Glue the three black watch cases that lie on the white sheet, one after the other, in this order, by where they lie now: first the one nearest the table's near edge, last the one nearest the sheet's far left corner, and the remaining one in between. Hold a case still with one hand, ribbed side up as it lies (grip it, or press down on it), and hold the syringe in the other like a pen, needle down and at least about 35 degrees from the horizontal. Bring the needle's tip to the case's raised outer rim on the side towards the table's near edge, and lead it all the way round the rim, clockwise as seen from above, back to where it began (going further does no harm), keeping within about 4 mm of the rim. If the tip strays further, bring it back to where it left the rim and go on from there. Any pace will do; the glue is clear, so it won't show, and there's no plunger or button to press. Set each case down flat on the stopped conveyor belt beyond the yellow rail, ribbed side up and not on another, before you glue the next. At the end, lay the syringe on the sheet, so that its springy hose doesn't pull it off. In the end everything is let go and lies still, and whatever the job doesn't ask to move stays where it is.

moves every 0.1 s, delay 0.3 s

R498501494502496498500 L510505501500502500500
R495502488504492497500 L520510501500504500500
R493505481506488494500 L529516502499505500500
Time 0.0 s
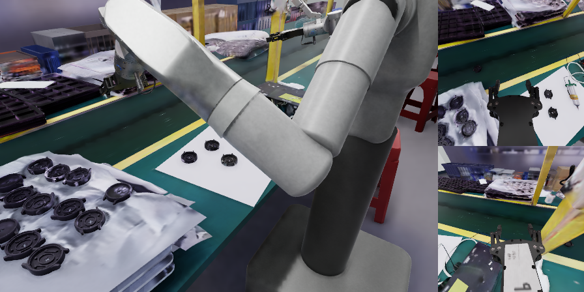C532 R554557565410526536536497593070e649584486 L443560415461560570586497550070e531558339

R491507476507486493500 L533518501499506500500
R494505484505490495500 L522512501500504500500e518499488
R494506483505490495500 L521512500500503500500e518497487
R492507477507486493500 L528515500498505501500
R494506483505490494500 L522512500499504500500
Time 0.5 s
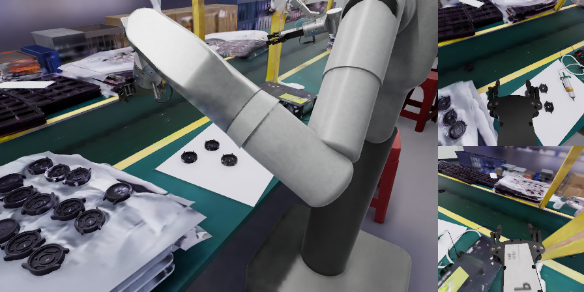C532 R551558557407529523520486597070e655581491 L454565416467560573590497543070e539560336

R495505484505490494500 L522512500500504500500
R492506478507486494500 L528514501500505500500
R494504485506490496500 L522512501500504499500e517497491
R494505484505490495500 L522512500499504500500e517495490
R492505478507486493500 L527515500498505501500
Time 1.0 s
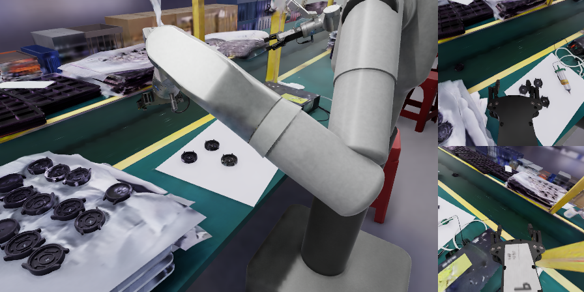C532 R548560547407537507498476597070e660577498 L465571416471560575593499537070e547560332

R494503485506490495500 L522512501499504500500
R494503485506490495500e507484521 L522512501500504499500
R492506478507486493500e507478528 L528514501500505500500
R495504484506490495500 L522512500500503500500
R494504484505490495500 L523512500500503500500e518492492
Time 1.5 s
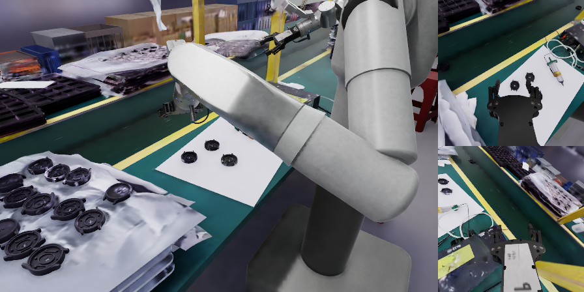C532 R545562538411545494477468592070e662572506 L476577417477561576596499529070e557560329

R492505477507486494500 L528513501499505500500e521489490
R494502484506490496500e501479523 L523512500499504499500
R494503484506490495500e500476524 L522512500500504500500
R493507479508486493500 L528515501500505500500
R494503484505489495500 L523513501499504499500
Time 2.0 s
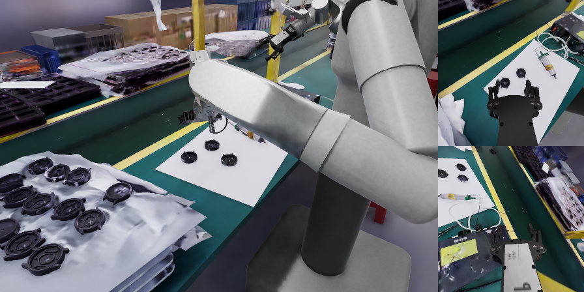C532 R542564528418554481456462581070e662564517 L489583418483561577598499522070e566558326

R494503485505490495500 L521516500499503499500
R492505480507486494500e485478523 L524521499500503500500e520490495
R493503484506490496500e491477520 L520517499e515490495
R494504486507490495500 L518520497500501499500
R493507479507486493500 L517526497
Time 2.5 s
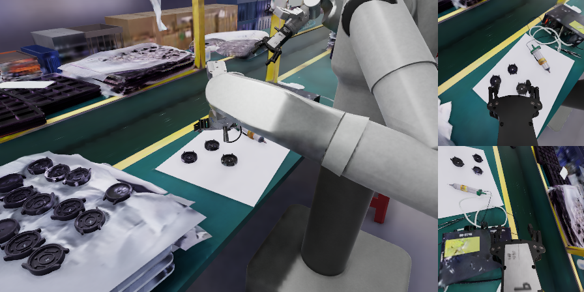C532 R539567519429564471437460567070e658557526 L499589418487561578599501515070e574556325

R493503484505490496500 L514522497
R492503483505489497500e481484514 L512521497
R492508478508485494500e473480516 L512524496
R491509475510483492500 L511518496
R489508474509483493500 L505507498
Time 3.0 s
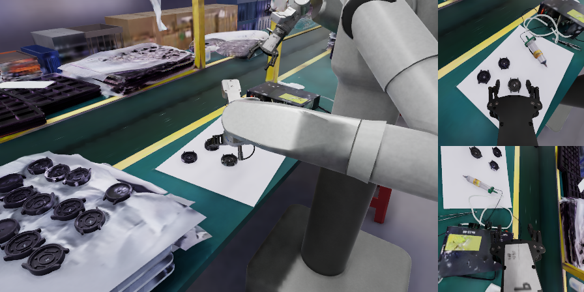C532 R536570510441573465422460549070e648550534 L507599417489561578599501514070e582553325

R488509472508483493500
R489510472508483493500e459474509
R490511474509482493500e459466509
R490512476510483492500
R489513475510483492500
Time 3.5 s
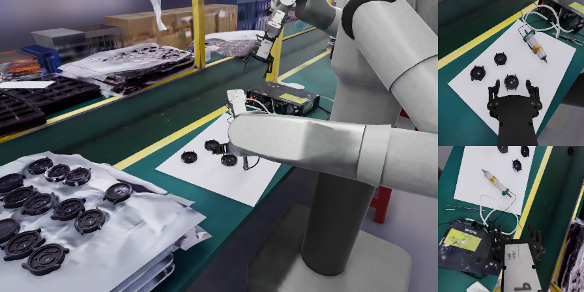C532 R532575497462585462408467519070e631543538 L509604416489561578599500514070e585552325

R490513473509482493500
R490513474509483493500
R491514475509483492500e452465485
R494508485507489495500e469470489
R493507490507491496500
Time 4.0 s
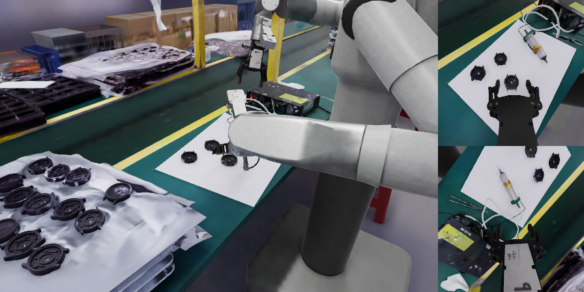C532 R527582484485593468403479485070e610529538 L509605416489561578599500514070e585552325

R494508488506491496500
R494509484505490496500
R496505491503493497500e482481488
R497504493503495497500e485480489
R496504496504496498500
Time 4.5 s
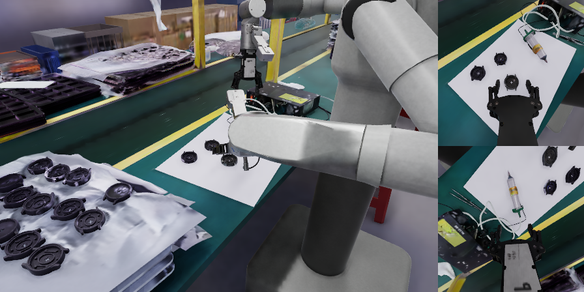C532 R524587475499597476407490464070e594519532 L509605416489561578599500514070e585552325

R497504494503495498500
R498503495503496498500
R498503495503496499500e489481488
R498503495502496499500e489476488
R497502499503496499500
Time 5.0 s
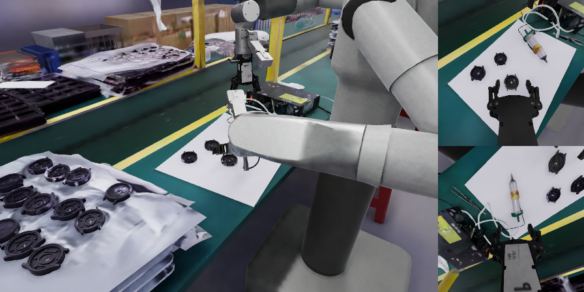C532 R523589471506598481410496456070e586513526 L509605416489561578599500514070e585552325

R497502499503498499500
R499501499
Re498491496
Re499491497
hold
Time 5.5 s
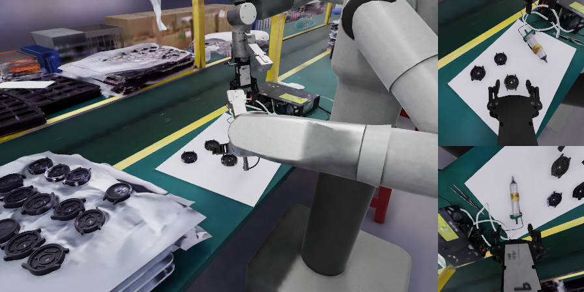C532 R522590469508598484413499451070e582508521 L509605416489561578599500514070e585552325

hold
hold
hold
hold
hold
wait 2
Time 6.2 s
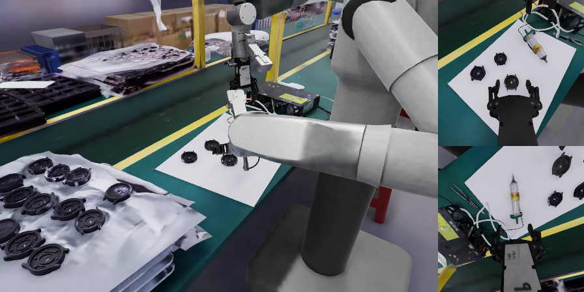C532 R522590469508599485413500451070e581506521 L509605416489561578599500514070e585552325

hold
R501510492499497500485 L498507504
R503520484500495500485 L497515507
R506530482500495499478e488506487 L497516508
R506531485500496499486e489505488 L498513506
R505528492501497499491 L499510505
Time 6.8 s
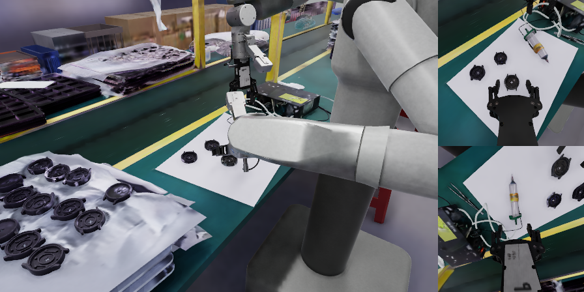C532 R522592467508598485414499449062e581506520 L509607417489561578599500514070e585553325

R503522493 L499509504
R503514495 L499505503
R502512497 L499501502
R501512499
R502512499
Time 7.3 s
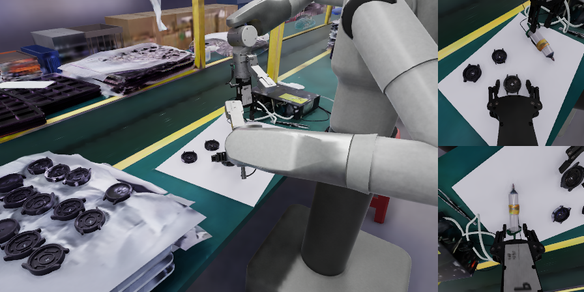C532 R524605461510598485417500444044e576510515 L509613419489561578599500514070e582555327

R502510499e498501497
R501509499e498500497
R501507500
R501507499
R502508499
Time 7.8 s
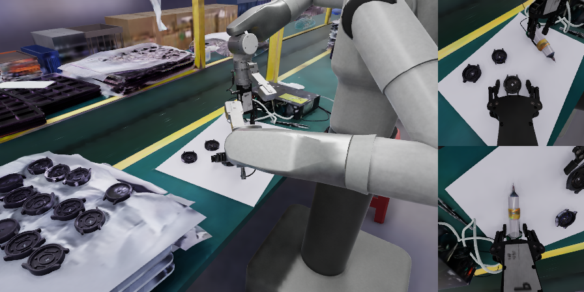C532 R524610460510598485417500444044e576512514 L509613419489561578599500514070e582556327

R502507499
R501503500
hold
hold
hold
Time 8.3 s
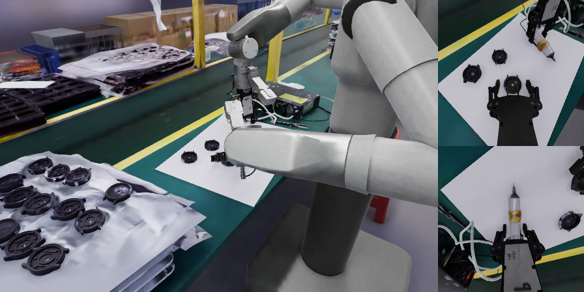C532 R525613460510598485417500444044e575513514 L508613419489561578599500514070e582556327

R500501500500499500460 L500500500500501500470
R500501500500499500460 L500500500500501500470
R500501500500500500469 L500500499500500500480
R500500500500500500476 L500500499500500500495
R500500500500500500476
R500500500500500500476
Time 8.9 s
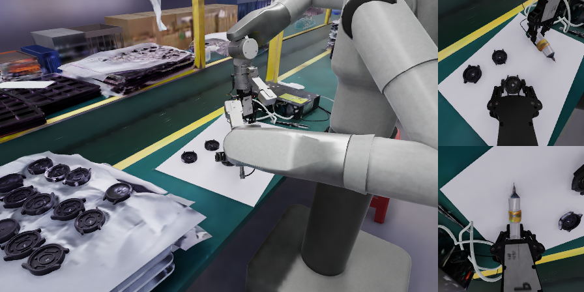C532 R525613460510598485417500444025e575513514 L508613419489561578599500513044e582556327

R500488500 L499490502500500500506
R500476500 L499480504
R497465502500500503490 L496481517
R494462504501499506490 L494487527
R495465505501499507490 L494490529
R493476507501499510490 L494493532
R491485510501499513490 L492497535
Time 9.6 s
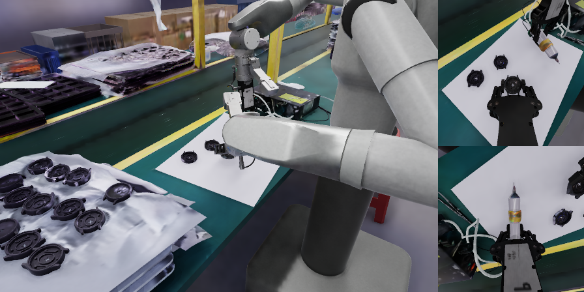C532 R525604461508599486417499444025e577508515 L507608423489562578599500514044e579557327

R492489510502499512490 L493497535
R493490510502499512490 L492498535
R492490511502499513490 L492499537
R494491511502499512490 L493498534
R493490512502499514490 L493498533
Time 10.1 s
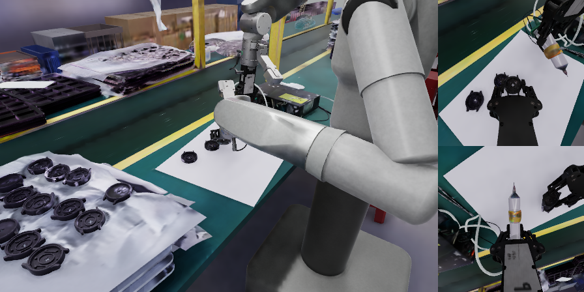C532 R521595464490599488420485442025e583501521 L504606439489562578599500514044e569565332

R491489514502499517490 L492499534
R490488516503499518490 L495498522
R491487516503499518490 L498498509
R491487516503498518490
R491488516503498518490
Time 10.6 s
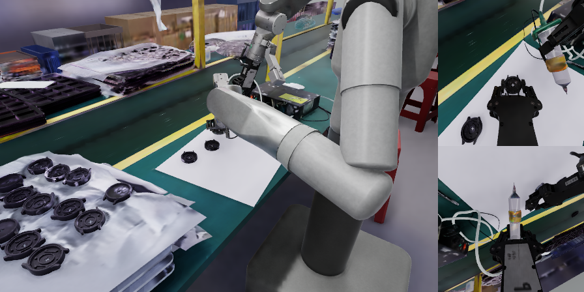C532 R515590470464593492428466439025e591497528 L501606454489561578599500513044e558572342

R491488516503499518490e519507513
R491488516503499518490e518509513
R492490515502499517490
R492491515502499517490
R492490515502499518490
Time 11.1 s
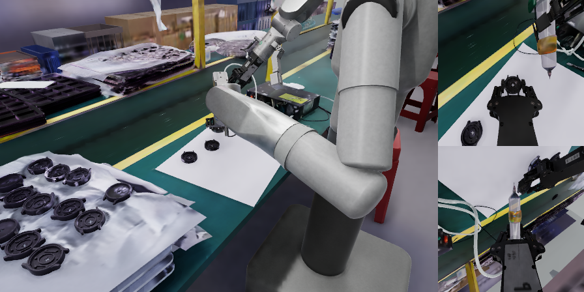C532 R509583478435575495445448435025e600498534 L500606456489561578599500513044e557573343

R492491516502499517490
R487500506502499514490
R483507497502500510490
R485510491501499507490
R489508491500499504490e489517496
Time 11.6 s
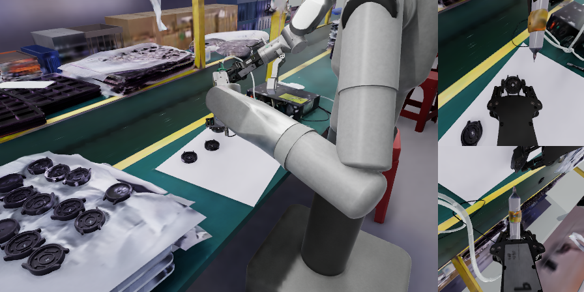C532 R504578485414551496466436431025e606503537 L500606456489561578599500513044e557573343

R492508493e492514497
R493505493
R494503494
R495502495
R495501495
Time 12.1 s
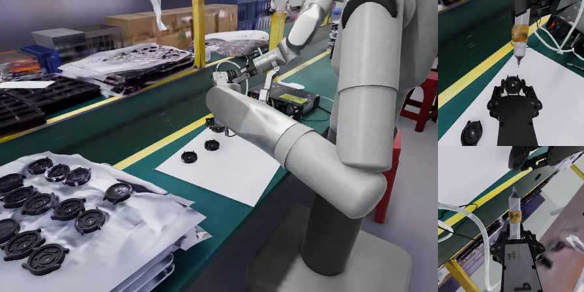C532 R498582481410544496471435430025e600510536 L500606456489561578599500513044e557573343

R494501495
R494502496
R496501497
R498499499
R499498500
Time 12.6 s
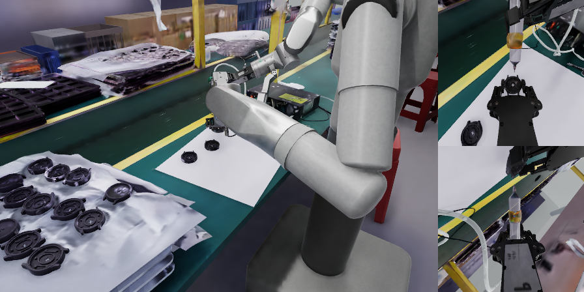C532 R496584479410544495472434430025e597512534 L500606456489561578599500513044e557573343

R499498500
R498498500
R498498500
R499498500
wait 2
R504500492
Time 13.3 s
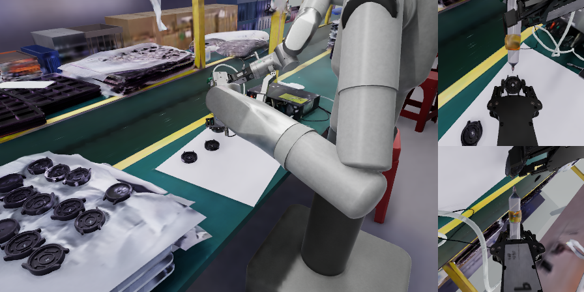C532 R495584479410543496472434430025e596512533 L500606456489561578599500513044e557573343

R509500483
R512503477
R513506477
R511508485
R509509491
R504508496
R501506495e500510500
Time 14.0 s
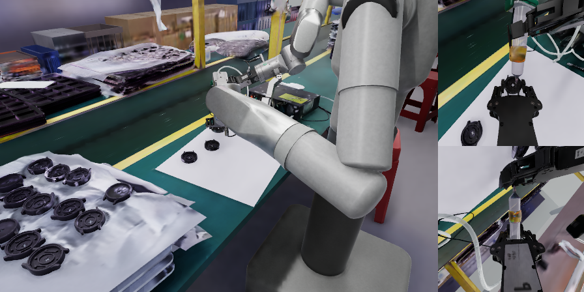C532 R499584471410543496472434430025e592513531 L500606456489561578599500513044e557573343

R498503495e499510499
R496501495
R494500496
R494500495
R493501498
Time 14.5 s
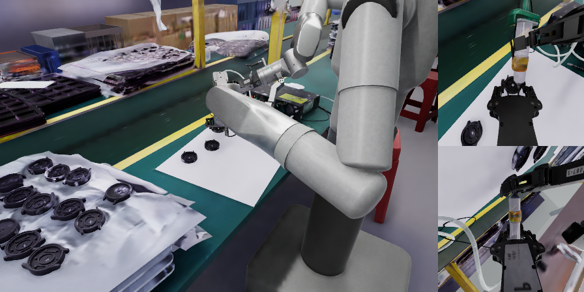C532 R500587468410543496472434430025e591516530 L500606456489561578599500513044e557573343

R493501498
R493501500
R493501500e501507500
R493501502e502507501
R493501504
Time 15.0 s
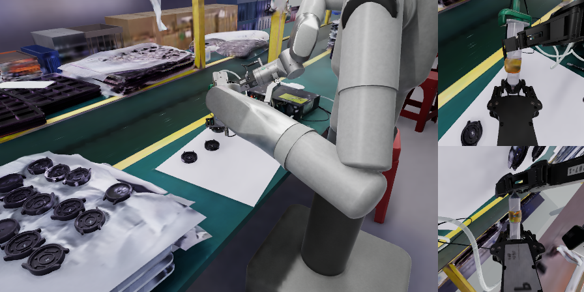C532 R497586467410543496472434430025e589517529 L500606456489561578599500513044e557573343

R494500505
R494500506
R495501507
R496501508
R497501508
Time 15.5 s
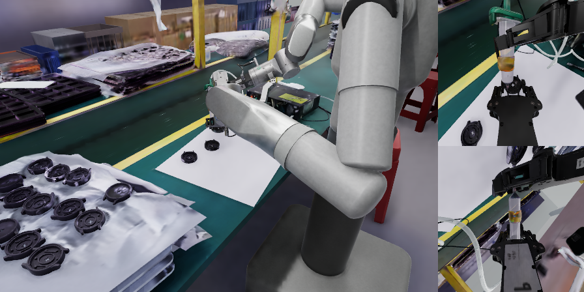C532 R493586468410543495472434430025e590519529 L500606456489561578599500513044e557573343

R498501509
R499501509
R500501509
R501501509
R502501510
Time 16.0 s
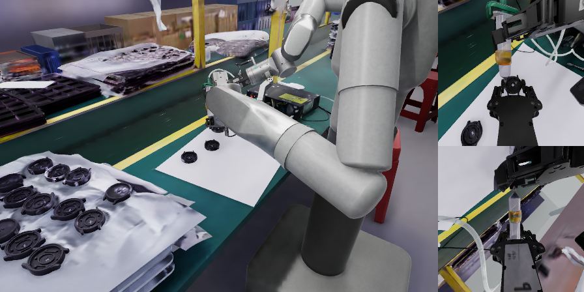C532 R492586471410543495472434430025e591519530 L500606456489561578599500513044e557573343

R503501509
R504501508
R506501507
R507501506
R507501505
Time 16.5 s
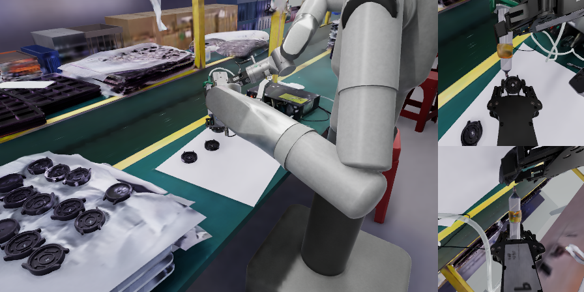C532 R492586475410543496472434430025e594518532 L500606456489561578599500513044e557573343

R507501504
R508501503
R508501502
R508501501
R508501500
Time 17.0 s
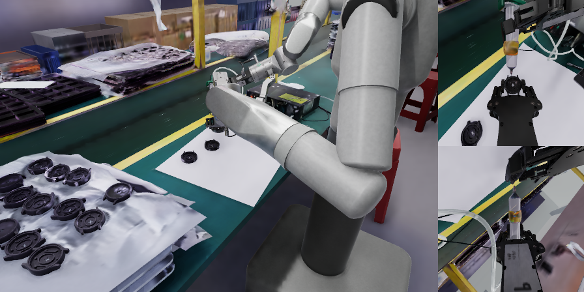C532 R495587477410543495472434430025e596518534 L500606456489561578599500513044e557573343

R508501499
R507501498
R507501497
R507501496
R506501494
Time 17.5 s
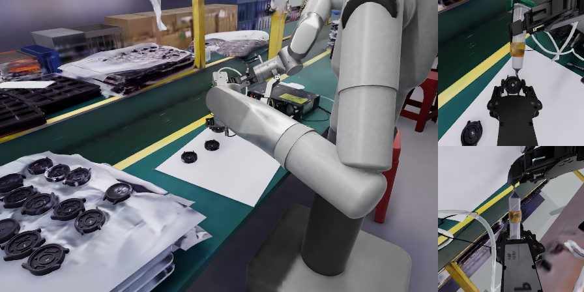C532 R499587476410543495472434430025e598517535 L500606456489561578599500513044e557573343

R504501493
R503501492
R503501492
R502502491e497506498
R501502491e497507498
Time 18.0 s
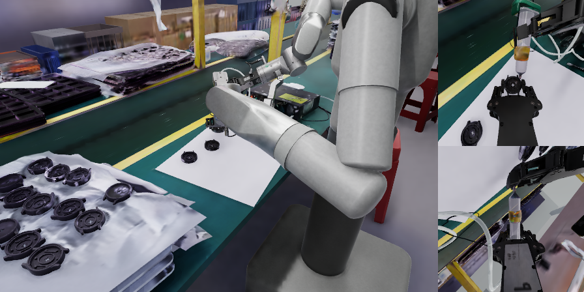C532 R501586474410543496472434430025e597517534 L500606456489561578599500513044e557573343

R500501491
R499500492
R497500493
R496500493
R495500494
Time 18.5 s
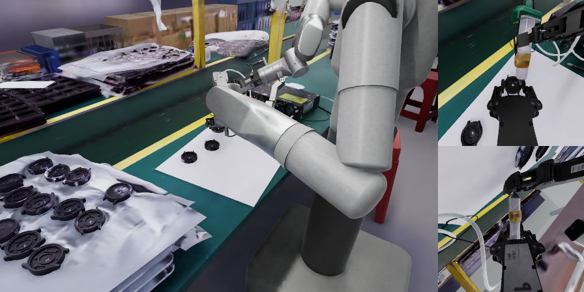C532 R501587470410543496472434430025e595519533 L500606456489561578599500513044e557573343

R494500495
R493501497
R493501497
R493495506
R493489514e512498508
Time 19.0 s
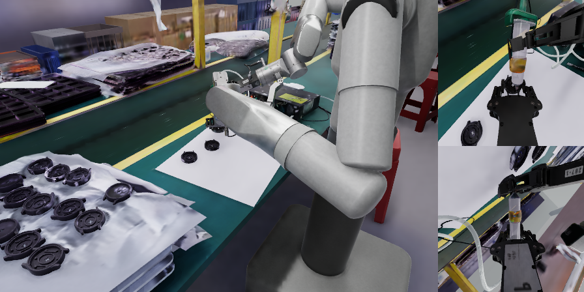C532 R499586467410543496472434430025e592519531 L500606456489561578599500513044e557573343

R494490519e515498510
R497495517
R500499513
R500499511
R500499509
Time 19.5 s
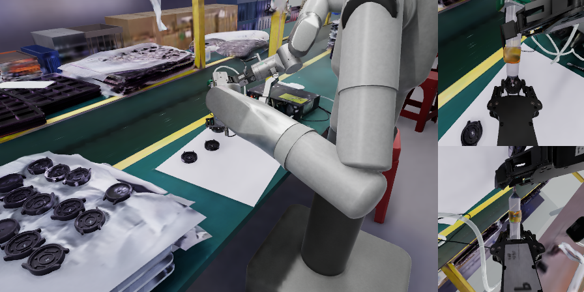C532 R496584471410543495472434430025e595519533 L500606456489561578599500513044e557573343

R500499509
R500500509
R500500509
R500500506
R500500504
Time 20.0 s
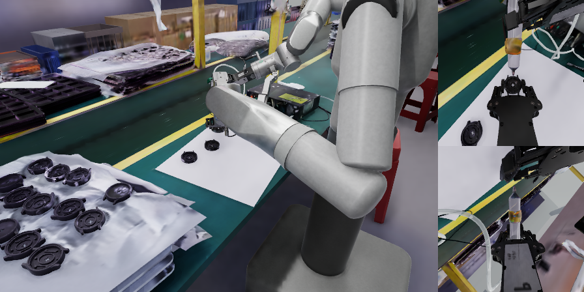C532 R496583476410543495472434430025e598519535 L500606456489561578599500513044e557573343

hold
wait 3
R504502493
R508504485
R510506478
R511508478
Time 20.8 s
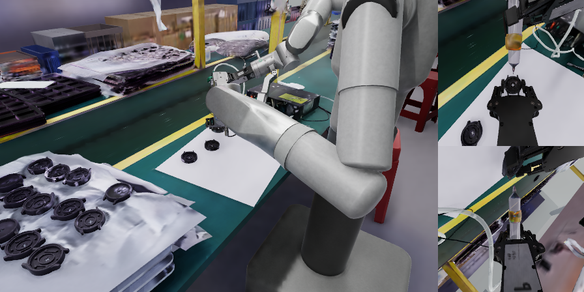C532 R496583478410543496472434430025e599518535 L500606456489561578599500513044e557573343

R510508484
R509509490
R504507494
R501504493
R498501493
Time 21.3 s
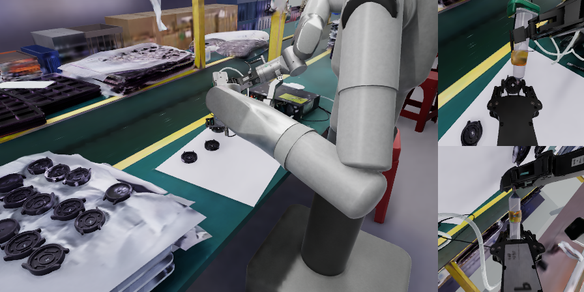C532 R500586471410543496472434430025e595520533 L500606456489561578599500513044e557573343

R496501493
R494500494
R493499495
R493500496
R493500496
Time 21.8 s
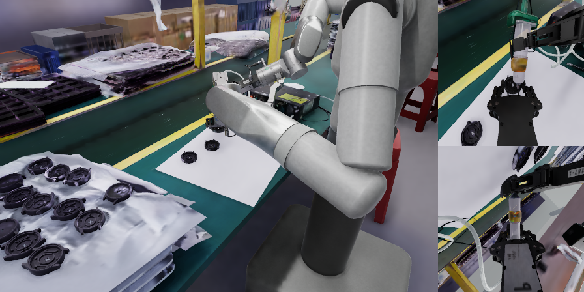C532 R499587468410543496472435430025e593521532 L500606456489561578599500513044e557573343

R493500498
R493500499
R493500500
R493500500
R494499502e502506501
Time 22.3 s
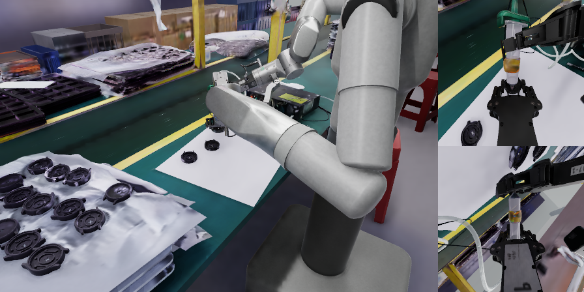C532 R496587468410543496472435430025e592522530 L500606456489561578599500513044e557573343

R495500503e503506501
R495500505
R495500506
R497499507
R498500507
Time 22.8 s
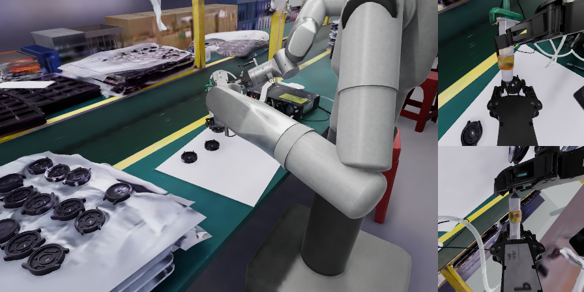C532 R493587469410543496472435430025e592523530 L500606456489561578599500513044e557573343

R499500507
R499499508
R500499508
R501499508
R503500507
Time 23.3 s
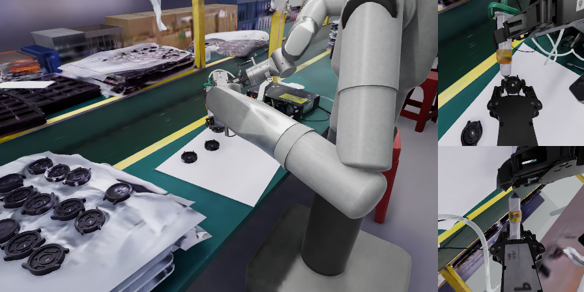C532 R492587472410543495472434430025e594523532 L500606456489561578599500513044e557573343

R504500506
R505500505
R506500505
R507500503
R507501502
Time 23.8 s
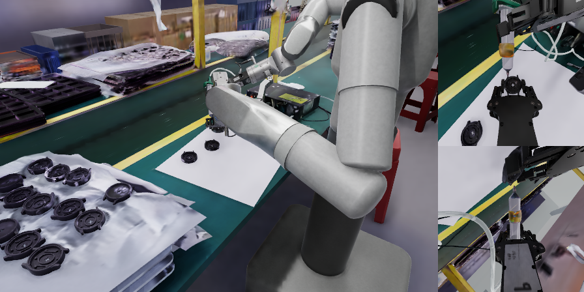C532 R493587476410543496472434430025e597522534 L500606456489561578599500513044e557573343

R507500501
R508500501
R508500499
R508500498
R507500497
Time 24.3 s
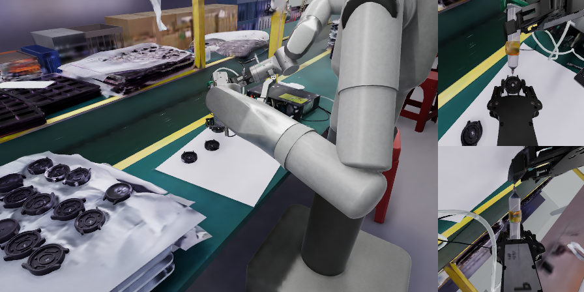C532 R496587478410543496472434430025e599522535 L500606456489561578599500513044e557573343

R507500496
R507500495
R507500494
R505500493
R504500492
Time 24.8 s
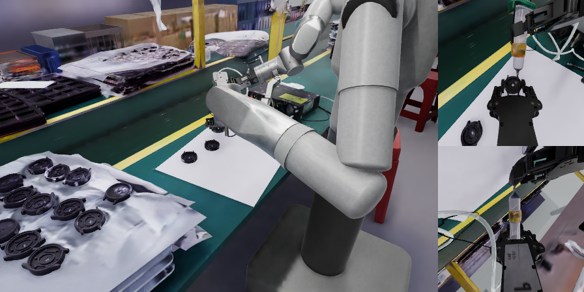C532 R499587477410543496472434430025e600521536 L500606456489561578599500513044e557573343

R503500490
R503500490
R502501490
R501501490
R500501490
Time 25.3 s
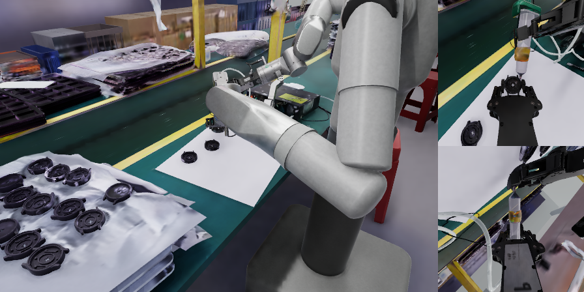C532 R501587474410543496471434430025e599521535 L500606456489561578599500513044e557573343

R499500490
R497500491
R496500492e495507496
R495500493e496507496
R495500493
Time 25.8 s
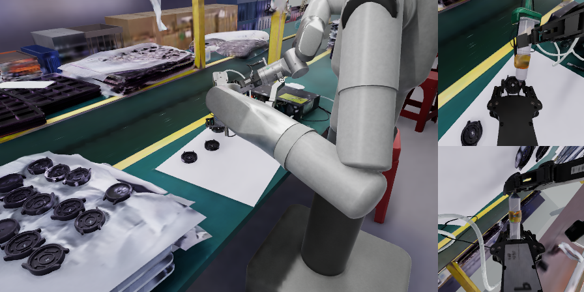C532 R501587470410544496472434430025e596522533 L500606456489561578599500513044e557573343

R494499494
R493499495
R492494504
R492488512
R494489517
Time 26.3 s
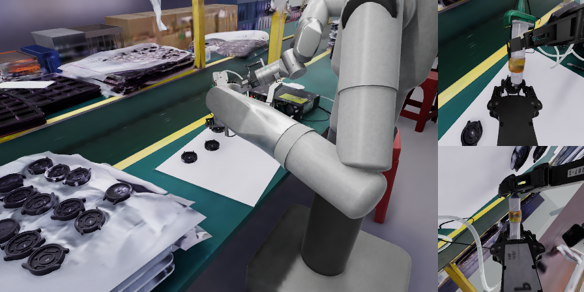C532 R498587468410543496472434430025e595523532 L500606456489561578599500513044e557573343

R497494515
R500499512
R500498510
R499498508
R499498507
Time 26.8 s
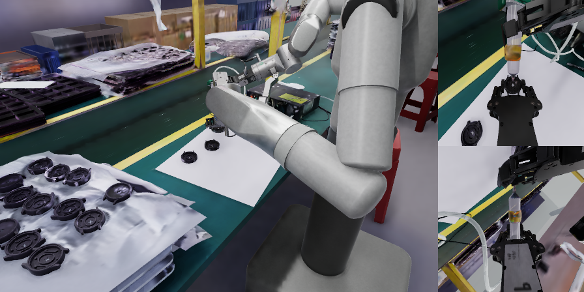C532 R496584473410543495472434430025e597522534 L500606456489561578599500513044e557573343

R499498508
R500499508
R500499505
hold
hold
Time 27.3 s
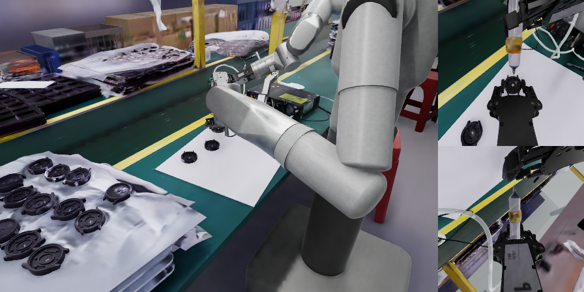C532 R496584477410543495472434430025e600521536 L500606456489561578599500513044e557573343

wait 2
R499496504 L489500498
R499492508500501500490 L477500497
R499491510 L465499499499497500500
R499492508501501501490 L461499503499495500500
R499493507 L464499506500495501500
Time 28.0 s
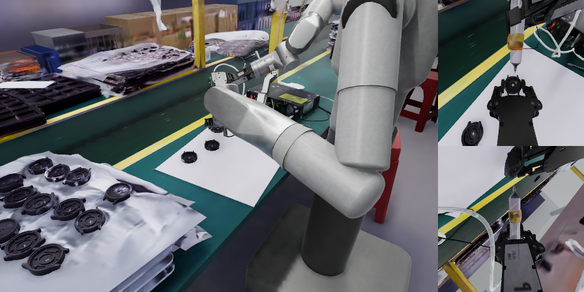C532 R496583479410544496471434430025e601520536 L498606455490561578599500513044e556573344

R500496504 L468501512500493500500
R500498501 L468502518500490500500
L469500522501488500500
L470500523501488500500
L470500523501489500500
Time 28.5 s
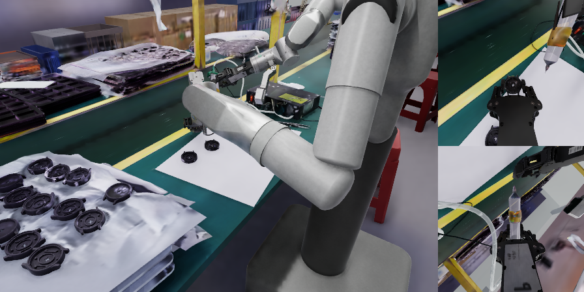C532 R496580482410543498471435430025e603519538 L480606458481562576597500523044e547575352

L470500523500489500500
L470504521500489500500
L475506519501491500500
L479507515501493499500
L483506513500495499500
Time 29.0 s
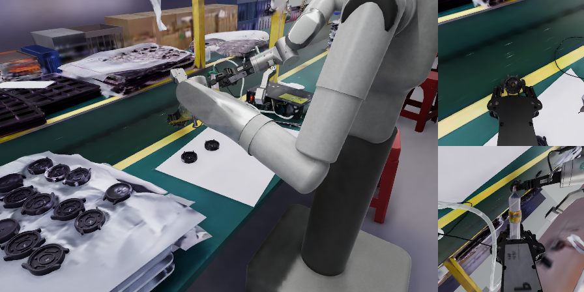C532 R496580482410543497471435430025e603519538 L464607468465562571590501544044e544580368

L489503508
L494505505
L494509503
L495510502
L496508502
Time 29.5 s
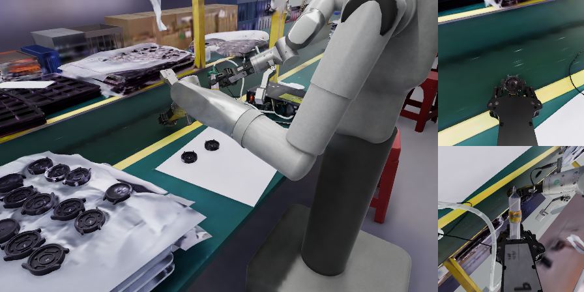C532 R496580482410543497471435430025e603518538 L456610474459562567585500552044e541581378

L497506502
L497506502
L497506502
L497506501
L498504501
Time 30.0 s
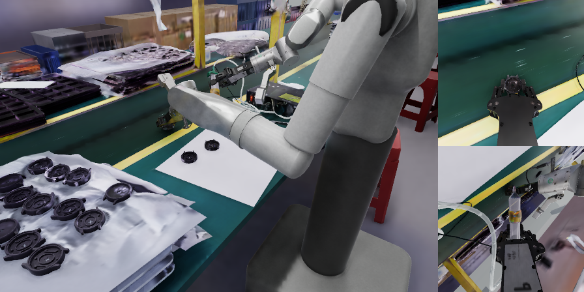C532 R496580482410543497471435430025e603518538 L454613475459562567585500552044e540581380

L499502500
hold
hold
hold
L500501501500499501515
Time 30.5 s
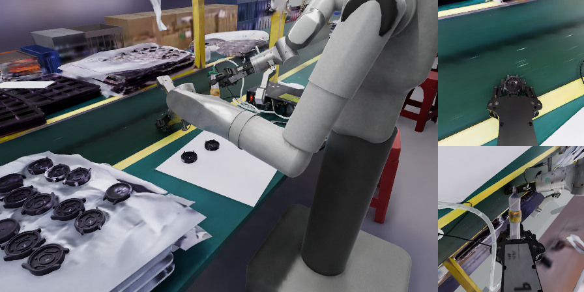C532 R496580482410543497471435430025e603518538 L453615475459562567585500552044e540581380

L500501500500499500515
L501501500500500500511
hold
hold
hold
hold
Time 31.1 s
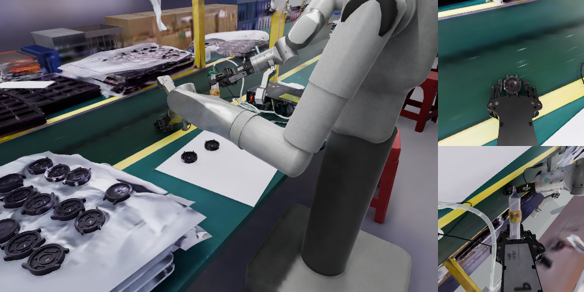C532 R496580482410543497471435430025e603518538 L453615476459562567585500552058e540581380

L502490496
L504481492
L512473483500502500500
L519471476500504500500
L524482472500506500500
L526493473500507500500
L525500474500507500500
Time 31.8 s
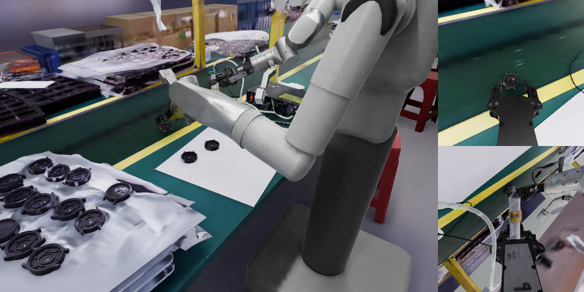C532 R496580482410543497471435430025e603518538 L457608471460562568586500550058e541581376

L524500475500507500500
L525500474499507500500
L524500475499507500500
L525500475500507500505
L526500473500507500505
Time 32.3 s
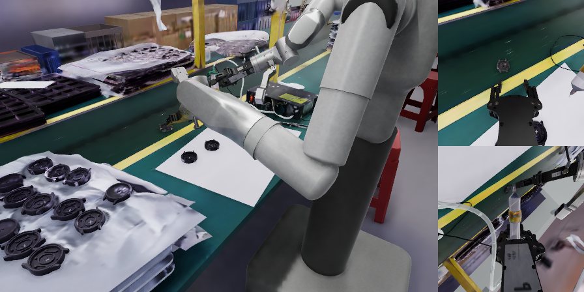C532 R496580482410543497471435430025e603518538 L470604459469561573592500539058e547579359

L525500474499507500500
L524500475499507500500
L523500477500506500500
L520501479499505500500
L515501483499504500500
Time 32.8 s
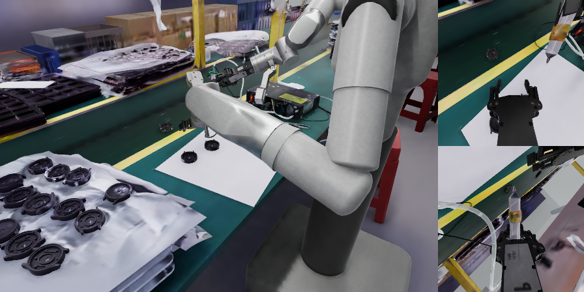C532 R496580482410543497471435430025e603518538 L483603448479561576597500526063e554574345

L512500487500504500500
L510500489
L508500490500502500500
L507499492
L505499494499502500500
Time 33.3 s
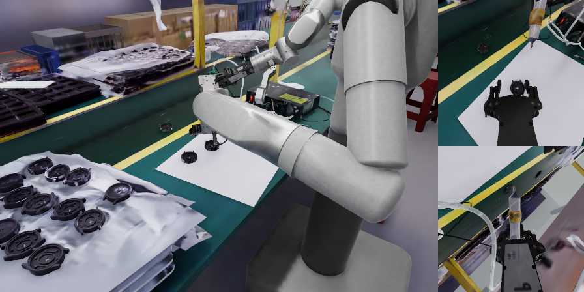C532 R496580482410543497471435430025e603518538 L491603440486561578598500518063e560568337

L505499495
L504499495500502500500
L505500495
L504500495
L502499497
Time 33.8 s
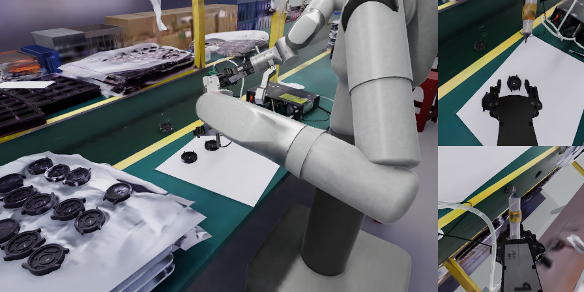C532 R496580482410543497471435430025e603518538 L495603437489562578599500515063e562566334

hold
hold
hold
L500507504
L499514508
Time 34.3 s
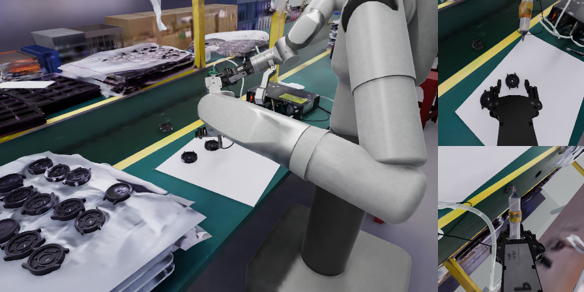C532 R496580482410543497471435430025e603518538 L496603435489562578599500514063e563565333

L499515509
L499512507
L499510505
L500509504
L499508503
L499507503
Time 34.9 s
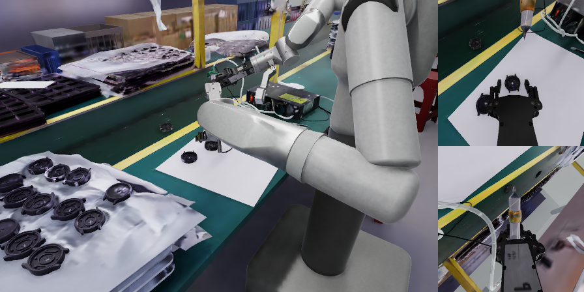C532 R496580482410543497471435430025e603518538 L496608438489562578599500514063e563567335

L499507503
L500507503
L500506503
L499503502
hold
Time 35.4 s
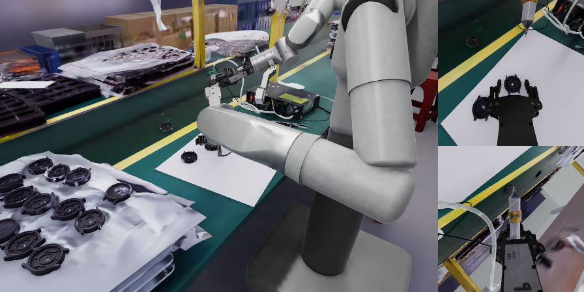C532 R496580482410543497471435430025e603518538 L495612439489562578599500514063e563568336

hold
hold
hold
L500501500500501500477
L500501500500501500477
L500500500500500500484
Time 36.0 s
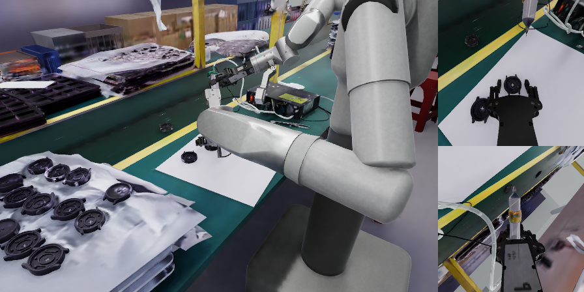C532 R496580482410543497471435430025e603518538 L495613440489562578599500514063e562568336

hold
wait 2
L501491502500500500507
L502481504
L505479517
L506485526
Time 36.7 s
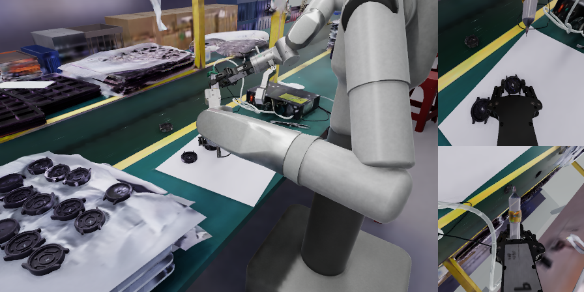C532 R496580482410543497471435430025e603518538 L495612440490562578599500513044e562569337

L508490527
R500502498 L507494523
R501504496 L506497519
R501505495 L506498516
R502506496 L504498513
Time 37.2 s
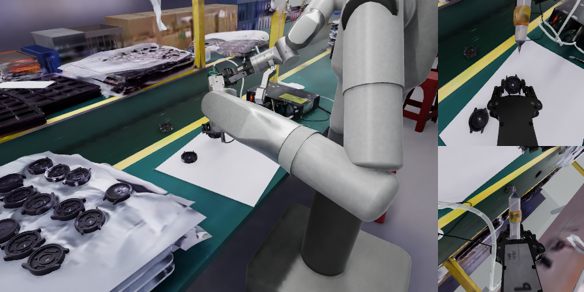C532 R496580482410543497471435430025e603519537 L498606449489562578599500514044e559571340

R501505497 L503498510
R501505499 L502499507
R501505498 L501499504
R501506497
R502507495
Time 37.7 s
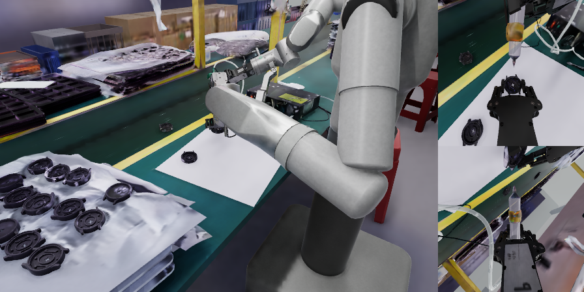C532 R496581480409542497472435430025e602519537 L500606455490562578599500513044e558573343

R502507496
R502506497
R501504499
R500503501
R500503501
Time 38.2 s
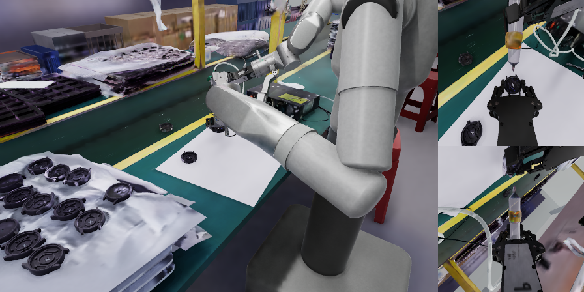C532 R496583478409542497472435430025e600520536 L500606456490562578599500513044e558574344

R501503501
R501502500
hold
hold
hold
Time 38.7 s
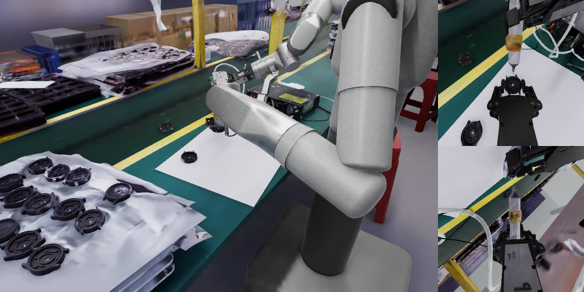C532 R496583478410543497471435430025e600521535 L500606456490562578599500513044e558574344

R504501493
R508502486
R510504479
R510505478
R509507485
R508508491
R504506495
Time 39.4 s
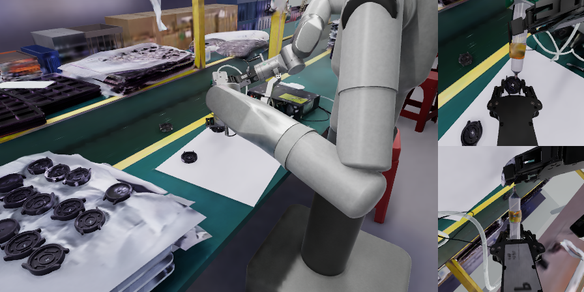C532 R499584473409542498471435430025e598522534 L500605456490562578599500513044e558574344

R500503494
R497501494
R495500495
R494499495e498506498
R493499495e498506498
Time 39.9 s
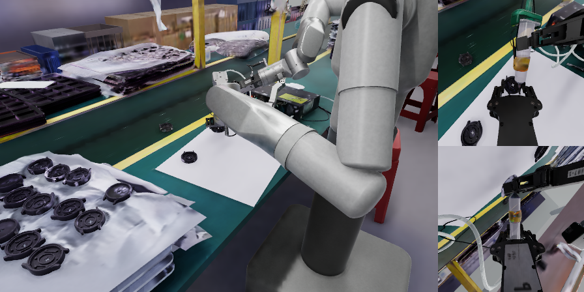C532 R501587469410543497471435430025e595523532 L500606456489562578599500513044e558574344

R493500497
R492499498
R492499499
R492499500
R492499501
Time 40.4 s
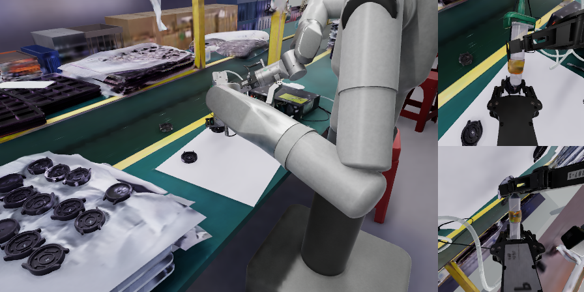C532 R498587467410543497471435430025e593525531 L500606456489562578599500514044e558574344

R492499502
R493499503
R494499504
R495499506
R495499508
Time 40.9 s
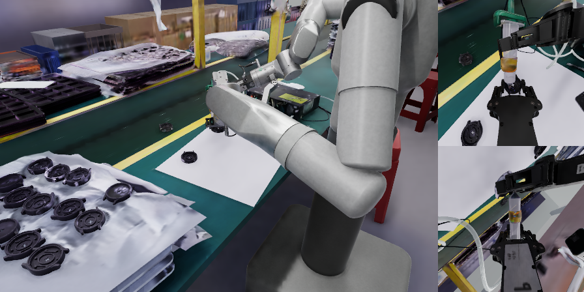C532 R494587468410543497471435430025e593526530 L500606456489562578599500514044e558574344

R496499509
R497499508
R498499509
R498498509
R500498510
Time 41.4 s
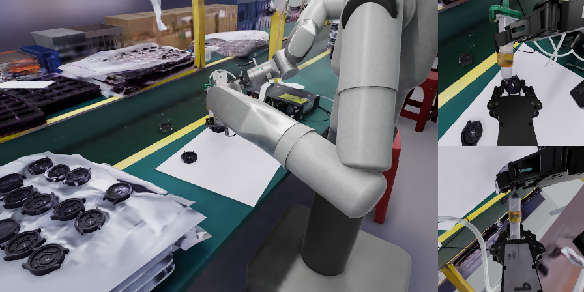C532 R493587470410543497472435430025e594526531 L500606456489562578599500513044e558574344

R501498509
R502499508
R503499507
R505499507
R506499506
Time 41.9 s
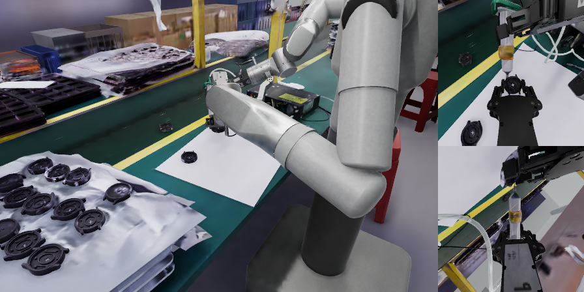C532 R493587474410543497471435430025e596525533 L500606456490562578599500513044e558574344

R506500504
R506500503
R507499502
R507499502
R507499501
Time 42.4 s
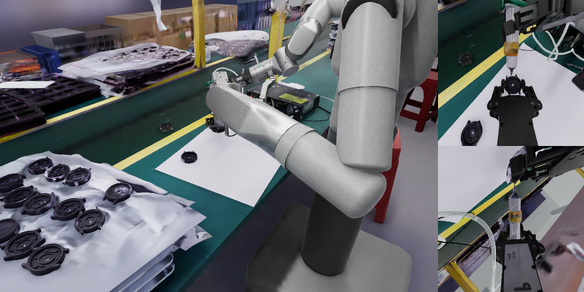C532 R495587477410543497471435430025e599525535 L500606456490562578599500513044e558574344

R507499500
R507499498
R507499497
R506499496
R505499496
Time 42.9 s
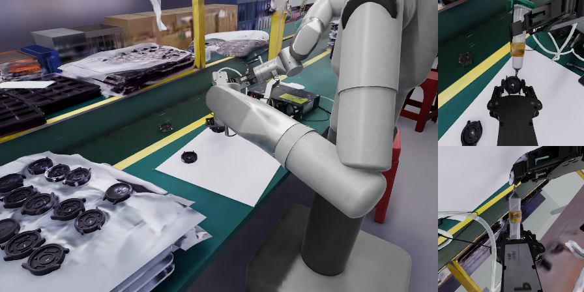C532 R499587477410543497471435430025e601524536 L500606456490562578599500513044e558574344

R504499494
R504500492
R503500491e498504499
R502500491
R501500490
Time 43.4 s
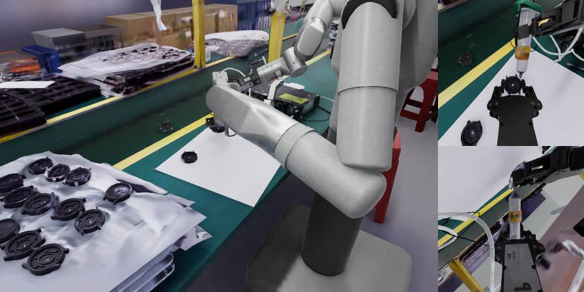C532 R501587475410543498471435430025e601524536 L500606456490562578599500513044e558574344

R501499489
R500499489
R498499490
R497499491
R495499493
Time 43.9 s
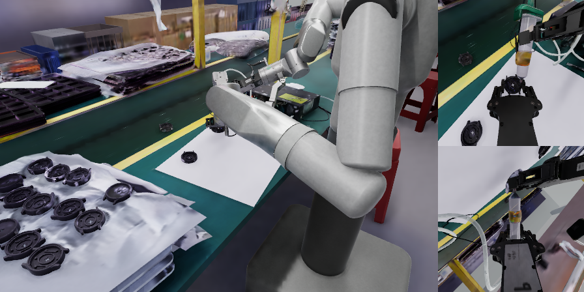C532 R502587472410543498471435430025e599525534 L500606456490562578599500513044e558574344

R494499494
R494499494
R493499496
R492499497
R492493506
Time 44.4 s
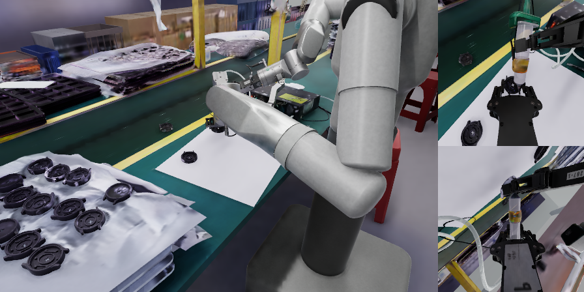C532 R500587468410543497471435430025e596526532 L500606456489562578599500514044e558574344

R492487514
R493488518
R496493515
R499497512
R499497511
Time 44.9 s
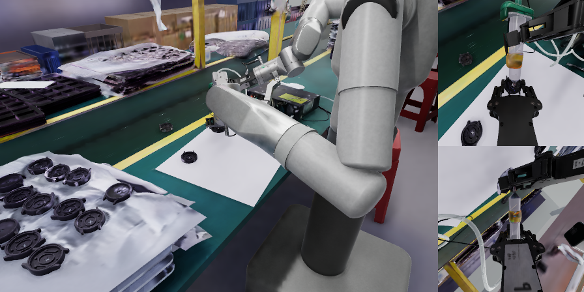C532 R497585470410543497471435430025e596525533 L500606456489562578599500513044e558574344

R499497510
R499497509
R499497509
R499497508
R499498505
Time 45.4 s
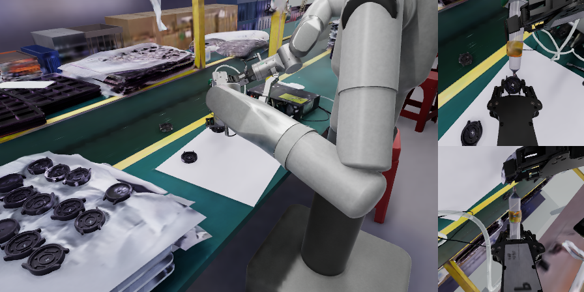C532 R497584475410543497471435430025e600524535 L500606456489562578599500513044e558574344

R498498503
R498498501
R499498501
R499498501
R499498501
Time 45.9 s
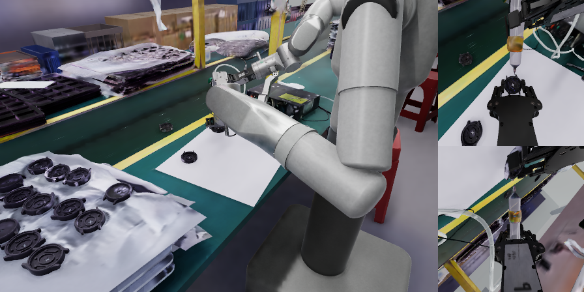C532 R497584477410543497471435430025e601523536 L500606456490562578599500513044e558574344

R499498500
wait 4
R500497504 L490500498
R499494509 L479500497
R498492511500501501490 L466501496499498501500
R499492510 L461501497500497501500
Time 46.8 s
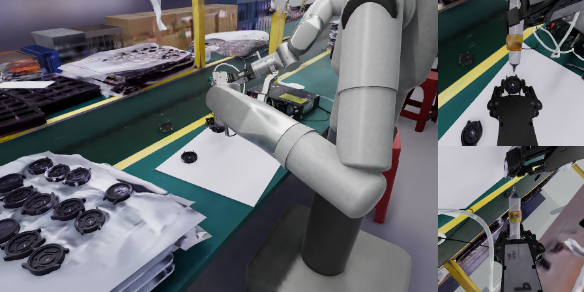C532 R496583478410543497471435430025e602523536 L500606456490561578599500513044e557574344

R500494507 L466500498500497501500
R499496504 L466500501500494500500
L463500504500491500500
L465501506500490500500
L466502506500490500500
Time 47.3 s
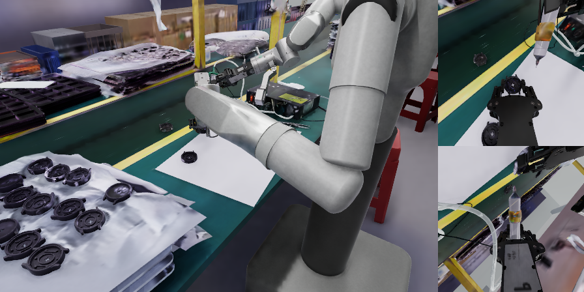C532 R496580482409542498471435430025e604521538 L485606455487561578599500517044e550574348

L465502507500490500500
L466502506500490500500
L466501507500490500500
L464502507500490500500
L466501507500491500500
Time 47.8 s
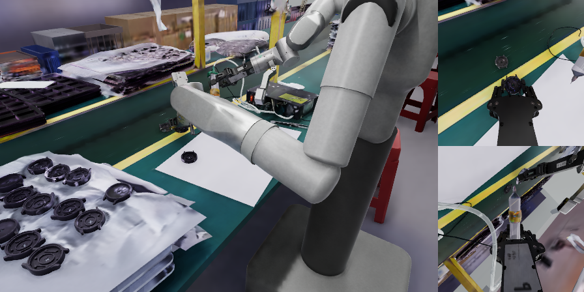C532 R496580482409542498471435430025e605521538 L468606457473561574594500533044e544577357

L470505506500492500500
L473509505500493500500
L478510504500495499500
L482508503499496500500
L488504502499497500500
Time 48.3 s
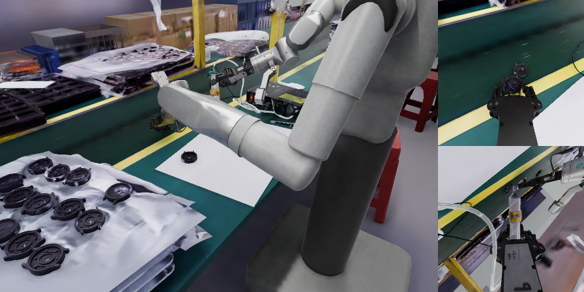C532 R496580482409542498471435430025e605521538 L451608460462561569588500548044e539579367

L493506502
L494509501
L495510500
L496508500
L496507500
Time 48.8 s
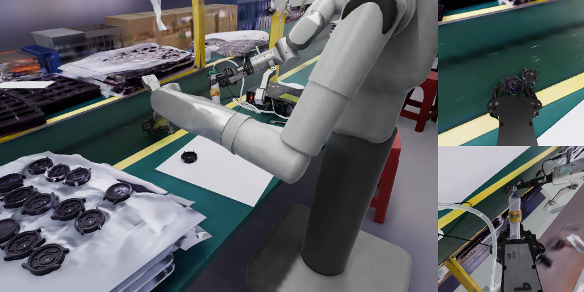C532 R496580482409542498471435430025e605521538 L444611461459561567585500552044e536578372

L497507500
L497508500
L497507500
L498504500
hold
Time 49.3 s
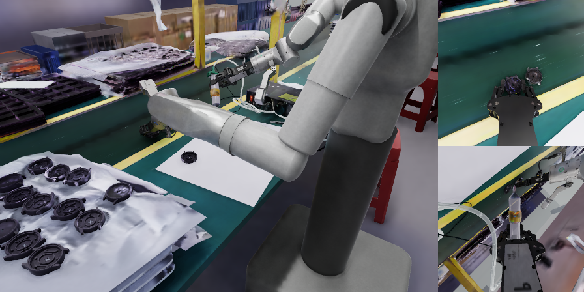C532 R496580482409542498471435430025e605521538 L442614461459562567585500552044e535578373

hold
hold
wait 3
L500500500500500500516
L500500500500500500516
L500500500500500500511
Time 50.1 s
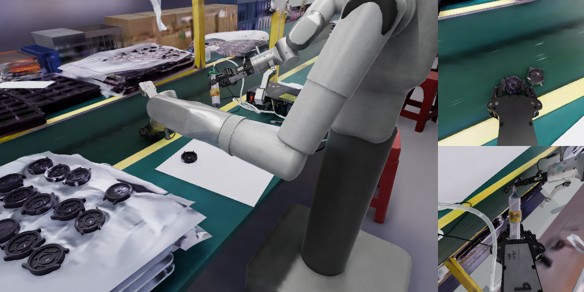C532 R496580482409542498471435430025e605521538 L442615461459562567585500552044e535578374

hold
hold
hold
hold
L503489495
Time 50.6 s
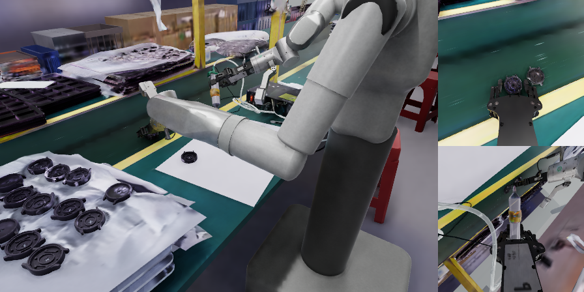C532 R496580482409542498471435430025e605521538 L442615461459562567585500552059e535578373

L506478491
L512475482500502501500
L517479475500504501500
L519484472500505500500
L521491471500506500500
L523497470499507500500
L525501468499508500500
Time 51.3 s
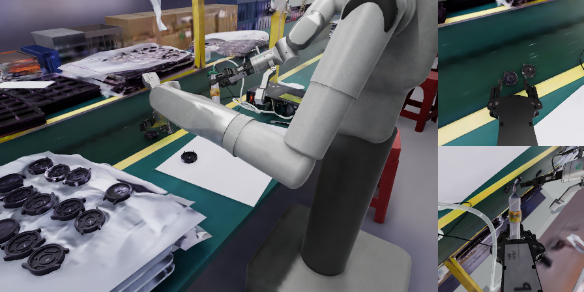C532 R496580482409542498471435430025e605521538 L448606455462561569587500549059e538577366

L515500478500505500500
L516500478499505500500
L522498476500508500500
L524499469499508500500
L515501478499505500500
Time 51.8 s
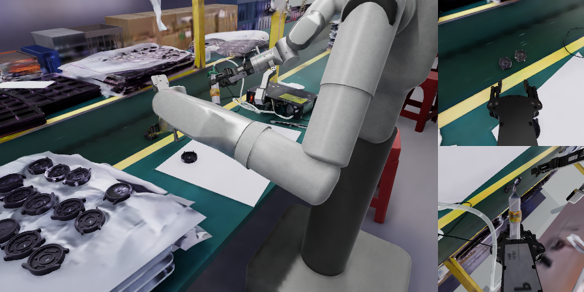C532 R496580482409542498471435430025e605521538 L458604443470561573592500538059e543574351

L516500479499505500506
L521499476500507500506
L521500473499507500500
L517500478499505499500
L513499483499504500500
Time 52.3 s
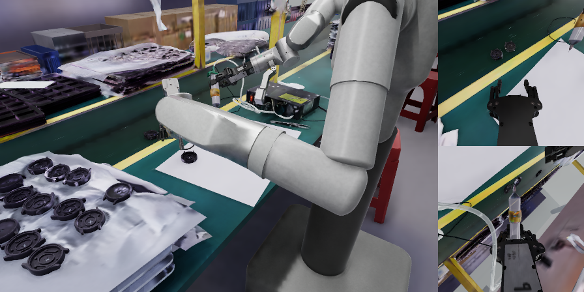C532 R496580482409542498471435430025e605521538 L468603433479561576596500526062e549569341

L511499485500503500500
L510499487500503500500
L508499490
L506499492500502500500
L506499494e500490491
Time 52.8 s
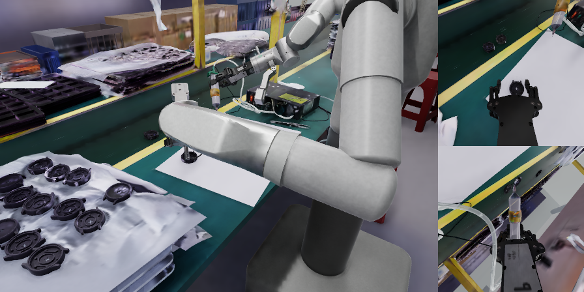C532 R496580482409542498471435430025e605521538 L475603424486561578598500518064e554565334

L505500494499502500500e499489490
L505501493
L505499494500502500500
L504499495
L501499496
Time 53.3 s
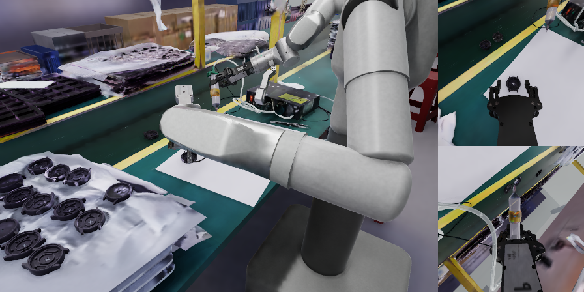C532 R496580482409542498471435430025e605521538 L478603421488562578599500515064e556562331

L500499498e498495496
Le497495496
hold
hold
hold
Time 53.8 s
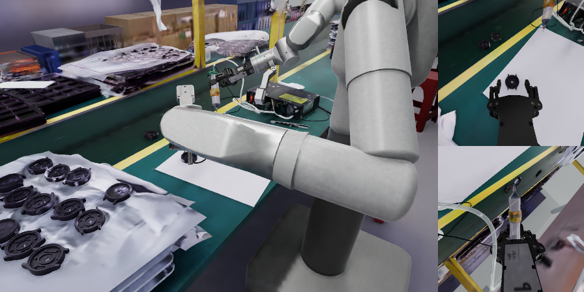C532 R496580482409542498471435430025e605521538 L479603419489561578599500514064e556561330

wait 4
L499508504
L499514507
L499514508
L499511506
L499510505
L499509504
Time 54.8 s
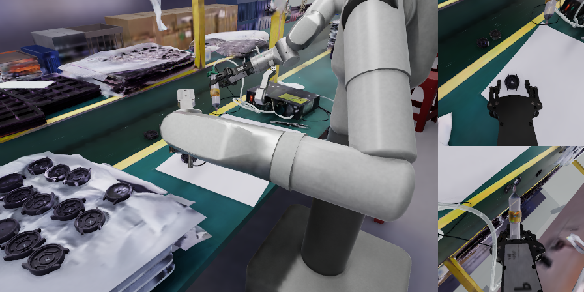C532 R496580482409542498471435430025e605521538 L479606420489562578599500514064e556561330

L499507503
L499506503
L499506503
L499506503
L499505502
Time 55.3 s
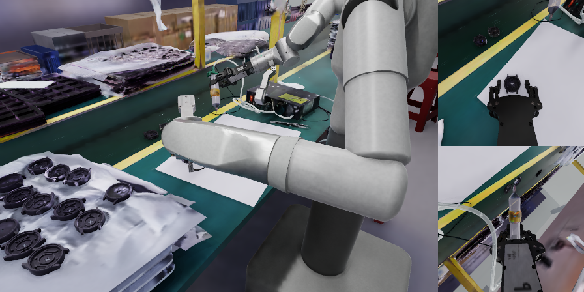C532 R496580482409542498471435430025e605521538 L479611422489562578599500513064e555562331

L499502501
hold
hold
hold
L499500501500500500476
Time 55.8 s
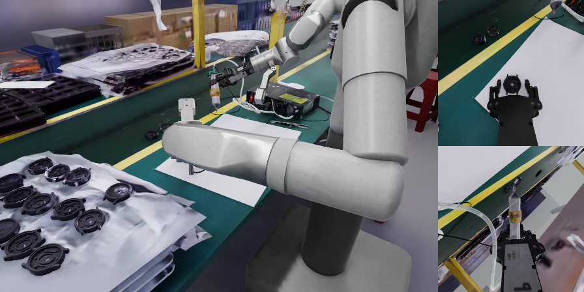C532 R496580482409542498471435430025e605521538 L479613423489562578599500513064e555563332

L499500501500500500476
L500500500500500500483
hold
hold
hold
L501490502500500500506
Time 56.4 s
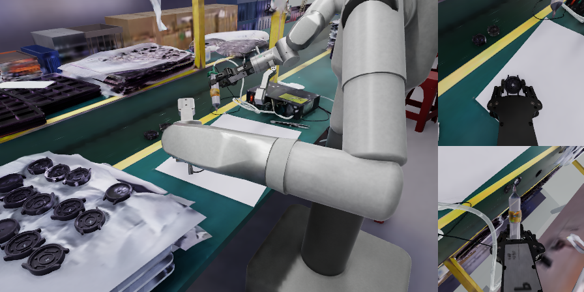C532 R496580482409542498471435430025e605521538 L479613423489561578599500513044e555563332

L503479504
L510479516
L517486526
L518492526
L518495527
L519498529
L522498531
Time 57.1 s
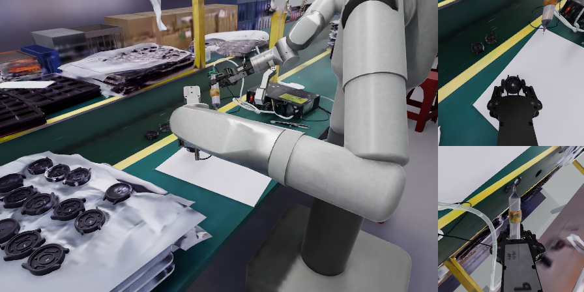C532 R496580482409542498471435430025e605521538 L483606430489562578599500514044e555564333

L521498531
L520498531
L519498529
L513498520
R501502497 L510498516
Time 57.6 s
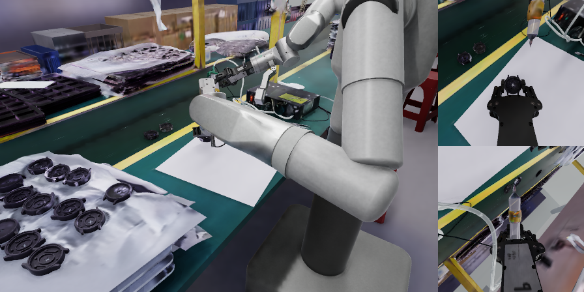C532 R496580482409542498471435430025e604521538 L492606443489562578599500514044e556568337

R501504495 L509498515
R501505495 L510498515
R502506496 L508498512
R501505497 L506499509
R501504498 L504499507
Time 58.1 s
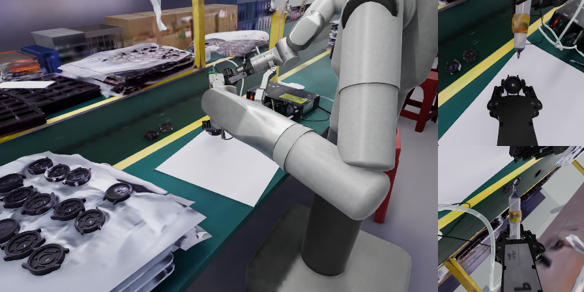C532 R495580481409542498471434430025e604522537 L498606452489562578599500514044e557571341

R501504497 L502499504
R502506496 L501499502
R502507494
R502507495
R501505496
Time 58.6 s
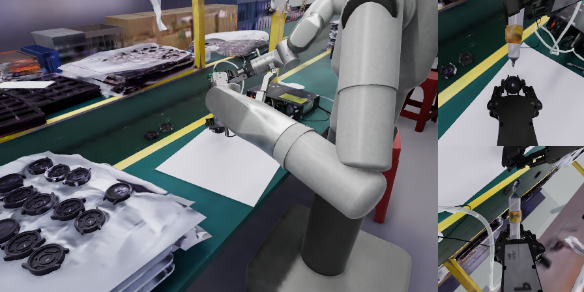C532 R496581479409542498471434430025e603522537 L500606455489562578599500514044e557572342

R501504498
R501502500
R501502501
R501502501
hold
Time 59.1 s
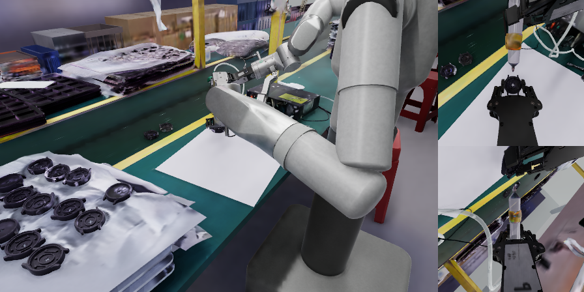C532 R496583477409542498471434430025e601524536 L500606456489561578599500514044e557572342

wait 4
R504501493
R508502485
R511504477
R511505477
R509507484
R508508490
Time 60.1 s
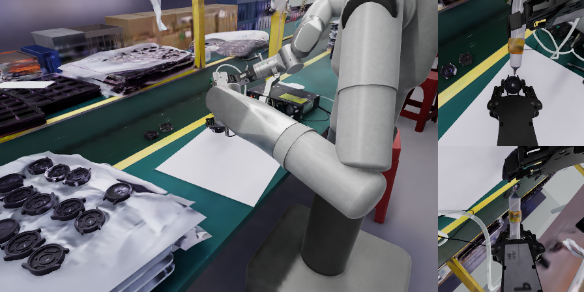C532 R498584475409542499471435430025e600524535 L500606456489561578599500514044e557572342

R504506494
R500503493
R497500493
R495500494
R494499494
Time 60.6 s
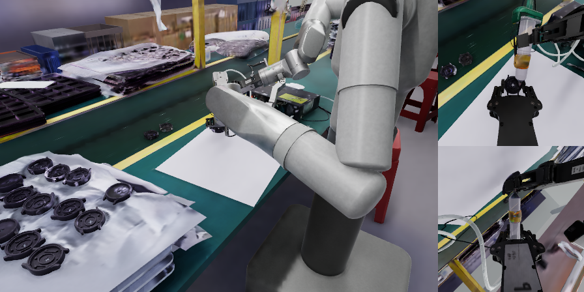C532 R501587470409542498471435430025e597526533 L500606456489561578599500514044e557572342

R493499494
R492499495
R492499496
R492498498
R492498499
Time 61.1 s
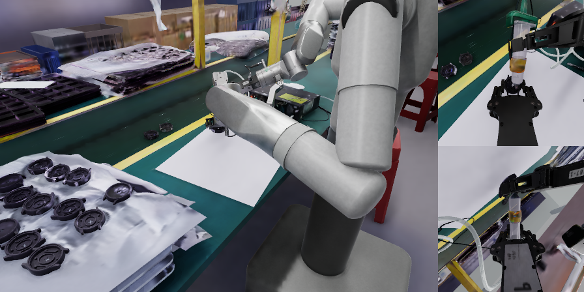C532 R499587468409542498471435430025e595527532 L500606455489562578599500514044e557572342

R492498500
R493499501
R493499502e502505501
R494499503
R495499505
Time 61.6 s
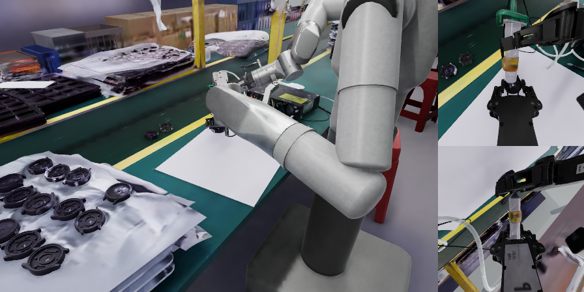C532 R495587468409542498471435430025e594527531 L500606456489562578599500514044e557572342

R495498506
R496499507
R496498507
R498499507
R499499508
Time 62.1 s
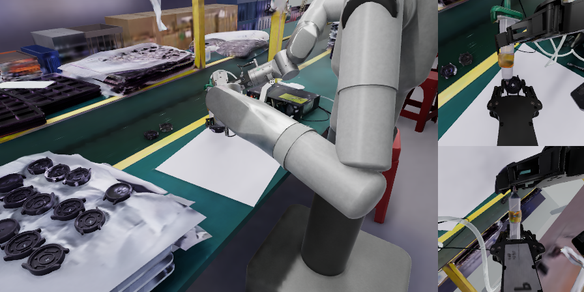C532 R493587470409542498471435430025e595528531 L500606456489561578599500514044e557572342

R500499508
R501498508
R502498507
R503498506
R504499505
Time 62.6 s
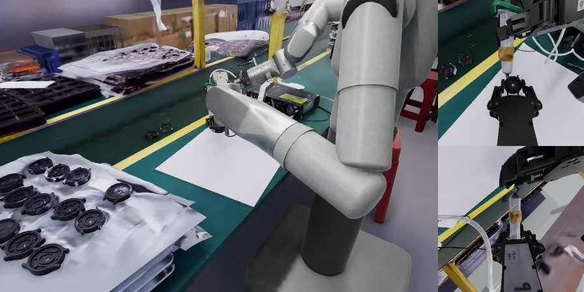C532 R493587474409542498471435430025e597528533 L500606456489561578599500514044e557572342

R505499504
R506500503
R507499502
R507499501
R507498500
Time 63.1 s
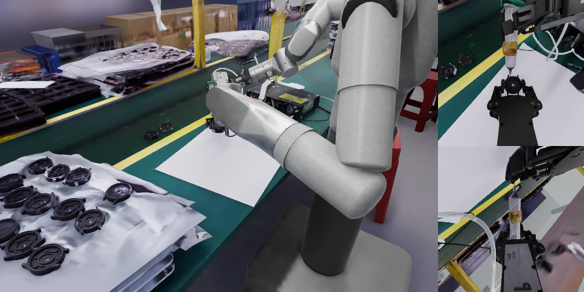C532 R495587477409542498471435430025e600527535 L500606456489561578599500514044e557572342

R507499499
R507499499
R507499497
R506499496
R506499494
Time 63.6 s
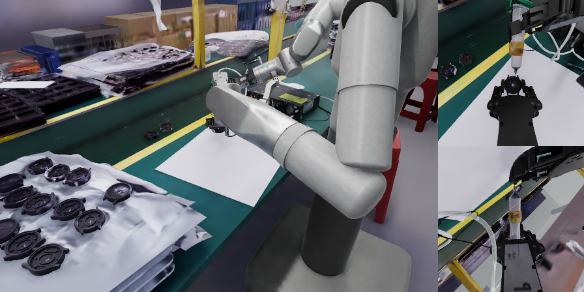C532 R498587478409542498471434430025e602527536 L500606456489561578599500514044e557572342

R506499494
R505499492
R503499492
R502499490
R502499490
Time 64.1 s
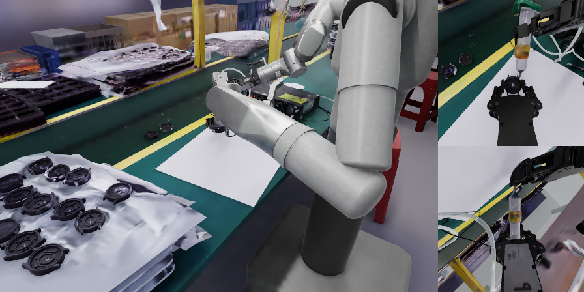C532 R501587476409542498471435430025e603527536 L500606456489561578599500514044e557572342

R501499489
R501499489
R500499489
R498500490
R497500491
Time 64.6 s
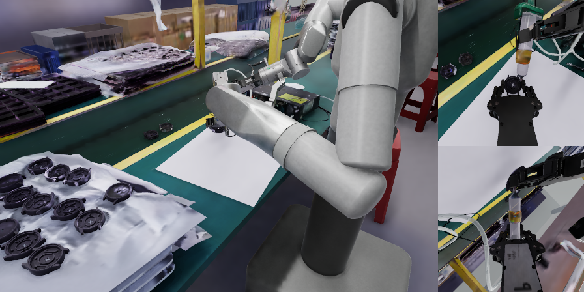C532 R502587473409542499471435430025e600527535 L500606456489561578599500514044e557572342

R496499492
R494498492
R493498493e496506496
R493499495e497506497
R493499495
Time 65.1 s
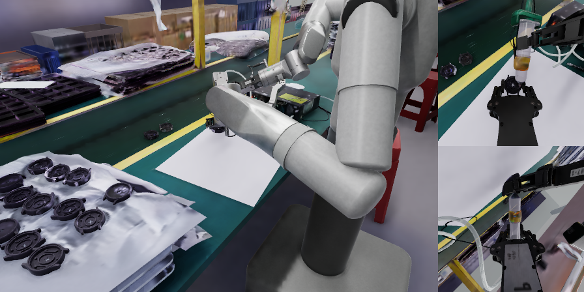C532 R501587469409542498471435430025e597528533 L500606456489562578599500514044e557572342

R492493503
R492487512
R493487518
R496492515
R499497511
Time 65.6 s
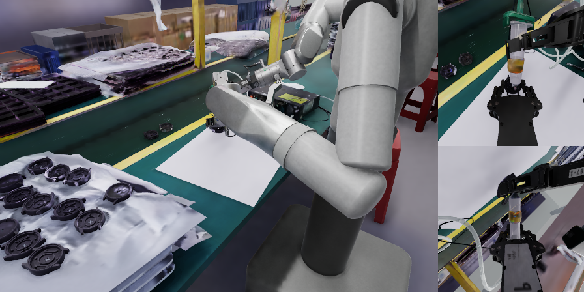C532 R498586469410543498471435430025e597529532 L500606456489561578599500514044e557572342

R499497509
R499497508
R499497507
R499497507
R499497507
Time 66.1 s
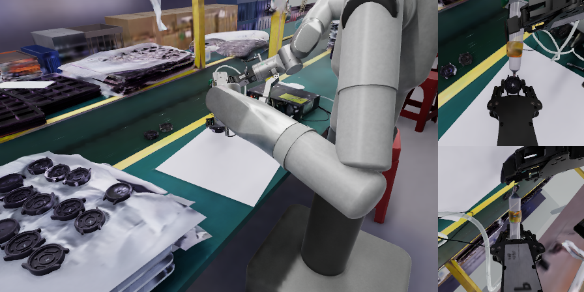C532 R497584475410543498471435430025e601527535 L500606456489561578599500514044e557572342

R498497505
R498497502
R499497500
R499498499
R499498499
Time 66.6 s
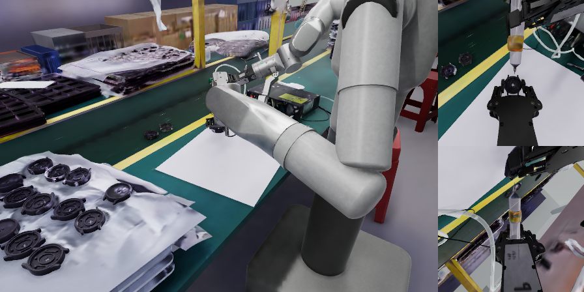C532 R497584478410543498471435430025e603526536 L500606456489561578599500514044e557572342

R499498499
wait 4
R503502498500500497490 L487500498
R506504496499500493490 L475500497
R508503494498501490490 L463500494499498501500
R508503494498501489490 L460500494499496500500
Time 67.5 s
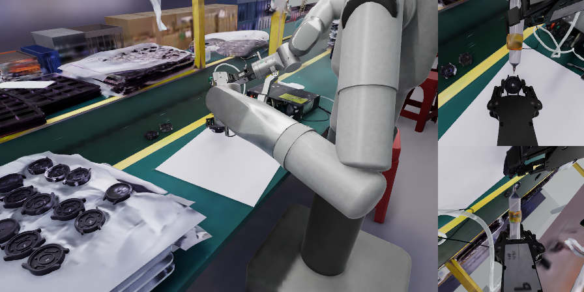C532 R497584478410543498470435430025e603526536 L500606456490561578599500513044e556572343

R508502493498500489490 L459500494500496500500
R504501496499500494490 L474500496
R504500497500501494490 L474501496500495501500
R508505496499501490490 L468502496500492500500
R508503494498501489490 L460501495500491500500
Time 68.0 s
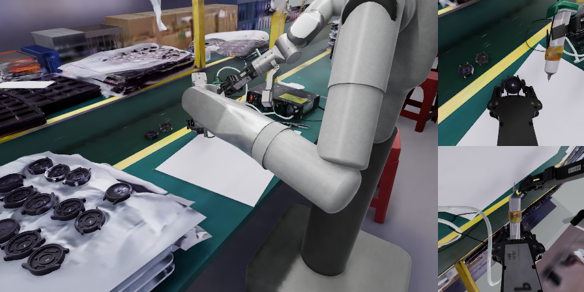C532 R501586475419558497458439433025e601523536 L484606454487561578599500517044e548573346

R504501497499501493490 L473500496500494500500
R504501497499501493490 L473500496499494500500
R507504496499501490490 L467502496499492500500
R507504495499501489490 L461501495500491500500
R504502497499500493490 L475502497500494499500
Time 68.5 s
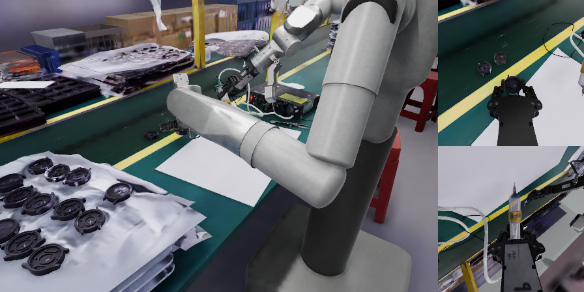C532 R504588473429570497448445435025e599521535 L470606452478561576596500527044e543573350

R504502497499501493490 L474502496500494500500
R507504497499501490490 L467502496500492500500
R507504495498501489490 L461502495500491500500
R504502497499501493490 L474500497500494500500
R505502497499501493490 L475504497500495500500
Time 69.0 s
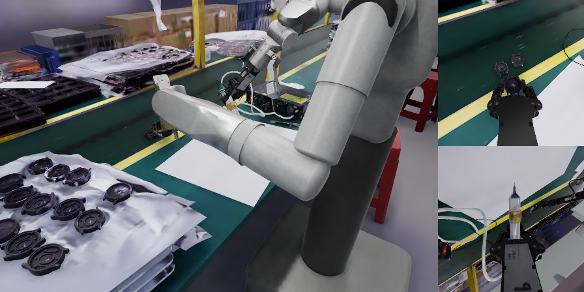C532 R508591471442581496439453436025e596519533 L455606450469561573592500539044e539574356

R508504496499501490490 L469508496499493500500
R507504495499501488490 L463509495499492500500
R504503497499501493490 L478505499500496499500
R506504496498501491490 L484515499
R512507494498502484490 L483526499
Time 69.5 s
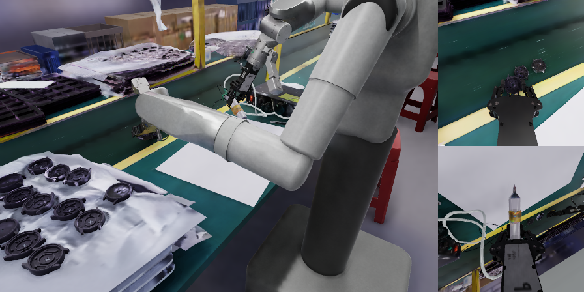C532 R512593469457590495430463438025e592518531 L439608448460561568587501550044e533574362

R512507492498502482490e481489485 L489522497
R512507491497502482490e481485484 L497508499
R512508495499502482490
R513509495499502482490
R511518494498501486490 L501502500
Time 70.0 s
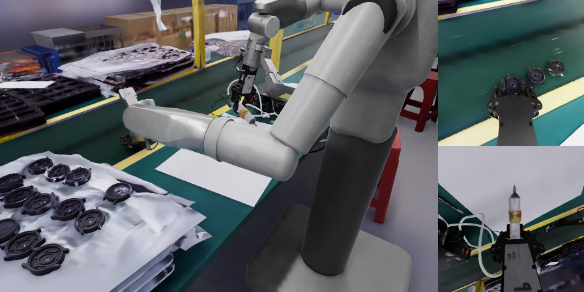C532 R518595464481598491422479442025e586517526 L431615447459562567585500552044e529573367

R507524496498501490490e487498486 L501502500
R507525498499501492490e488494486
R503516503502500495490
R502514502
R502514501
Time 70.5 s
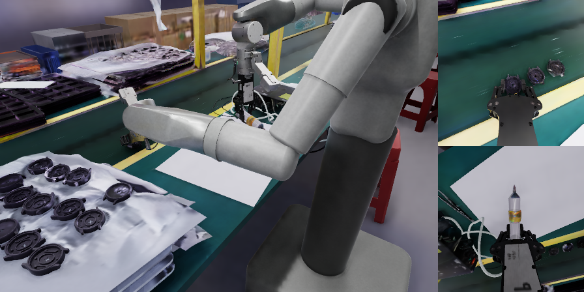C532 R523602461505599487418496444025e579516519 L431615447459562567585500552044e528573367

R502514501e497496496
R502511501e497493496
R501508504
R501508503
R501509502
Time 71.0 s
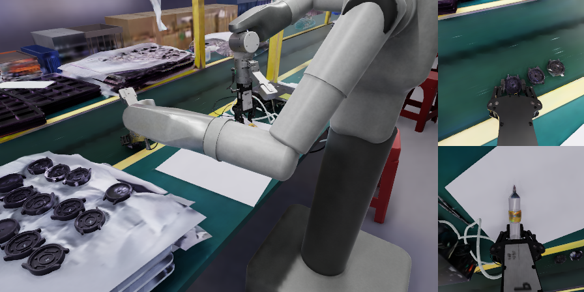C532 R524608461508599487417499444025e577516516 L431615447459562567585500552044e528573367

R502510501
R502507502
R502504501e499496498
R501503502e499495498
R501502503
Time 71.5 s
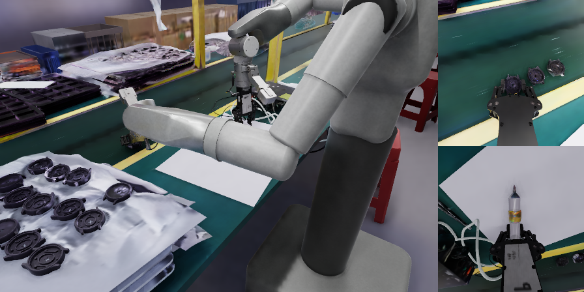C532 R524611461508599488417500444025e576515515 L431615447459562567585500552044e528573367

R501501502
hold
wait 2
R501501501500500500520 L500500500500499500515
R500500500500500500520 L500500500500499500515
R500500500500500500517 L500500500500500501511
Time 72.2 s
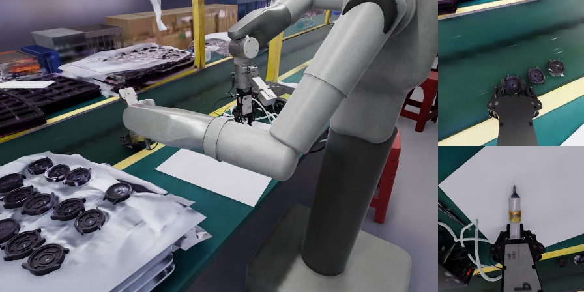C532 R524612461508599488418500443025e576515514 L431615447459562567585500552044e529573367

hold
hold
hold
hold
R499491501 L501491496
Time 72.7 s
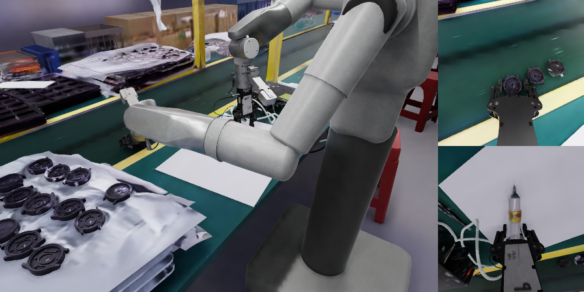C532 R524612461508599488418500443043e576514515 L431615448459562567585500552058e529573366

R499483502 L503484493
R496469504 L505472490
R495461504 L508466488
R493455505 L507464487
R494453505 L506467488
R495465504e505471498 L504481493
R496480502e502475496 L501493498
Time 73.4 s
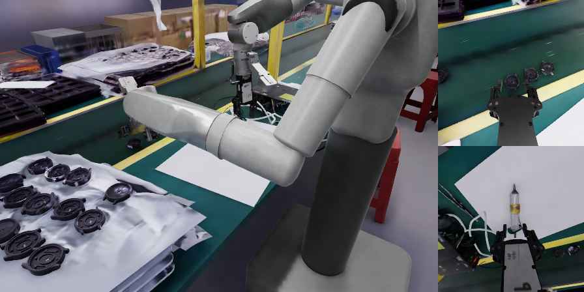C532 R523600463509599488417501444043e577508516 L434604443459562567585500552058e530572362

R499490504 L502501500
R500492501
R500492500
R499492500e501485495
R499492500e501483494
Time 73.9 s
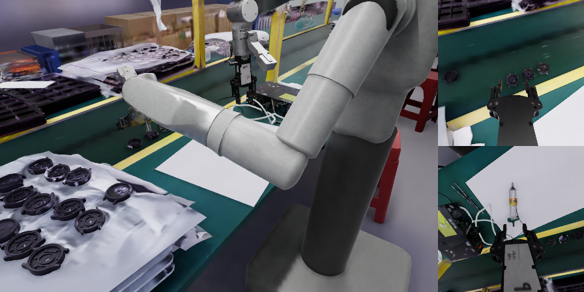C532 R522588465508599488417500444043e579498515 L435598441458561567585501552058e530571359

R498493504
R499496502
hold
Re500495497
Re500495497
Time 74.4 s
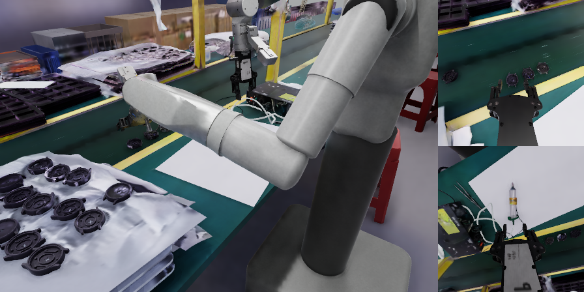C532 R522584465508599488418500443043e579493514 L435598441459561567585501552058e530571359

hold
hold
hold
hold
hold
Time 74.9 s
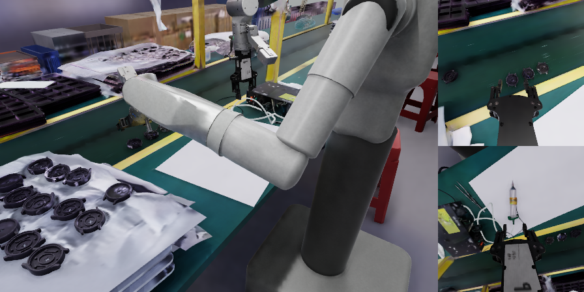C532 R522584465508599488417500443043e579492513 L435598441459561567585500552058e530571359

hold
hold
hold
hold
hold
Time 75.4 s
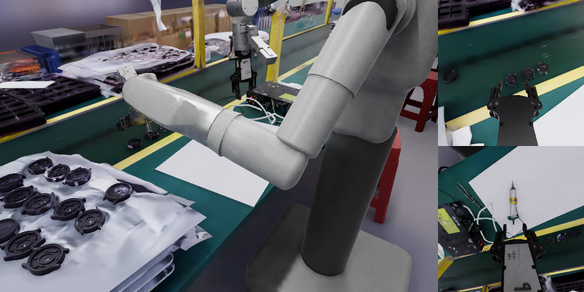C532 R522584465508599488418500443043e579492513 L435598441459561567585500552058e530571359

hold
hold
hold
hold
hold
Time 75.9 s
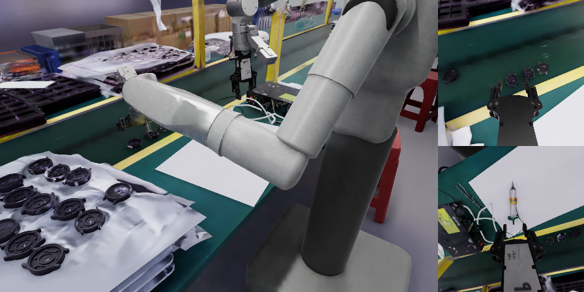C532 R522584465508599488418500443043e579492513 L435598441459561567585500552058e530571359

done
